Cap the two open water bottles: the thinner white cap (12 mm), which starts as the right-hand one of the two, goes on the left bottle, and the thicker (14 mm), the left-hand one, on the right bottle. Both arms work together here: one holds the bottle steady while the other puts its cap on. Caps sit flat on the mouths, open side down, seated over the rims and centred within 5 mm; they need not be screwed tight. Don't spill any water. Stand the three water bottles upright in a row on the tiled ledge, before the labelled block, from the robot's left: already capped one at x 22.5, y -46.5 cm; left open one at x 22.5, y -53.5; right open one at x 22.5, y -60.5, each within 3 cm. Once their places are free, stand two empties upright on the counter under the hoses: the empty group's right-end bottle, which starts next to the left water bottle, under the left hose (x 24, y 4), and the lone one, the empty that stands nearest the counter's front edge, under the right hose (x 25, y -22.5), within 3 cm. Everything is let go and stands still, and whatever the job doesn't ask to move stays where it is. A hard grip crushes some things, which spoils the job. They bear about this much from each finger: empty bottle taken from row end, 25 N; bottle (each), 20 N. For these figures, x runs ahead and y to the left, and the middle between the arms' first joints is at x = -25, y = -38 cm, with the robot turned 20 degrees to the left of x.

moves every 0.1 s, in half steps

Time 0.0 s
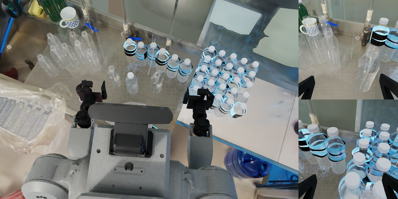C571 R558782360506535594600502493089e540775202 L435781370508533594600498492089e429775210

R492504499502498500490 L494508496498500500471
R480510500504494502490 L488518495496502500471
R462520497508488501495 L473536488492502503484
R445536494508482501500 L462552481490502503500
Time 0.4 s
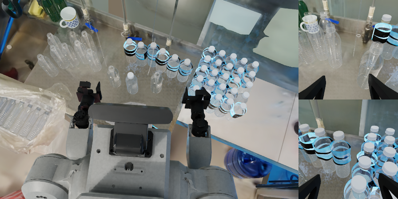C571 R553783361501529596600503498079e540775201 L431785369509535593600498491059e428775210

R439544493510478501500 L456560477488504503500
R441544494512478501500 L456560477488504503500
R442544496512480501500 L458558477490504503500
R440544499510480501500 L458556479490504503500
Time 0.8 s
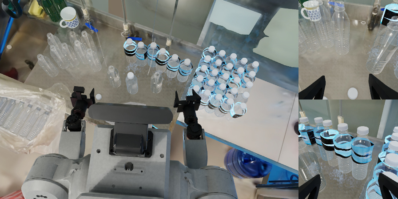C571 R541790360487519597599503513079e544774199 L422796364510542590599498489060e422773207

R440542501510478503500 L456558477488504503500
R442542504512478503500 L454558479488504503500
R449538510512482501500 L456556479490504503500
R453534514512484501500 L458554479490504503500
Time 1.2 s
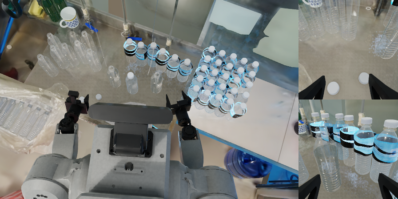C571 R530798360473511596596503527079e546775201 L413807360512549586599498487060e416771205

R459526515510484501500 L464546481490504503500
R467526515508486499500 L469540484492502503500
R473520514506490500500 L475534488494502502500
R473518512506490502500 L479530490
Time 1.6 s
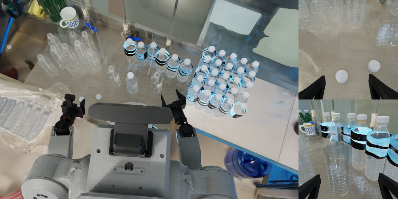C571 R524802363465505593594501535079e548777206 L407814358512553584599499486060e412770205

R482510505504494502500 L489516493
R486510505502496500500 L490514495496502500500
R484510505502494500500 L490516495e480496502
R488508503 L490512497
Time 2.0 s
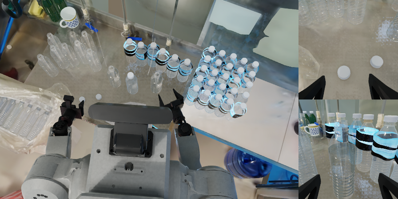C571 R521804364462503592592501538079e548778208 L405817357514555583599498485060e410770205

R488508505502496502500 L490512495
R488508503 L492512495498502502500
R488508503 L494510496
R488506503502496500500 L494510496
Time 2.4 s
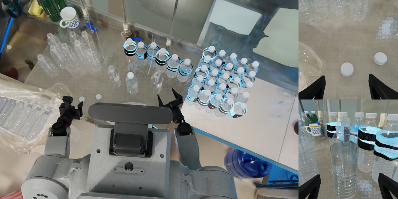C571 R520805365460502592592500540079e548778209 L404819356513556582599499485060e408769205

R486506505502494500500 L492510497498500502500
R486508505502494500500 L492512495
R488506505 L492512495496502500500
R492506503 L494510496
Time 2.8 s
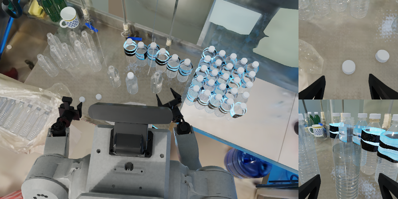C571 R518806366458500591591500542079e548779211 L403820355514557581599499484060e408769205

R492504501 L496506498
R494502498
R494502498
R496502498
R496502498
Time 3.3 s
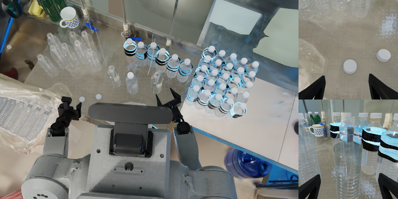C571 R518806366458500591591500542079e548779211 L402820355514557581599499484060e407769205

hold
hold
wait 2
R495500508 L502508506500500502490
R491500519 L507514513500500500490
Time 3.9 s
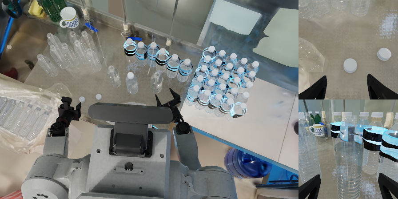C571 R517807366457501590590500543079e548779212 L402822355514558581599499484053e407769206

R483500537 L512528527500500500495
R478498550 L513534541
R476496550 L514528547
R479494546 L511524543
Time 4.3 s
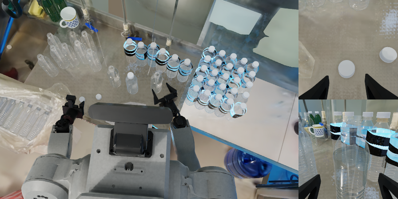C571 R513807374457500590590499543079e546781219 L405830361514559580599498484050e408772211

R485498537 L509520533
R486500533 L508522527
R488500527 L506518520
R492500525 L503516516
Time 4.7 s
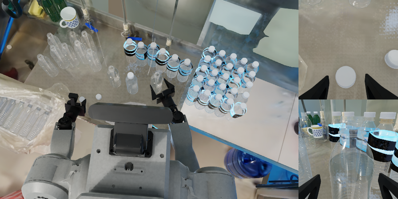C571 R510807380457500590590499543079e544783225 L405835364514559580599499484050e408775216

R495500514 L503506512
R495500512 L503506510
R495500512 L503506508
R495500510 L502504506
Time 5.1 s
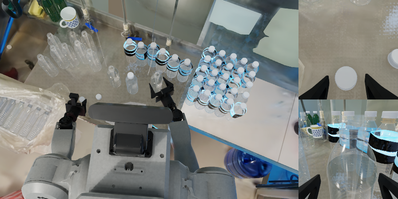C571 R509808382457500590590499543079e543783227 L405837365514559580599499484050e409775217

R497498510 L502504506
R495498512 L502506506
R493500513 L502510506
R493498515 L502508506
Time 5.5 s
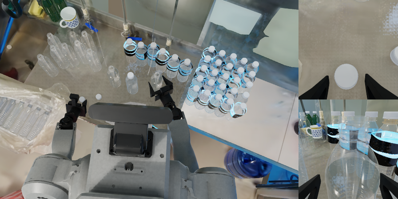C571 R508808384457500590590499543079e542783229 L405839365514558580599499484050e409775218

R497498510 L502502506
R500500504 L502500506
L504500504
L504500504
L502502504
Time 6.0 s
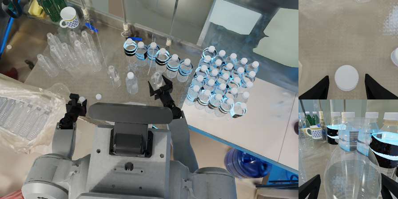C571 R508807385457500590590499543079e542783230 L405839365514558580599499484050e409775218

L504500504
hold
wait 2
R500500500500500502495 L502500500500500500495
R500500500500500502495 L502500500500500500495
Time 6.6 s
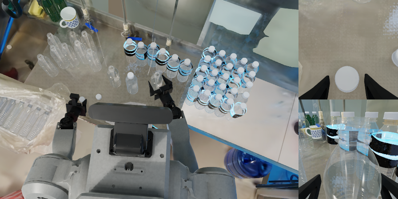C571 R508808385457500590590500543076e542783230 L405839366513558581599500484046e409776218

R498500500500500500494 L502500500500500500494
R498498500500498500494 L502500500500500500494
R500498500502500500494 L502500500500500500494
R502498500502500500494 L502500500500500500494
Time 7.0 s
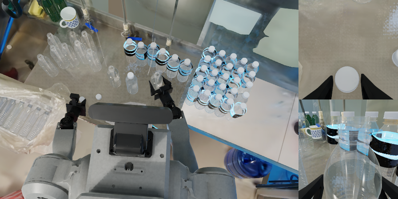C571 R508807385457500590590500543067e542783230 L405839366513558581599500484037e409776218

R500500500500500500494 L502500500500500500494
R500500500500500500494 L500500498500500500494
R500500500500500500494 L500500500500500500494
R500500500500498500494 L500500500500500500494
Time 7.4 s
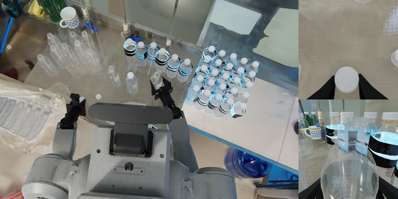C571 R508807385458500591591500542061e542783230 L406839366513558581599500484032e409776218

R498500500500498500495 L500500500500500500495
R498500500500500500495 L500500500500500500495
R498500500500500500507 L500500500500500500507
hold
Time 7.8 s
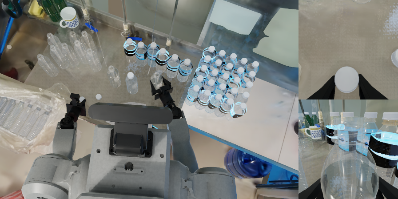C571 R508807385457500590590500543060e542783230 L406839366513558581599500484032e409776218

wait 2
R500492500 L498490500
R500482500 L498480500
R495464492500496500500 L500456498
R489440487502492502500 L500434500
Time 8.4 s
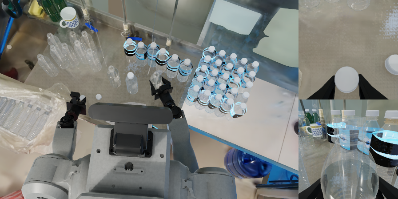C571 R507806384456503589590501544060e543783229 L407833367514557581599500483032e409775218

R482432477506484502500 L510428495502502500500
R476442470506478502500 L519434490502504498500
R478454472506478502500 L535444487502508498500
R484464473506482502500 L543448487502508498500
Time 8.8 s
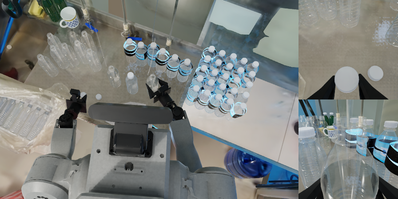C571 R502800377443503582582501557060e548783226 L413820366517555582598499480032e409774214

R486470477506486502500 L551456486502510500500
R484470479506486502500 L555458486504510500500
R487468485506488504500 L555460486504510500500
R491468489506490504500 L551460486504510498500
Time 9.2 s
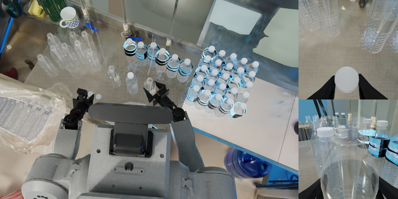C571 R498799372435503576576501565060e552782225 L425812364524552582596498473032e409773211

R493470492506492504500 L551460486504510500500
R493472492504494502500 L551460486502510500500
R493472492504494502500 L553458486502512500500
R491470493506494504500 L551458488504512500500
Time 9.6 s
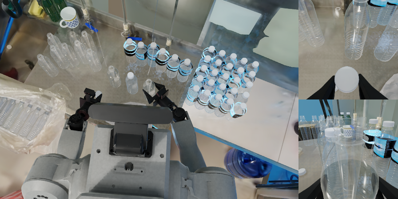C571 R497799370431504572572501569060e554782225 L437803362532549581594497465032e409772209

R494472494506494504500 L551460486504510500500
R494472496506496504500 L553460486504510500500
R496472500506498504500 L553460486504510500500
R500472502506500504500 L553458488504510500500
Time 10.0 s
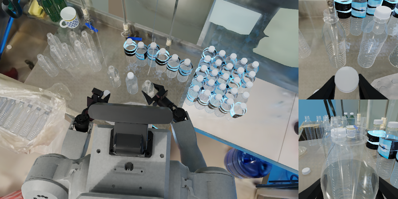C571 R496798369429504570570501571060e555782225 L449795359539546580591498458032e409771208

R500472504506500504500 L551458488504510500500
R500472504506500504500 L551458488504512500500
R500474504506500504500 L551458490504512500500
R502474504506500504500 L551458490504510500500
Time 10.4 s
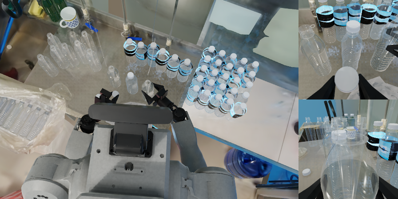C571 R496797369429502570570501571060e555782225 L461788356546543577587497450032e409771208

R500480504 L552456492504510500500
R500490502 L552454494506510500500
R500494502 L552454494506510500500
R500496502 L552456492504510500500
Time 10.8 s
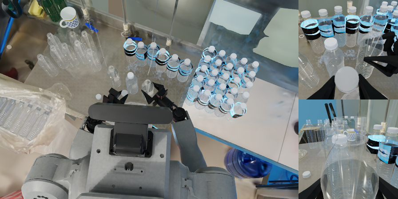C571 R496795369429501570570500571060e555782225 L473780353553540575582498443032e410773211

R500496502 L552456492504510500500
L550456494506510500500
L544466503504508500500
L539478511504506500500
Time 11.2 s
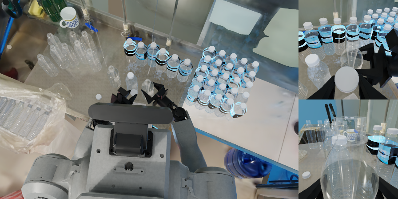C571 R496795369429501570570500571060e555782225 L484773352558537572578498437032e411775215

L530488520
L522496524
L509504517
L505504516
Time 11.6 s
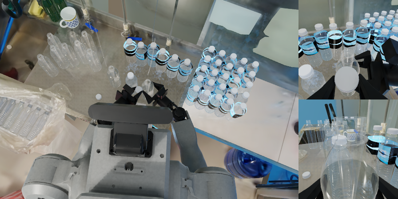C571 R496795369429501570570500571060e555782225 L488772355560536571577499436032e413777219

L505506518
L505506514
L503502514
L503504514
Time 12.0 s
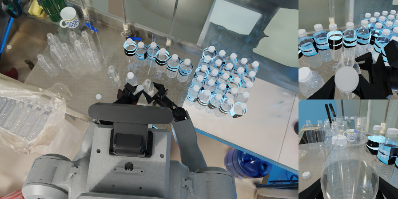C571 R496795369429501570570500571060e555782225 L490773357560536571577499436032e414778221

L501504510
L499504512
L501504512
L503506514
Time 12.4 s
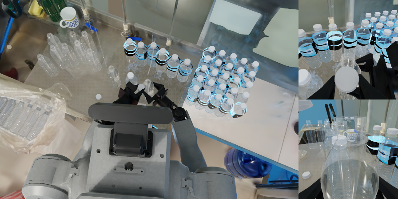C571 R496795369429501570570500571060e555782225 L491774359560536571577499436032e415779223

L503504514
L499504508
L496500504
L496500502
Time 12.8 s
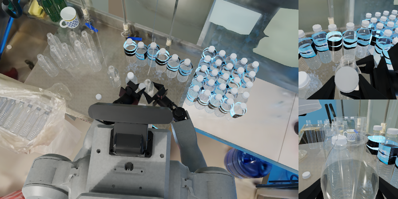C571 R496795369429501570570500571060e555782225 L492774360560536571577499436032e416779224

L496500502
L496500502
L494500502
L496500502
hold
L505500508
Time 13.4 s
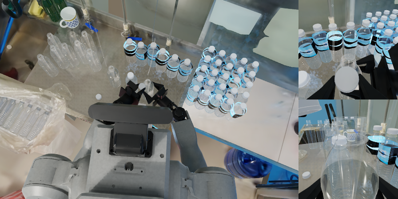C571 R496795369429501570570500571060e555782225 L492774360559537572577499437032e417779225

L511500513
L518500521
L522500524
L520502523
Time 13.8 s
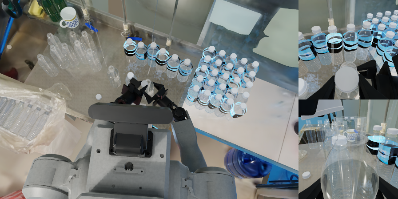C571 R496795369429501570570500571060e555782225 L495774364559537572577500437032e419781229

L518502521
L513504517
L511506513
L507504508
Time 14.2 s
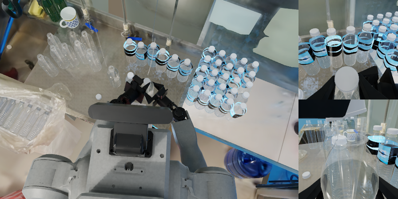C571 R496795369429501570570500571060e555782225 L498775367559537572577499437032e421782232

L504506506492500507500
L502506506485500511500
L500504506481500515500
L498504504479500520500
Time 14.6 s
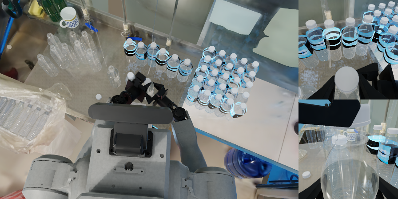C571 R496795369428501570570500572060e555782225 L498776367557547568577498436032e423783237

L498504504485500515500
L498502504491500509500
L498506500
L498508500e548500476
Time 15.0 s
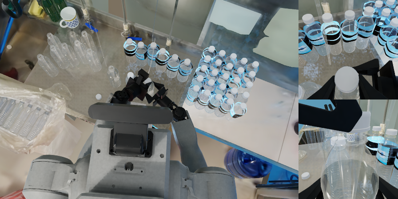C571 R496795369429500570570500571060e555782225 L499777367553557563576500435032e426784241

R498504498 L498506500e531500482
R500504498 L498506500
hold
hold
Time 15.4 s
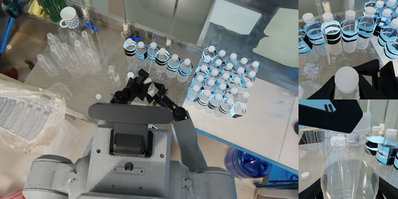C571 R496795369429500570570500571060e556782225 L499777368553557563577499437032e430784239

hold
R500502498500496500500 L500502500500504500500
R498502498500490500500 L500502500500506500500
R498500498500480500500 L498500500500514500500
R500496502500472500500 L500500500500522500500
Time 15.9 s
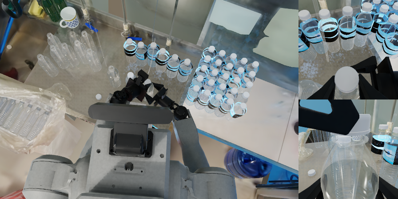C571 R495796368422501563563501578060e558782228 L499778366556558559573498432032e426784241

R502492504502466500500 L500496504502528500500
R503492508502466500500 L498496506504530500500e445496546
R503492508502470500500 L498496506504526500500e457496539
R503494508502472500500 L498498504502522500500
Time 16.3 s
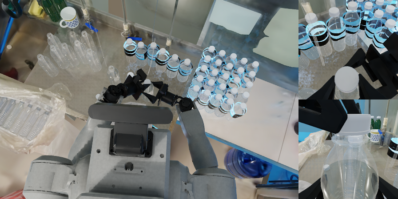C571 R495796367409501542542501591060e566781238 L498778366567557547559498419032e416783249

R505492508502480500500 L498498504502514502500
R505494508502488500500 L500496504502510502500
R502494506
R502496504 Le504500500
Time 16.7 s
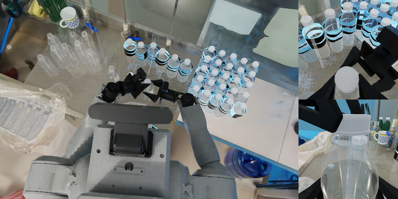C571 R495795368406501535535500594060e569781243 L498778367569557544554499416032e412782253

R502496504 Le508502495
R502496504
R504496504
R502496504
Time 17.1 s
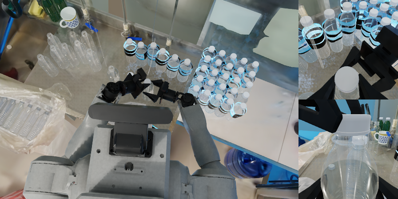C571 R495795368406501535535500594060e569781243 L498778367569557544553499416032e412782253

R502498504
R502498504
R502498502 L500502500500500500523
L500502500500500500523
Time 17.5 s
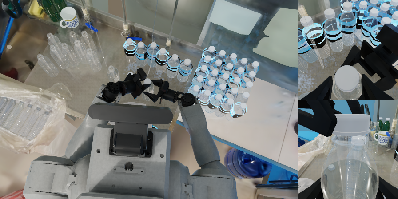C571 R495795368406500535535500594060e569781243 L498778367569558544554500416046e412783253

L500498500500500498514
L500496500
hold
hold
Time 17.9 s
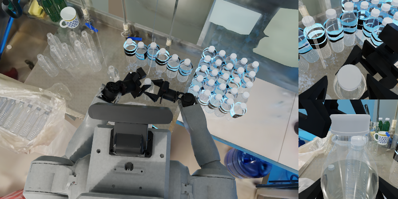C571 R495795368406500535535500594060e569781243 L498778368569557544554500416054e412783253

hold
L494492494
L487484491
L465478487500498500500
L446478482500496500500
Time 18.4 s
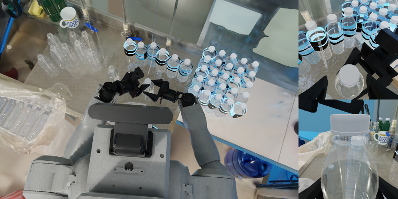C571 R495795368406500535535500594060e569781243 L495773367570555545554500416054e411782251

R506500498500502500500 L429498491502492500500
R514502495500506500500 L428518498502490498500e486494447
R531506488500514500500 L430526503504490496500e496494446
R545510481498520500500 L432528503504490496500
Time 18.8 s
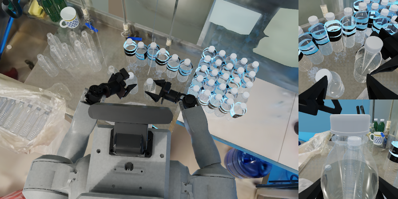C571 R499794368409499541541499591060e569781239 L479775367568552552560502420054e407781243

R554512472498522500500 L434526505504490496500
R554516466498522500500 L434526505502490496500
R552516466498522500500 L432526507502488496500
R552516468498522500500 L433526509504488496500
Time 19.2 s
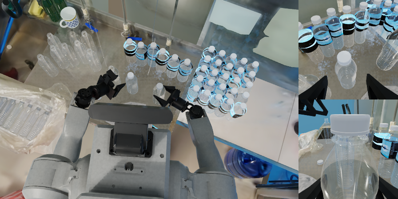C571 R511797363417500555555500583060e571779226 L465778370565548559566503425054e405779236

R552510472500522500500 L432526507504490496500
R554508472500524500500 L432526507504490496500
R552512470498524500500 L431526509504490496500
R550512468498524500500 L433526509504488496500
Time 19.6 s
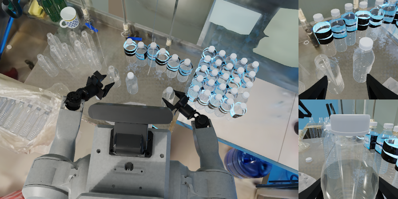C571 R523798358428501569569500572060e570776214 L451782372562544565571504430054e405778231

R548512470500524500500 L432526507504488496500
R550510470500524500500 L432524507504490496500
R552510472500524500500 L432526507504490496500
R552510472500524502500 L431524509506488496500
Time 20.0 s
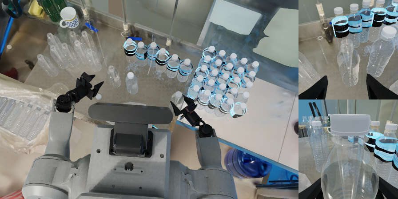C571 R534799354441501581581500559060e567773204 L437786375558539572576505436054e405777228

R552510472500524502500 L433524509504488496500
R550510472500522500500 L433526509504488496500
R550510472500522500500 L431524511506488496500
R552510474500524500500 L431522511506488494500
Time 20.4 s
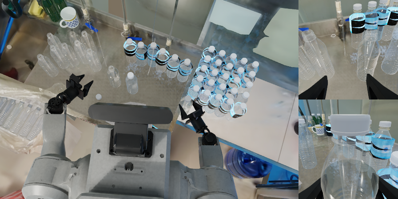C571 R546801349455501589589500545060e563770196 L423789377553534578581506442054e405777227

R552512476500524500500 L431524509504490494500
R550512476500524500500 L431524509504490496500
R552512476500524500500 L431522511504488496500
R554512476500524500500 L431520513506488496500
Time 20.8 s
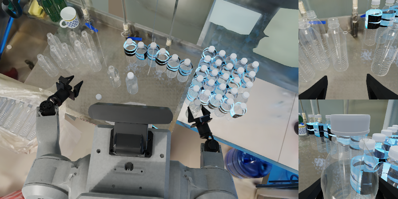C571 R558803345472501596596500528060e557768191 L409794378548531582586505449054e405777227

R552514478500522500500 L431520513506490496500
R553514480500524500500 L431518515506490496500
R555518480500524500500 L431516515506488496500
R554520478500524500500 L431516515506488496500
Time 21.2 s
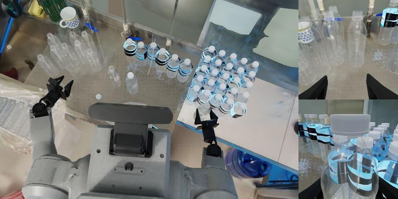C571 R569805342488501599599500512060e552767188 L395798381542526587589504456054e405778230

R554522478500524498500 L431518515506490496500
R555522482500524498500 L429518515506490494500
R553520482500522500500 L429516515506488494500
R549520484500522500500 L429516515508488495500
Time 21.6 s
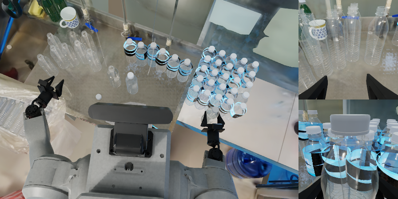C571 R581808338505501600600500495060e547768188 L381802383536521591593502463054e404779234

R543516487500520500500 L433516515508490495500e482500525
R537514489500516498500 L433516515506490496500e480498526
R529510492500512498500 L437512513504490498500
R530508494502512498500 L443508514504492498500
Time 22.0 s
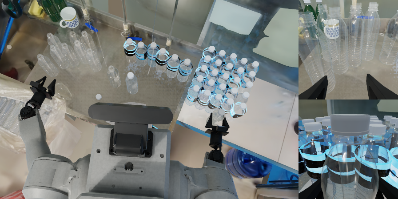C571 R588811336516501599599500484060e543768189 L369806385530516594595500469054e402779238

R524512494502510498500 L457506513504494498500
R518514497500508498500 L463506511504494498500
R508510497 L476500506
R504510500 L480500506
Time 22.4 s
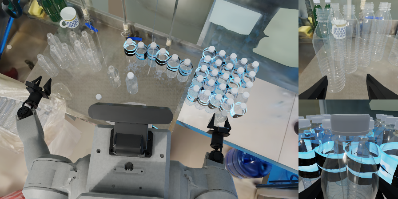C571 R591813335521501598598501479060e542769190 L364808386528514595596500472054e401779241

R504514500 L480502506502498500500
R504512500 L480498506
R502508500 L484498505
R502508500 L484500505502498498500
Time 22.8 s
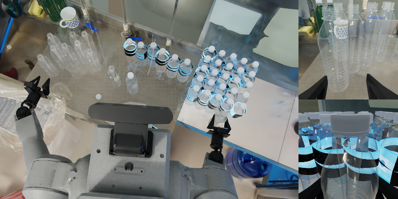C571 R592815335522501598598501478060e542769190 L361808387527514595596500473054e401779243

R500506500 L486498505
R500508500 L486498505
R500510502e512500501 L484498505502498500500
R498512502e514502503 L482500505
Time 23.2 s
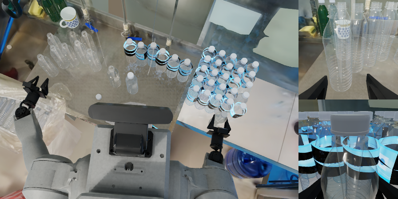C571 R592816335521500598598500479060e542770191 L359809387526513596597499474054e400779244

R500514500 L482498503502496500500
R500514498 L488498503
R500514496 L494496502
R500512498 L496496502
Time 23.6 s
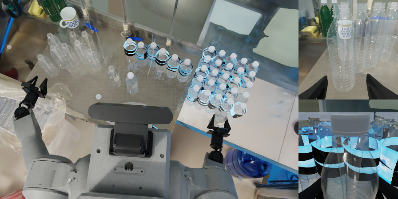C571 R592816336521499598598500479060e543770191 L357809387525512596597499475054e400779244

R500512498 L496496502
R500510498 L496496502
R500508498 L496496502
R500508498 L498498502
R500506498
R500506498
R500506498
R500504498
R500504498
R500504498
R500504498
R500504498
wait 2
R500502498500502500520 L500500500500500500526
R500502500500502500520 L500500500500500500526
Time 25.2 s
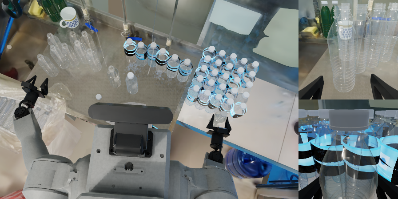C571 R592817335522501598598499478072e543770191 L357809387525512596597499475071e400779245

R500496500502500500513 L500500500500500500514
R498490504
R498492502
R498494502
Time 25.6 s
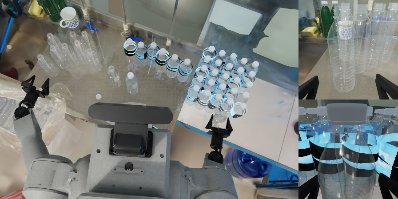C571 R593818335522501598598499478079e543770191 L357809387525512596597499475079e400779245

R500496502
R497498490 L499498510
R494498480 L500496522
R489498457 L501492542
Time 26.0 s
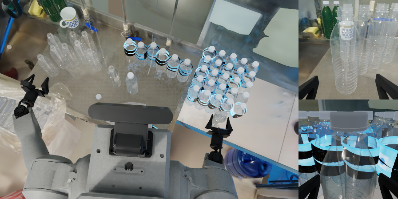C571 R592816334522499598598499478079e543769190 L356808390524512596597499476079e399779247

R485502435 L504490558
R474506426498498502500 L509492560
R465506431498496502500 L508494556
R447498462498492500500 L509500543
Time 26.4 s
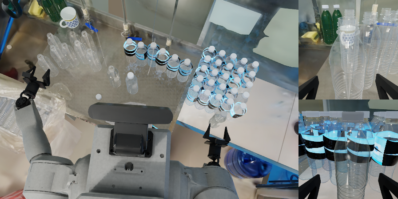C571 R587817322520500598598499480079e540763181 L358806401524510596597500476079e399779256

R433496491498486500500 L509504535
R427494510500484500500 L508504527
R431490519502484500500 L508506523
R433490521500484500500 L508506519
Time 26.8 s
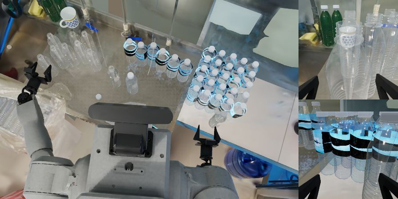C571 R572816323509500600600500491079e538761179 L359806406524510597597500476079e399779261

R432492525500484500500 L507506517
R434490529500486500500 L507504515
R436492531500486500500e513508511 L505504516
R436490533502484500500e517510513 L505504514
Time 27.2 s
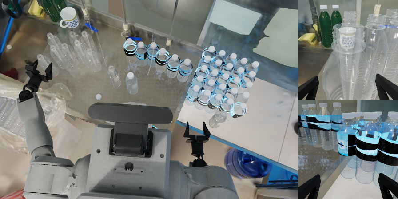C571 R557815328498500600600501502079e538762180 L360806409524510596597500476079e399778264

R436492533502482498500 L505506514
R444490534500484498500 L505506508
R438490535500484500500 L504506502
R434490535502484500500 L502506500
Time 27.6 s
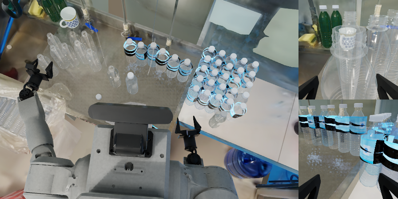C571 R545814334487500599599501513079e539765184 L360806411524510596597500476079e399778265

R437492537502486498500 L502506498
R439492539500484498500 L504506498
R439492537500484500500e512518529 L504506498
R441492537500484500500 L502506500
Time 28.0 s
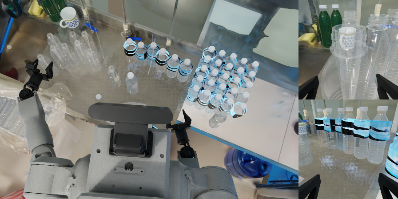C571 R531811341477500597597501523079e540768189 L360807411524511596597500476079e399778265

R443494537500484498500 L502504500
R441496537500484498500
R439494539500484500500
R439494539500484500500
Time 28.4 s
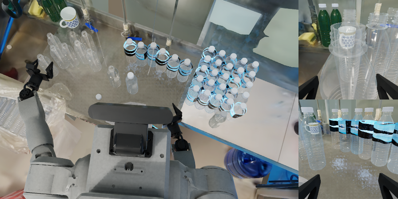C571 R519810348466500594594501534079e540772195 L360807411524511596597499476079e399778265

R441494539502486500500
R441494537502486498500
R437496537500484498500
R441494537500484500500
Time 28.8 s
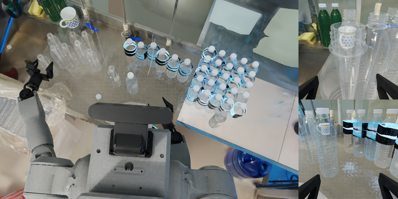C571 R506809355456500590590500544079e540776203 L360807411524511596597499476079e399778265

R443494537500486500500
R450494534500488500500
R456496527500490500500
R466498523500492500500
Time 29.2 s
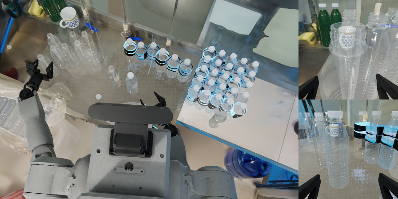C571 R497808361449499586586500551079e539778210 L360807411524511596597499475079e399778265

R469500518500492500500
R481500512
R485500509
R483500509500496498500
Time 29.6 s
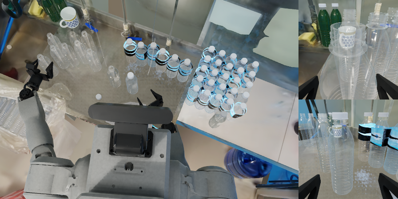C571 R493808363446499584584500554079e539780213 L360807411524511596597499475079e399778265

R486504505e511504513
R488500507e511504513
R491500509500496500500
R496504506
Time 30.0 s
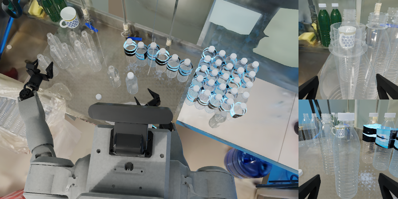C571 R490807364444499583583500556079e539780215 L360807411524511596597499475079e399778265

R496504506
R490502505
R488502505498496500500
R488502507
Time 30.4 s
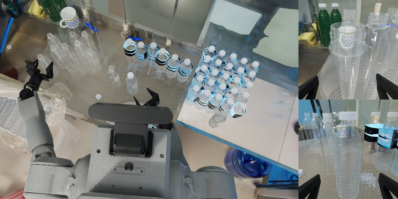C571 R488807365443500582582500557079e539781217 L360807411524511596597499475079e399778265

R494500506
R498502502
hold
hold
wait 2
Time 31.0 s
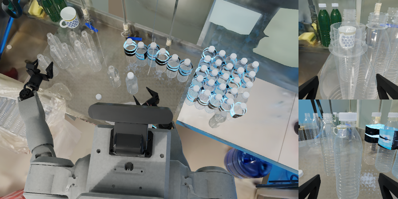C571 R488807366442500582582500558079e539781218 L360807411524511596597499475079e399778265

hold
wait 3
R493500509 L500500500500500500495
R487500517 L500500500500500500495
R477498534 L500502500500500500494
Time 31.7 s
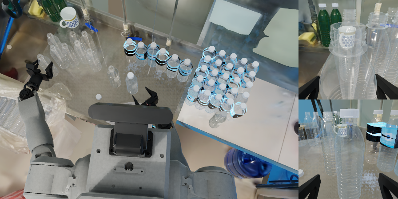C571 R486809367442500581581501558079e538781219 L360807411524511596597499475073e399778265

R469494546 L500500500500500500494
R470492548 L500500500500500500494
R473492544e498508546 L500500500500500500494
R479496536e505508540 L500500500500500500494
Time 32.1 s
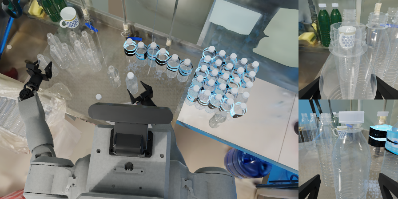C571 R479808375442499581581501558079e535783227 L360807411524511596597499475064e399778265

R484498529 L500500500500500500494
R494500527 L500500500500500500494
R492500523 L500500500500500500494
R495498514 L500500500500500500495
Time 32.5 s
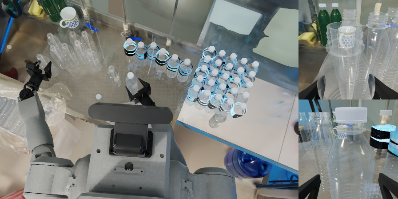C571 R477808379442500581581501558079e535784232 L360807411524511596597499475059e399778265

R493496513e513502517
R493498513e517502517
R497498508
R505500512 L500500500500500500507
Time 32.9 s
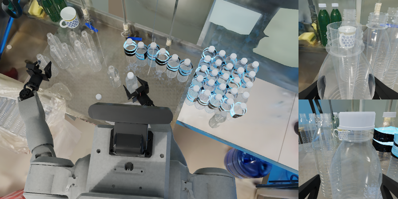C571 R475808381442499581581501558079e536784234 L360807411524511596597499475059e399778265

R501500512
R497500512
R497498514
R497496510e511502513
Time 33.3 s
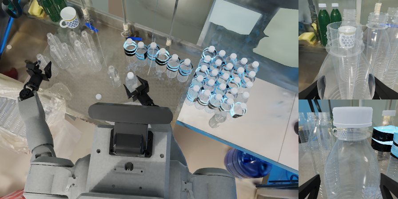C571 R474808382442500582582501558079e536784236 L360807411524511596597499475059e399778265

R498496506e513502509
R502496502
R510500503
R506500502
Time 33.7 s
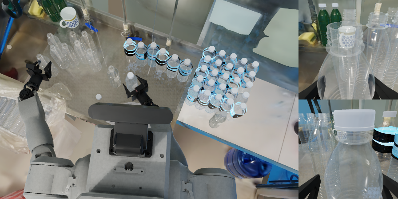C571 R474808383442500581581501558079e537784237 L360807411524511596597499475059e399778265

hold
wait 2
R500498500502500500495
R500498500500500500495
R500500500500500500494
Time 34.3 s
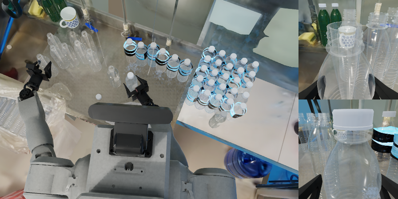C571 R474808383442500581581500558074e537784237 L360807411524511596597499476059e399778265

R500500500500500500494
R500500500500500500494
R500500500500500500494
R500500502500500500494
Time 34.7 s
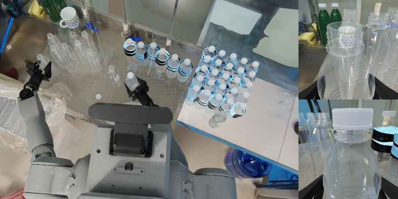C571 R474808383442500582582500558065e537784237 L360807411524511596597499476059e399778265

R500500500500500500494
R500500500500500500494
R498500500500500500494
R498500500500500500495
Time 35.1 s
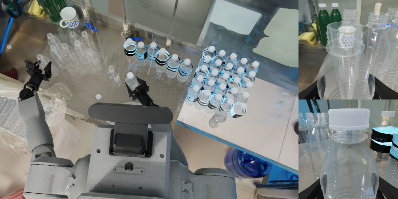C571 R475808383443500582582500557061e537784237 L360807411524511596597499476059e399778265

R498500500500500500495
R500500500500500500507
hold
hold
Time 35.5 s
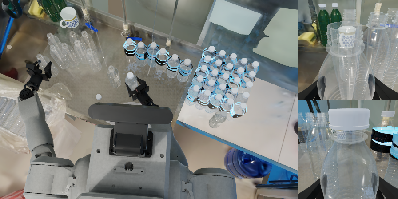C571 R475808383443500582582500557060e537784237 L360807411524511596597499476059e399778265

hold
R500496500 L500490500
R500490500 L500478500
R502478498 L511460491
R504466498 L523446484500502500500
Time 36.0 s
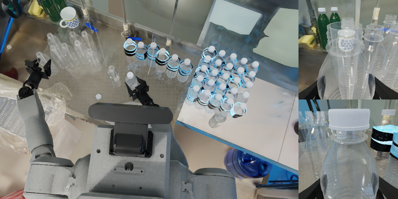C571 R475808383443503582582501557060e538784236 L362801411525512596597500475059e399778263

R517456493504504502500 L540466467500504500500
R531452490506510502500 L553490456500506500500
R543458489508512501500 L562506449500506498500
R547468488506514504500e516496469 L564512449498506498500
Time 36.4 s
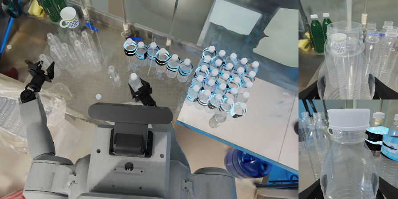C571 R481805380447504585585500553060e539784231 L371797403528511595596501472059e402780254

R549476486506514504500 L562512449498506498500
R547476484506514504500 L561504453500506500500
R549476486506514502500 L561504453500506500500
R545472485506514504500 L562504451498506500500
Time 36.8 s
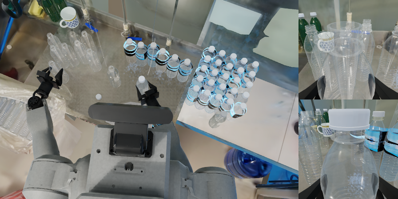C571 R491806376456504589590500545060e542782224 L383797395532511594595500468059e407781243

R545472485508514503500 L562504451498506500500
R545474485508514501500 L560504451500506500500
R547474486506514502500 L561504453500506498500
R547472486506514502500 L563504455
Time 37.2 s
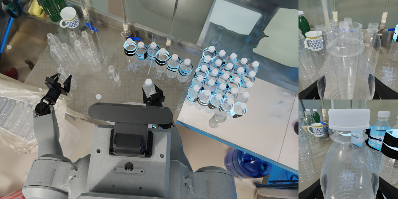C571 R500806373464504593593500536060e542781218 L395797386536512593593500464059e411780234

R547472486508514501500 L565502457500506500500
R545474485508514501500 L567502459500506500500e518492452
R547474484508514501500 L565500463500506500500
R549474484506514502500 L566500465500506500500
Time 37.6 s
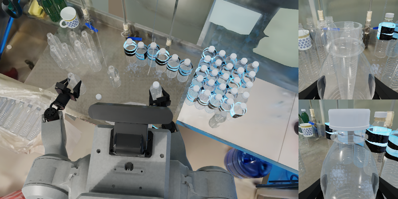C571 R509806369473504596596500527060e542779212 L408798379540512591592500460059e416779225

R547474486508514501500 L568500471502506500500
R547472486508516501500 L572500472502506500500
R547474486508516501500 L570498477502506500500
R545472485506514502500 L571494481502506500500
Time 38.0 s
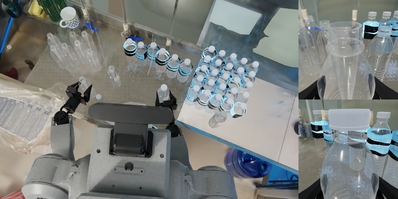C571 R519806365483504598599500517060e542777207 L422799374543513589590499456059e421778220

R543472487506514502500 L571494485502506500500
R545472487508514501500 L571494489502506500500
R547474486508514501500 L572496492502506500500
R547474484508514501500 L572498494502506500500
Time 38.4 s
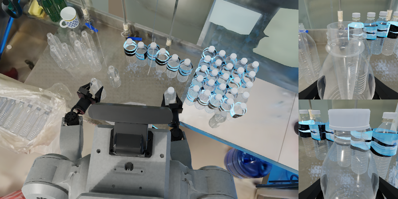C571 R528806362492504600600499508060e541776203 L437798373547513587588500452059e425778218

R547472486508516501500 L572498498502506498500
R547472486508516501500 L570496503
R545472487508514501500 L571494509502504500500e507504508
R547472486508514501500 L573494510502506500500e501504512
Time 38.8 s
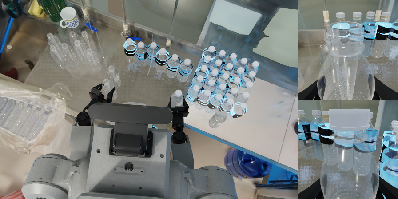C571 R537806358502504600600499498060e540774199 L453799372551512585586498449059e430778218

R549474486506514502500 L571494513502508500500
R547474486506514502500 L562494517502506500500
R545476485508514501500 L567496517
R547478484508516501500 L571500517500506500500
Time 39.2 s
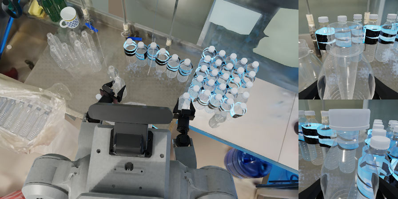C571 R546806354511504599599499489060e539772196 L466798375554512583584500445059e431780221

R545484487506514500500 L575498516500506500500e502508526
R543490489506514500500e506496494 L569496517500506500500e496508528
R535498491506510500500 L569496517500506500500
R527506492506508500500 L562500517500504500500
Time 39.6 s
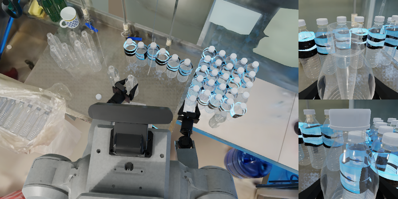C571 R554808352520504598598500480060e539772195 L480798377557512581582500442059e434781226

R520506494506504500500 L567498517500504500500
R514506499506504500500 L577496516500506498500e505508534
R508502503508502499500 L573494516502506498500e499508536
R504500506508502499500 L565494517502506500500
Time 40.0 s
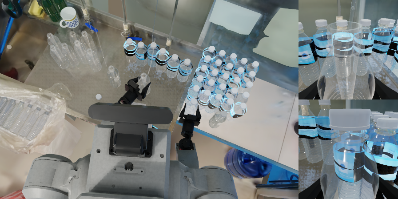C571 R556814350521504598598500479060e539772195 L497798379561511578579499439059e437782231

R505496510508500499500 L548500518500504502500
R505492510508500499500e511506511 L549502514
R503490510508500497500 L543508511500504498500e496504526
R503490510508500497500 L537512507e488504527
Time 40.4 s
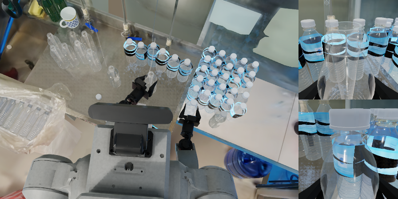C571 R556816350521503598598500479060e540773196 L506800381563512577578498437059e438783236

R505486508506502500500 L517508507
R505488508 L497512508
R502492506 L500512504
R502492506 L502508504
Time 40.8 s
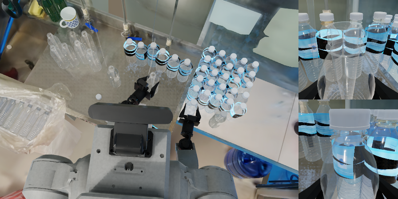C571 R556817351521502598598500479060e540773197 L507803382563514577577498437059e437783238

R502496506 L500506504e483502511
R502498504 L500504504e479502512
R502498504 L498502502
R502502502 L496504504
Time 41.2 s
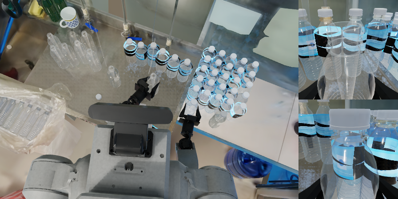C571 R556817351521501598598500479060e540773198 L507805382563514577577499437059e435784239

R502504502 L498506502
R502504502 L498508504
R502506504 L498506504
R502506502
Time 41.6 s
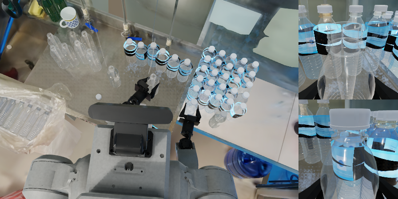C571 R556816351522499598598500478060e540774198 L507807382563513577577499437059e435784239

R500504502 L498498502
R500504500
R500504500e508500501
R502504500e510500501
R500504500
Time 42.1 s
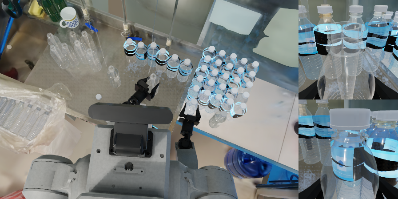C571 R556816352523499597597500477060e540774199 L507807382563513577577499437059e435784239

R500504498
hold
hold
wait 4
R500502500500500500520 L500498502500500500521
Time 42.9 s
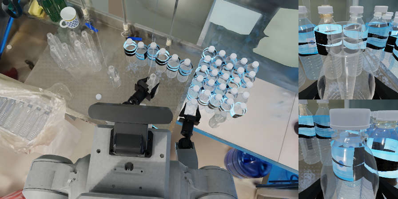C571 R556817351522500597597500478064e541774199 L507807382563512577577499437063e435784239

R500502500500500500520 L500498500500500500521
R500498500502500498512 L500500500500500500512
R500490502
R500492502
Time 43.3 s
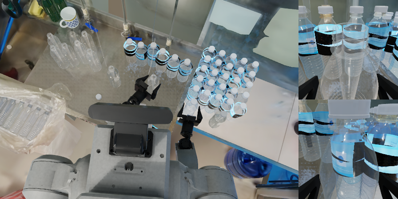C571 R556818351522500598598500478079e541774198 L507807382563512577577498437079e435784239

R500494502
R499496492 L493500492
R497498482 L487498483
R491498459 L471500466
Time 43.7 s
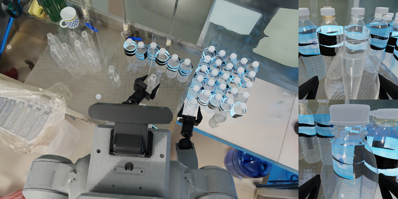C571 R556817350522499598598500478079e541773197 L505806381563511577578499437079e433783238

R487500439 L460504449
R478506427498498500500 L451510440
R471506430498496500500 L447512442496500502500
R454498453498490500500 L440508456494498504500
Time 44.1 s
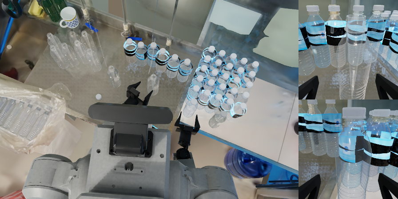C571 R551817338519500598598500481079e540768188 L495807372562512577578499438079e427781229

R440494473498484500500 L437508469492496507500
R433492491500482500500 L434512479488494507500
R434490503502480500500 L435516485487494507500
R435490513502480500500 L435516487487494507500
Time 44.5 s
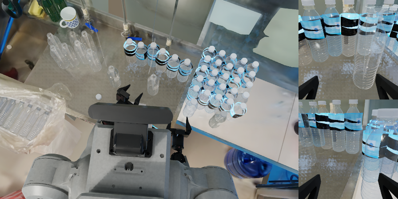C571 R537817335506500600600500494079e541766185 L482808369558519579581499441079e420779223

R435488519500480500500 L435514487487494509500
R438488527500480500500 L435516485485494509500
R438486531502480500500 L437516485485494507500
R440488535502480498500 L439518487487494507500
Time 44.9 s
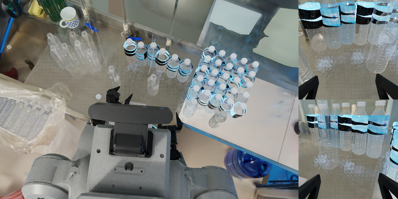C571 R523815340492500600600501508079e543768188 L468810368553528580584498445079e415777219

R443490537502480498500 L439520487487496507500
R443490538502480500500 L439522487487496507500
R443494538500480500500 L439522487487494509500
R443492540500480500500 L441522486487494509500
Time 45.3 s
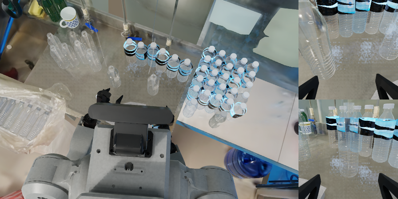C571 R511813347477500597597500523079e545772195 L456813366548537580586499449079e410775217

R445492540500480500500 L443524486487494507500
R447492542502480500500 L441526488487494507500
R447492544502480500500 L443528488487494507500
R445492544500480500500 L451528488486494505500
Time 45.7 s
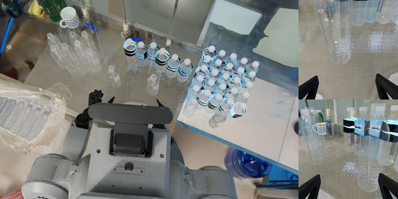C571 R499812354463500593593500537079e546776204 L444816365542544579588499453079e407774216

R445490546500480500500 L453528488486496505500
R445490546502482500500 L461526489488496505500
R447492546502482500500 L463526489490496505500
R445490546500480500500 L469522490490496505500
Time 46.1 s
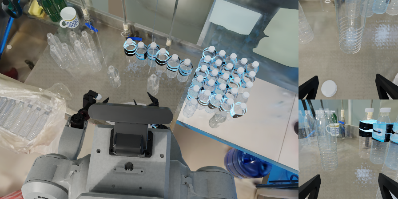C571 R487811362450500587587500550079e546780215 L436819364539549578590499456079e404773215

R445490546500480500500 L473522490490498503500
R447488544502482500500 L477516492492498503500
R451490542500484500500 L479516492494498502500
R457492535500486502500 L483516491494498502500
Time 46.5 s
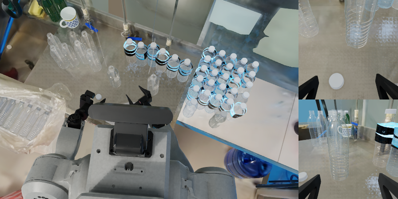C571 R477809369439500579579500561079e546783226 L432821364537552577590499457079e403773215

R462492533500488502500 L485516491494498502500
R468494529500490500500 L485514493494498502500
R472494524500492500500 L487512493494498502500
R475494520500492502500 L489514493494498502500
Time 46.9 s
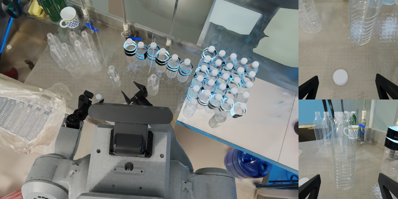C571 R471808374433500575575500567079e545784233 L430822364536553577591500458079e402772215

R479496516500494502500 L489512493494498500500
R489496511 L493512492
R489496509500498500500 L491510493
R487498507500496500500 L493512492
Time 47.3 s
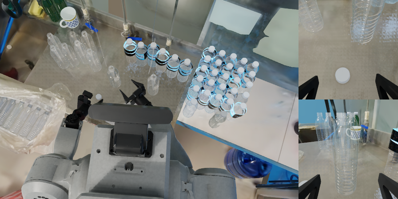C571 R469808375432500573573500568079e544784236 L428823364535554577591499459079e402772215

R488498507 L493510492
R491496509500498500500 L494510494494500502500
R489498509500496500500 L494510494
R487498509 L496508494
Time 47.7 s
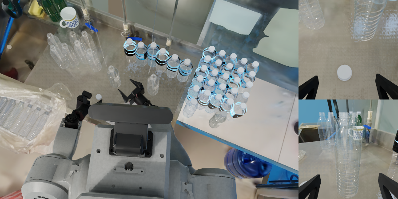C571 R467808376430500571571499570079e544784238 L427824363535555576591500459079e401772215

R487496509500496502500 L496506494
R490496507 L498508494
R494498502 L498508494
L500508494
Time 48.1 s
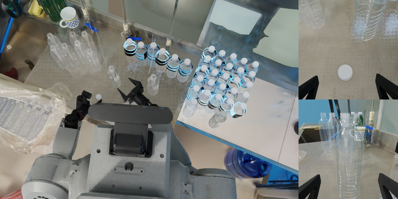C571 R466808377429500570570499571079e543784240 L427824363535555576591500459079e401772215

L500506494
L500506494
L500504498
hold
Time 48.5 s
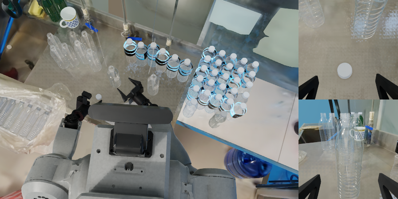C571 R465808377429500570570500571079e543784240 L427824363534556575591499459079e401772215

hold
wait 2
R493500509 L500506506500500500495
R485500515 L503510512500500500495
R470496530 L506518522500500500494
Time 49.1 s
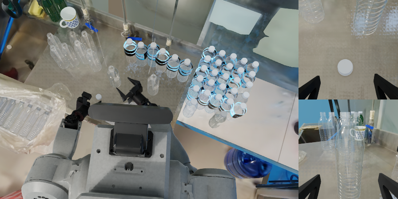C571 R464808379429500570570500571079e541785242 L426827362534558574591499459073e401772216

R459492543 L512522531502500500494
R455492546 L513520533502500500494
R461490543 L510516531504500500494
R469494535 L508514525504500500494
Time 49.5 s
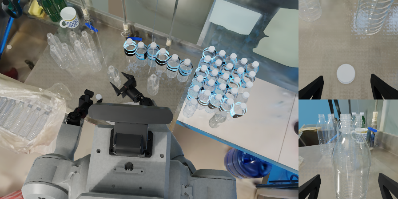C571 R456807386428499570570501572079e536784250 L428832367534559573591499459064e402775221

R476498530 L508514521504500500494
R487498517e506498524 L505506514504500500494
R489498515e512498521 L503504512504500500494
R491500515 L503506510504500500494
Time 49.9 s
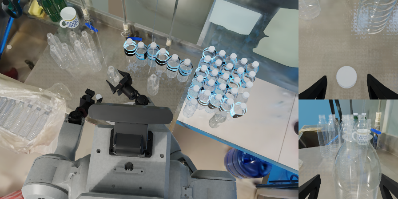C571 R451807389428499569569501572079e534784254 L428835368534559573591499459055e403776223

R501502516 L505504510504500500495
R497498512 L505502508
R493498513 L505502508
R495498510e509498515 L504502506
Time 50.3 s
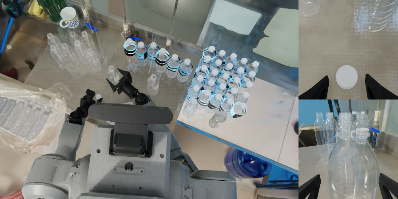C571 R450808391428500570570501572079e534784257 L428837369534559573591498459051e403776224

R493494511e511498517 L504502506
R495496510 L504502506
R501500516 L503504508
R497500512 L503504508
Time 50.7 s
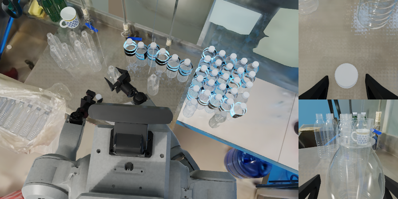C571 R448807393428500569569500572079e535783260 L428839369534558574591499459051e404776224

R497498508 L505500508
R498496506e507500508 L504500504
R502498504e508500505 L504500504
R504498502 L504500504
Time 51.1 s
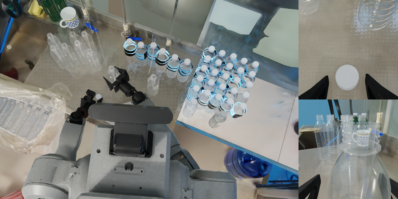C571 R447807393428499569569501572079e534783261 L428839369534558574591499459051e404776225

R508502503 L504500504
R508502503 L504500504
hold
hold
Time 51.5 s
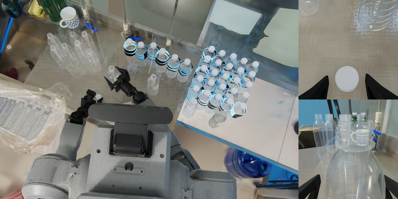C571 R448807394428499570570500572079e535783261 L428839370534557575591499459051e404776225

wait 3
L502498502
L504498506
L507498508
L507498510
L502498506
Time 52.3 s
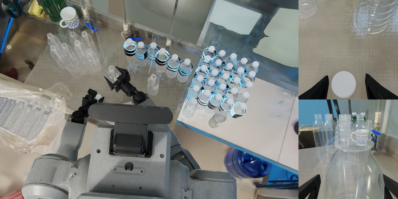C571 R448807394428499570570500572079e535783261 L430839371535557575591499459051e405777226

L498498502
L498498500
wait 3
R500500500500500500495 L498500500500500500495
R498500500500500500495 L498500500500500500495
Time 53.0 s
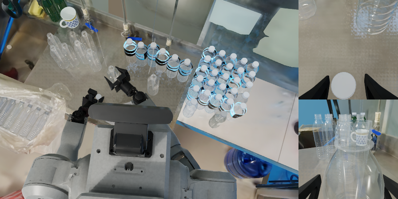C571 R448807394428499570570500572076e535783261 L430839371535557575591499459047e405777226

R498500500500500500494 L498500500500500502494
R500500500500500500494 L500500500500500500494
R500500500500500500494 L500500498498500500494
R500500500500500500494 L500500500500500500494
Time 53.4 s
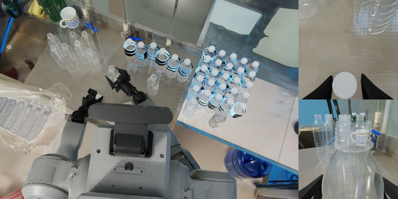C571 R448807394428499570570500572066e535783261 L430839371534557575591500459038e405777226

R500500500500500500494 L500502500500500500494
R498500498500500500494 L500500500500500500494
R498500498500500500494 L500498500500500500494
R498500498500500500494 L500498500500500500494
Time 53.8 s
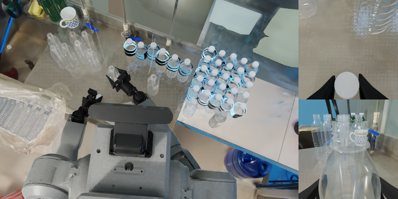C571 R448807394429499570570500571060e535783261 L430839371534557575591500459032e405777226

R498500498500500500495 L500500500500500500495
R500500498500500500495 L500500500500500500495
R500500500500500500507 L500500500500500500507
hold
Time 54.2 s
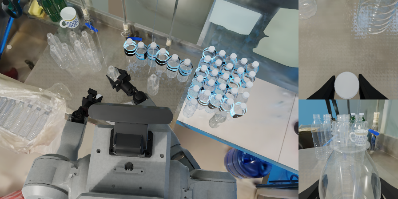C571 R448807394429499570570500571059e535783261 L430839371534557575591500459032e405777226

hold
hold
R500490500 L500490500
R500480498 L500480500
R503458490 L502458500
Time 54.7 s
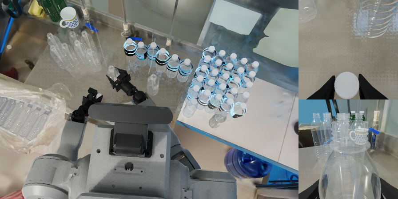C571 R449807394429502570570500571059e536783260 L431836372534557575591500459032e405777226

R507434481 L502440500
R513432463506500504500 L504432494502502498500
R520446448506500504500 L507432487
R524458444504500504500 L511436481502504498500
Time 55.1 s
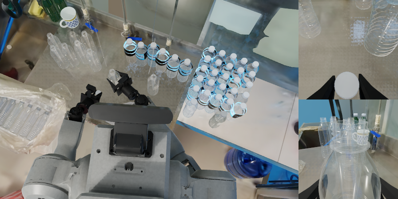C571 R452800385428503570570500572059e541784251 L432822371536556575591499458032e403776223

R526470442 L514436479504506498500
R522472450504502504500 L518440473506508498500
R519468456506502504500 L518440471506508498500
R514466467506500506500 L520442468506508496500
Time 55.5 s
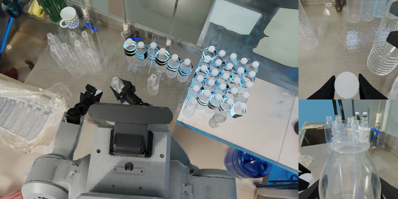C571 R456800374429504570570500571059e546784241 L436810367541551576588499453032e401773218

R512466473506500506500 L522442468504508496500
R510468479506500504500 L522440470504508496500
R509468481506500504500 L522440470506508496500
R507468487506502504500 L520440470506508498500
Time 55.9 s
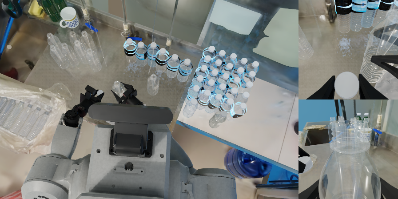C571 R458799369428504570570500572059e549784237 L440797361546547575585499448032e399770213

R505470490504502504500 L522442468506508498500
R503472490504500506500 L522440470506508496500
R505470492506500506500 L522440470506508496500
R506470494506500506500 L522440470506508498500
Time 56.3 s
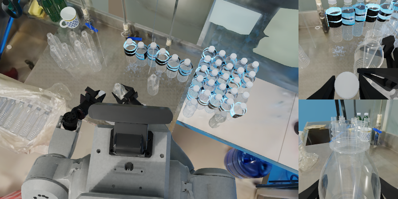C571 R459799366428504570570500572059e550784234 L444785356552542575582499443032e397767209

R504470494506500504500 L522440470504510498500
R502470498506500504500 L520444472504508496500
R500470502506500506500 L518446475506508496500
R500472506504502506500 L523458482504506498500
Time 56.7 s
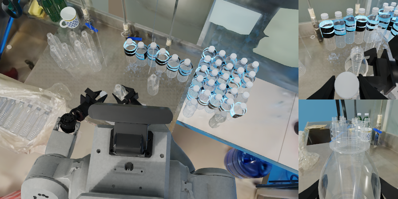C571 R459798365428504570570500572059e551783233 L449774351557538573579499439032e395765206

R498472506504502506500 L525466492504506498500
R498472506504500504500 L525482508
R499470508506500504500 L523496516
R498474506504500504500 L520500523
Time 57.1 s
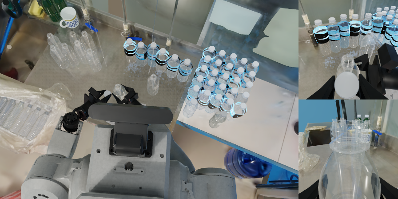C571 R459796365428502570570500572059e551783233 L454771351559537571577499436032e395766208

R500484506 L512504521
R500492504 L505506514
L503504512
L505504512
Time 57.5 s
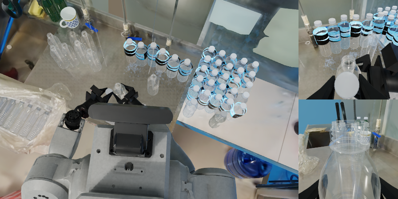C571 R459795366428501570570500572059e551783233 L455772354559537571577499436032e396768211

L505504510
L505502510
L505506510
L507506512
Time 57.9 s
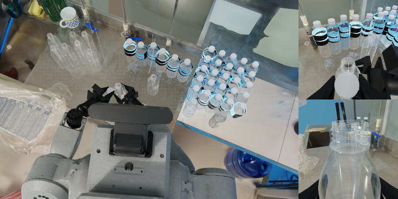C571 R459795366428501570570500572059e551783233 L457772355559537571577499436032e396769213

L507504512
L503502508
L500502504
hold
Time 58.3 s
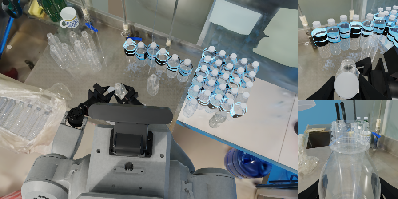C571 R459795366428501570570500572060e551783233 L457773356559537572577500436032e397770214

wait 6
L507502510
L513504515
L518502523
L520502527
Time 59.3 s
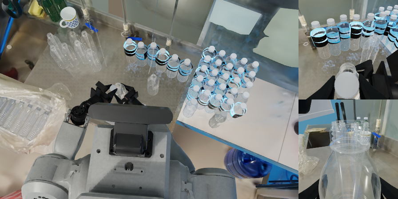C571 R459795366428501570570500572060e551783233 L460774359559538571577500436032e398772217

L520504525
L516504521
L507504512
L507504510
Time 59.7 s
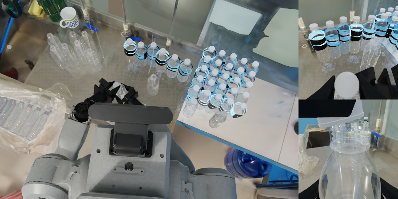C571 R459795366428501570570500572060e551783233 L463774363559537572577500436032e400774221

L507506510
L505504508
L502506506490500507500
L502508504483500515500
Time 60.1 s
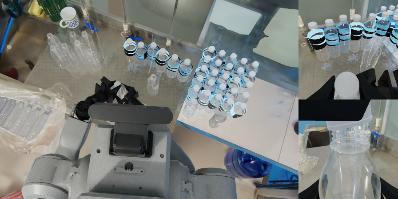C571 R460795366429502570570500571060e551783233 L464775364558542570578499437032e401775224

L502506504479500520500
R498496498 L500506502479502518500
R498496498 L498506500485504513500
R498498498 L498506500491506509500
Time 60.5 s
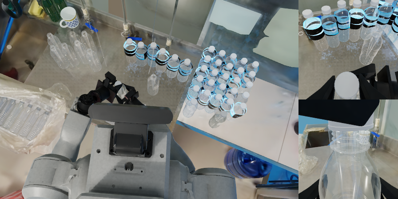C571 R460795366429501570570500571060e551783233 L465776365554555564577499436032e397776233

L498506500496516504500
R498500498 L498506500500526502500
L498510498500536500500e404464552
L496510500500538502500e402458558
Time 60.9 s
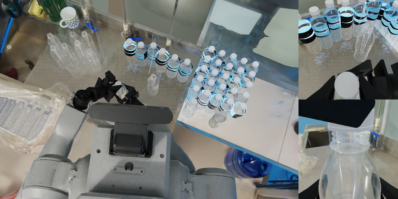C571 R460795366429502570570500571060e551783233 L465776364564556553564499423032e386772240

L496510498500540502500e409456563
R498498498 L496510498500540502500
R498498498 L496508500500538502500
L494506502500538502500
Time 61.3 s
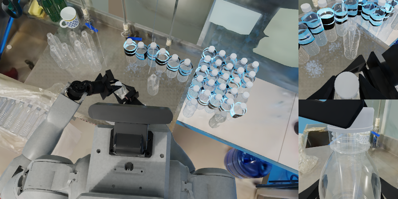C571 R460796366429502570570500571060e551783233 L466776364576556533540499408032e372765253

L494504504502536502500
L494504504502536502500
L496504502502536502500
L494504502502538502500
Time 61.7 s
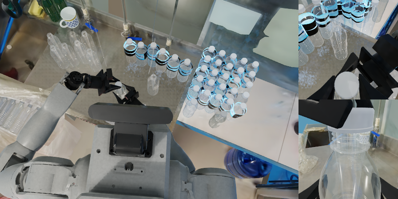C571 R460796366429502570570500571060e551783233 L466777363582556512514499401032e365759265

L496502504502538500500
L494502504502536500500
L496502504502536502500
L496504504502536502500
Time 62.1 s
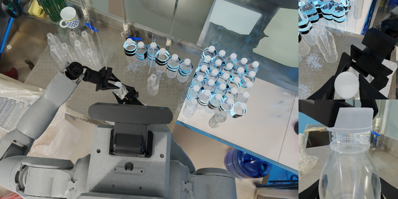C571 R460796366429502570570500571060e551783233 L466777362582556489487499401032e364756276

L496504506502534502500
L494502506502532500500
L497502508504522500500
R502500504 L499504508504514500500
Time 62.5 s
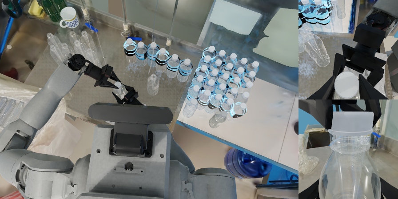C571 R459795366429501570570500571060e551783233 L465776362578556473468499405032e366755284

L498504506504506502500
L498506504
L498508504
L496508502
L496508502
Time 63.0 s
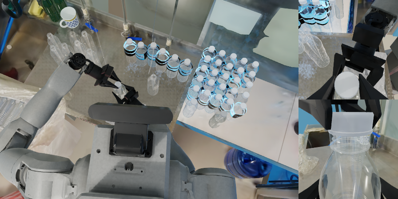C571 R459795366429501570570500571060e551783233 L465777362578556472466499406032e366755285

L498506502
L498504502
L498504502
hold
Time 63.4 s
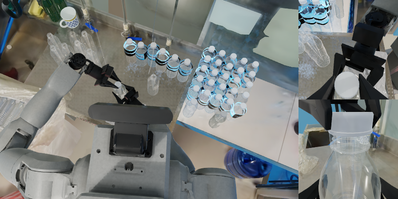C571 R460795366429502570570500571060e551783233 L465777362577557472466500406032e367755286

hold
R500500498502496500500 L500502502500502500500
R500500498502492500500 L500502502500506500500
R498498496500480502500 L498502500500514500500
R498496498500470502500 L498502500500520500500
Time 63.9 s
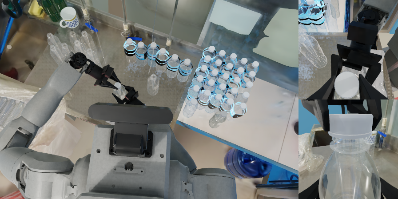C571 R459796365422502563563501578060e554783236 L465778361575557466459499409032e367754288

R502496500502466500500 L500498504500526500500e500476548
R504496504502466500500 L500498506502528500500e496468554
R500492500502468500500 L498492504502526500500
R494490500502472502500 L496488506502522498500
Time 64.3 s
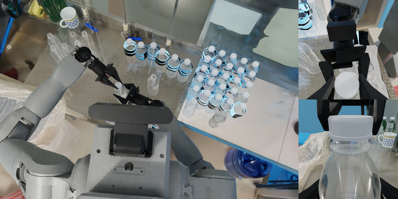C571 R459795365410501543543500590060e561783246 L465777362568557454443500418032e368751297

R496494500500480502500 L500492504500514498500e494474533
R502504500498486500500 L500500506500508500500e484466529
R502498498498492502500 L500496502
R496490500 L498490502
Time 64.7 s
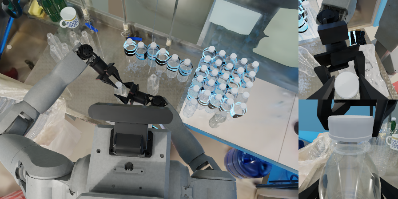C571 R459795365407501536536499593060e563782251 L466777362565557450439500421032e367747301

R496496498 L500494502
R498500496
R498500496
R498500496
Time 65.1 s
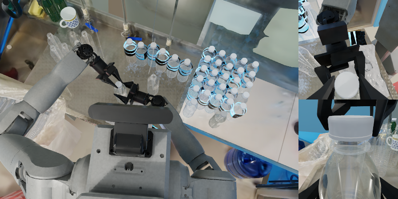C571 R459795365407501536536500593060e563782251 L466777362565557450439500421032e367747301

R498500496
hold
L500500500500500500522
L500500500500500500522
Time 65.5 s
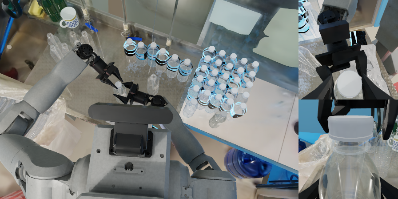C571 R458794364406500534534500594060e562782251 L466777362566557450439501421046e367747301

R500504502 L500498498500500500513
R506512506 L500496496
R508514505
R508512505
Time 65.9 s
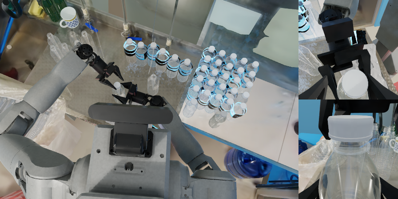C571 R457794364406499534534500594060e562782251 L466777363566557451439501420053e367747301

R506510504
R504506504 L494492502
R504504502 L487486509
L474482522500490498500
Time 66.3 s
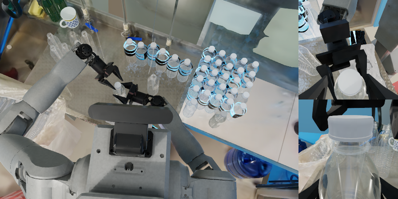C571 R458795364406500534534501594060e562782251 L464776363566557451440501420053e366746300

L463482535504478496500e455458493
R510498499500506500500 L463498535504468494500e446458476
R520496498500510500500 L462512525506466496500
R544492493500516500500 L474514524508464493500
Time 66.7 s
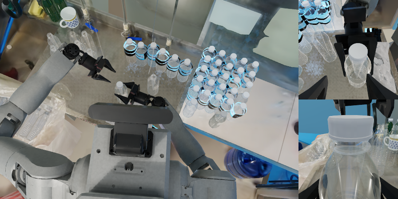C571 R461794365408500540540501592060e563782248 L457775372578556471461508408053e357740296

R559490487500522500500 L482526505502466494500
R569490485500526500500 L486532501500466494500
R569496479500526498500 L484528505502464494500
R566498475500526498500 L485524507502462494500
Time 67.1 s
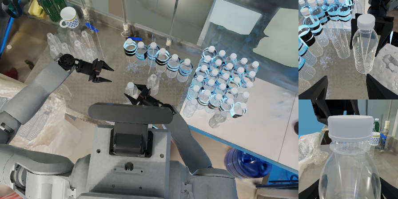C571 R475793364418501557557500582060e568781236 L456779375586550494486514402053e353739286

R564494473500526500500 L481524508502462496500
R564496471500526502500 L484526503500464494500
R564498471500526502500 L486528503500466494500
R564500471500526500500 L486528505502464494500
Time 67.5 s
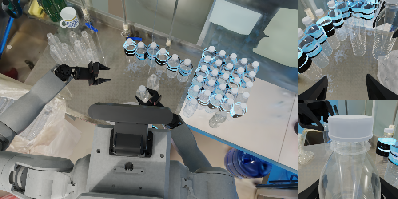C571 R490792360431501572572501569060e570778222 L453782379587545520513518402053e349739277

R562500469502526500500 L486526505502464494500e498514448
R562500467502526500500 L488526501500464494500e502518448
R562504465500526500500 L490530501500464494500
R559508463500526500500e482478427 L496528498499466492500
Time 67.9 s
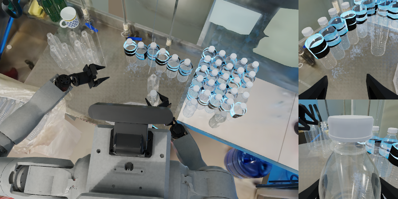C571 R504793355447501585585500553060e570774209 L448785383580540544539520410053e349741268

R559508461502526500500e479478429 L494526500501464492500
R557508462500526502500 L492524505501464492500
R553508460500526500500 L492524503501464492500
R555508462502526500500 L492524505501464492500
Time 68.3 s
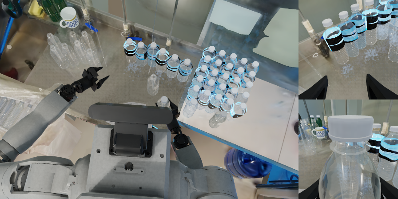C571 R517796349465502594594500535060e566769196 L446789385568533566563521425053e352746260

R555508464502526500500 L494524504501464492500
R555508462502526500500 L494524504501464492500
R555508462502528500500 L494524506501464492500
R555508464502526500500 L494524506501464492500
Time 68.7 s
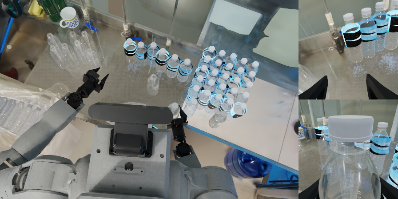C571 R530799342484501599599500516060e561765187 L443792388550527583581518445053e359754253

R553508464500526500500 L495522508503464492500e563556461
R555506464502526500500 L493524509504464494500e569558463
R557508463502526500500 L494526506501464492500
R554514466502526498500 L493528509501464492500
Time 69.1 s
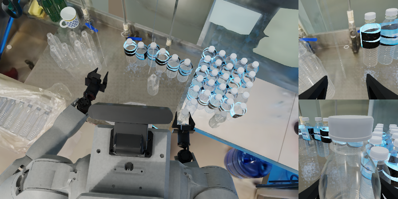C571 R543801335504501600600500496060e555761181 L441795390528521594594515469053e371764247

R556520468500526498500 L491526511503464492500
R554524472500524500500 L489524513503464492500
R550526474500524498500 L491522515503464492500
R544524479502522498500 L491518517505464492500
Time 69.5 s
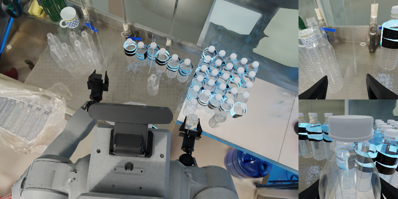C571 R555806330523501597597500477060e549760178 L437800392503519598599512495053e385772244

R535522481502518498500e486502501 L493518517507464489500
R525518486500514498500e494502500 L491516519507464489500
R523514490500510498500 L492514521507464491500
R512504497 L497506516506480494500e569524505
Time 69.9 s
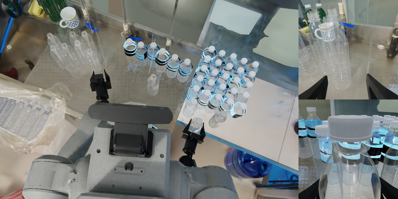C571 R561810327533502594594500467060e546760178 L434805395480515597598506519053e400779244

R510504497502504498500 L499506514504484494500e564520503
R510504497502506498500 L493508511504480496500
R508502499 L499510508502486496500
R508500499502502498500 L499506512502488496500e552512504
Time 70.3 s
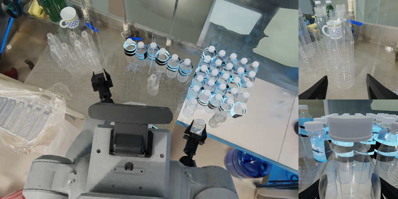C571 R564811326537502593593500463060e545761178 L432807396470515594595504530053e410782245

R506500500504502498500 L495502512504486496500e562512501
R506500500 L503502508504490496500
R504502500500502498500 L508508505502492496500
R506500500500502498500e508502503 L499506508502488498500
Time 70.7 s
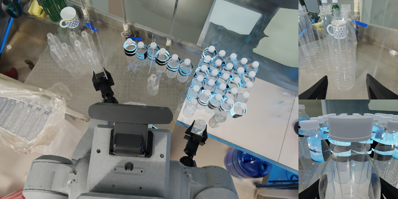C571 R565812325539502592592501461060e544761179 L432808397463514592593501538053e419783245

R508502499502504498500e508502503 L495504510504488498500e563508505
R506502500502504496500 L495500512504490498500e570506503
L506504504502492496500
R498496504 L518506501
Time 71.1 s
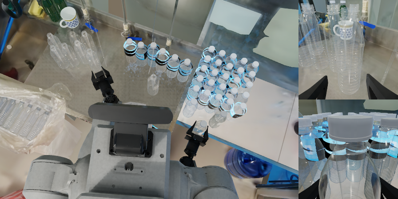C571 R567813324542502591591500458060e545761179 L431809398457513589590499544053e428784246

R496494504 L506500500
R496494504
R496496504 L498498502
R496496504
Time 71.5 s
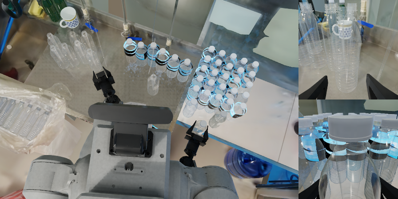C571 R567813325542501591591500458060e545761179 L432809398457513589590499544053e429784246

R498496502
hold
hold
hold
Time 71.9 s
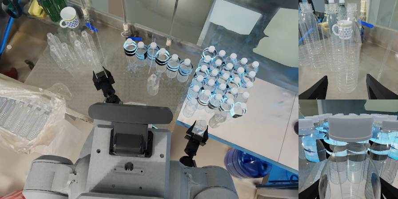C571 R567813325542501591591500458060e545762180 L432809398457513589590499544053e429784246

R503500510 L495498510500500500526
R508500519 L489498519500500500526
R517500543 L481496538500500500515
R525500558 L474496550e517502539
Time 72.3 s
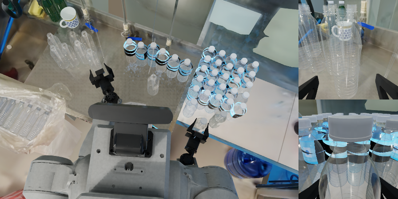C571 R568813329542501591591500458060e545764183 L429808403457512590590499543079e429784250

R527500562 L472496552e521502540
R524496556 L475496544
R519500545 L495502537
R517502537 L490502531
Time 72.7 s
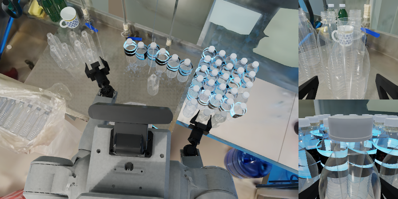C571 R573813339542500591591500458060e547769190 L424807412457511590590499544079e430785257

R512504521 L493504519
R509502517 L491504515
R509504517 L493506515
R507504515 L493506511
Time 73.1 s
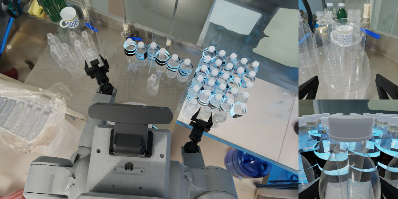C571 R574814343542501591591500458060e548771193 L423807415457511590590499544079e430784260

R509504513 L493502511
R507508512 L495504512
R507510508 L495506508
R504508504 L495504508
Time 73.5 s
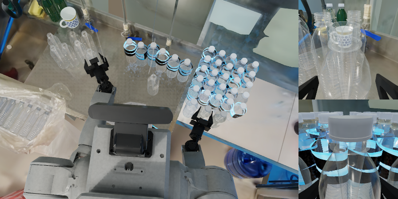C571 R575815344542501591591499458060e549772195 L422807417457511590590499544079e430784262

R502510504 L495504510
R502514504 L493504513
R502518502 L491502513
R502516500 L494504506
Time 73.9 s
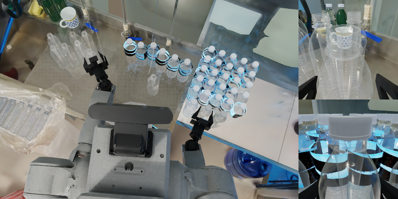C571 R575815345542498591591500458060e549772196 L421806419457511590590499544079e430784264

R500516498 L496506502
R500516496 L498506498
R500516496 L500506498
R500516496 L500506498
R500512498 L500506498
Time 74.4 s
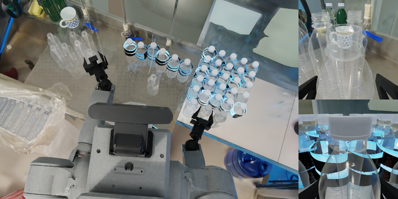C571 R575815345542498591591500458060e549772196 L421807419457512589590499544079e430784264

R500510498 L500504500
R500508498 L500502500
R500508498
R502508498
R502506498
R500506498
R500506498
R500506498
R502506498
R500504498
R500504498498500500514 L500500500500500500495
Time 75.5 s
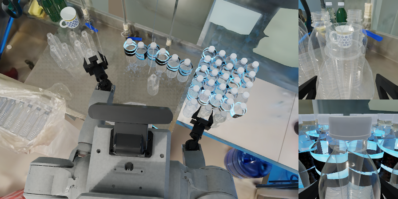C571 R575816345542499591591500458062e549772196 L421807419457512589590499544078e430784264

R500504498498500500511 L500500500500500500495
R500498500502500500507 L500500500500500500494
R500486502 L500500500500500500494
R500490502 L500500500500500500494
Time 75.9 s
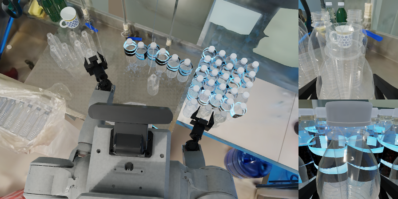C571 R575817345542500591591499458070e549772196 L421807419457512589590499544069e430784264

R500494502 L500500500500500500494
R500496502 L500500500500500500494
L500500500500500500494
L500500500500500500494
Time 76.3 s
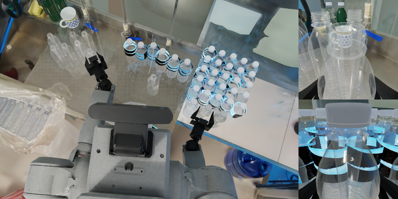C571 R575817345542500591591500458070e549772196 L421807419457512589590499544060e430784264

L500500500500500500494
L500500500500500500495
hold
hold
hold
L500500500500500500507
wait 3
R498494494 L500488500
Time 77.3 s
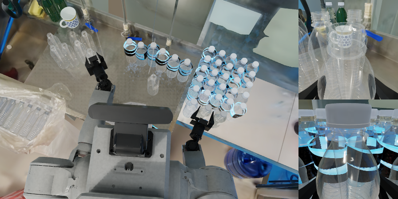C571 R575817345542500591591500458070e549772196 L421807419457512589590499543058e430784264

R495488486 L500478500
R488478475 L523476488500508500500
R483474459 L544476479500516500500
R481476455 L558490469500520500500
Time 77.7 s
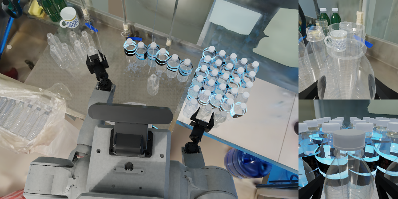C571 R573811341541498591591500459070e548770191 L427801418463511592593499537058e428784261

R481476457 L559506463498520500500
R485480465 L552506468500518500500
R488480471 L544504473500516500500
R488486475 L535498479500512500500
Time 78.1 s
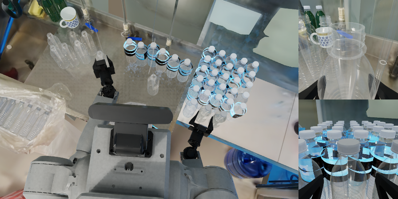C571 R571806335541498591591500459070e548765185 L437802412475512596597499525058e426784255

R488486479 L531496484502510500500
R493494487 L517500489
R495496488 L513504491500504500500
R495494486 L515504491500506500500
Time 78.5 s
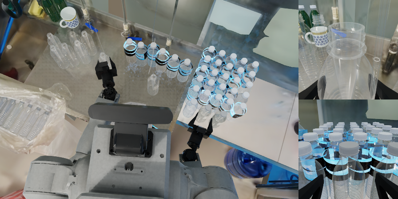C571 R569804332541498591591500459070e547764182 L440803411479513597598499521058e425784253

R495496488 L513502493
R495498488 L508506495
R495496490 L506510496
R495496492 L506508498
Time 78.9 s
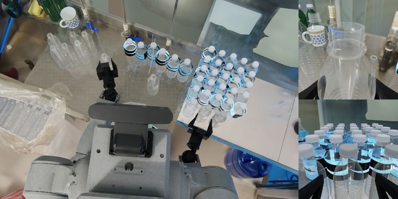C571 R569803331541498591591500459070e547762180 L442804410481513597598500519058e425784252

R495498492 L504508498
R495498490 L502508500
R495496488e509492489 L502508500
R495496488e511490489 L502508500
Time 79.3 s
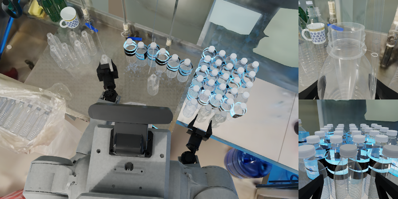C571 R567802329541499591591500459070e547761179 L442807409481514597598500519058e425784252

R498498494
R504500496 L504498500
hold
L504498500
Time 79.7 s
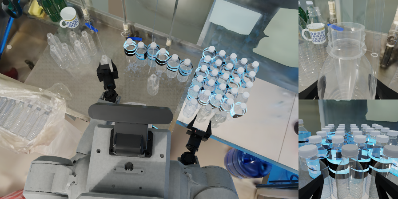C571 R567802329541499591591500459070e548761179 L442807409481513597598499519058e425784252

hold
hold
hold
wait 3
L500498500500500500521
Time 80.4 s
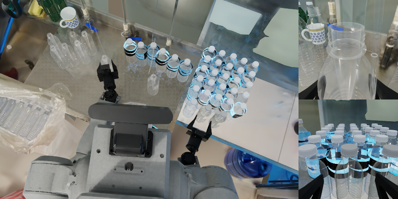C571 R567802329541499591591500459070e548761178 L442807409481513597598499519062e425784252

L500498500502500500521
L500500500500500500513
hold
hold
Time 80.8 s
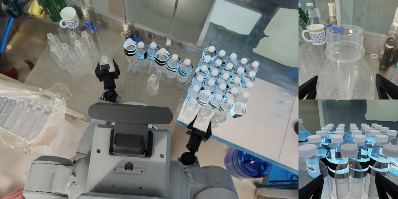C571 R567802329541499591591500459070e548761178 L442807409481512597598499519078e425784252

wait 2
L502496494
L501490488
L506478469
L508470453
L511462439
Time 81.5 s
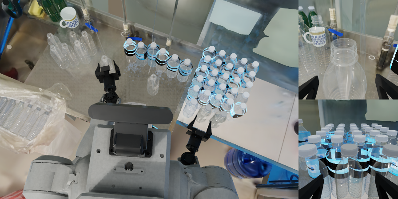C571 R567802329541499591591500459070e548761178 L444801404481512598598498519078e424784247

L511460431
L507464439
L506472449
L503482466
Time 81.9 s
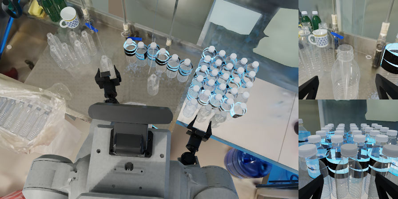C571 R567802329541499591591500459070e548761178 L446793393481512598598498519078e423783237

L502490478
L501496488
L500500496
L498502498
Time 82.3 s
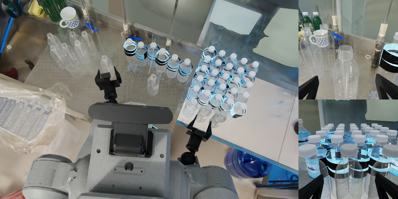C571 R567802329541499591591500459070e548761178 L446792392481512598598498519078e423782235

L498504498
L498504498
L498504498
hold
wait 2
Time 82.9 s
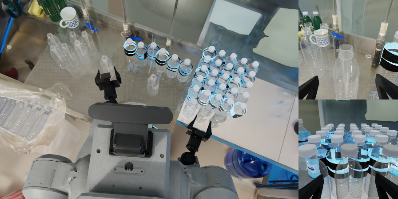C571 R567802329541499591591500459070e548761178 L446792391481512597598499519078e423782235

hold
hold
hold
hold
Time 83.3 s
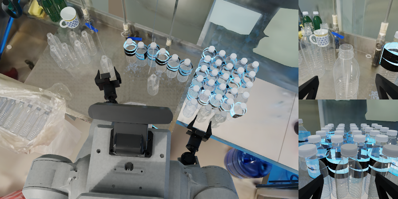C571 R567802329541499591591500459070e548761178 L446792391481512597598499519078e423782235

hold
hold
hold
hold
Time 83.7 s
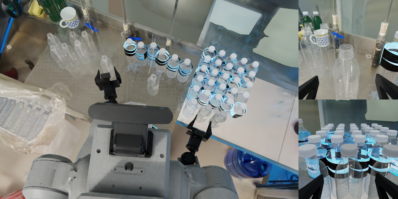C571 R567802329541499591591500459070e548761178 L446792391481512597598499519078e423782235

hold
hold
hold
hold
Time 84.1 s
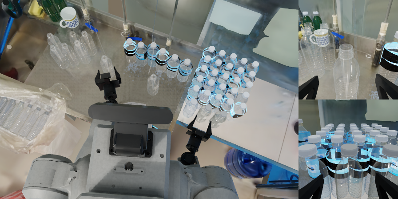C571 R567802329541499591591500459070e548761178 L446792391481512597598499519078e423782235

done
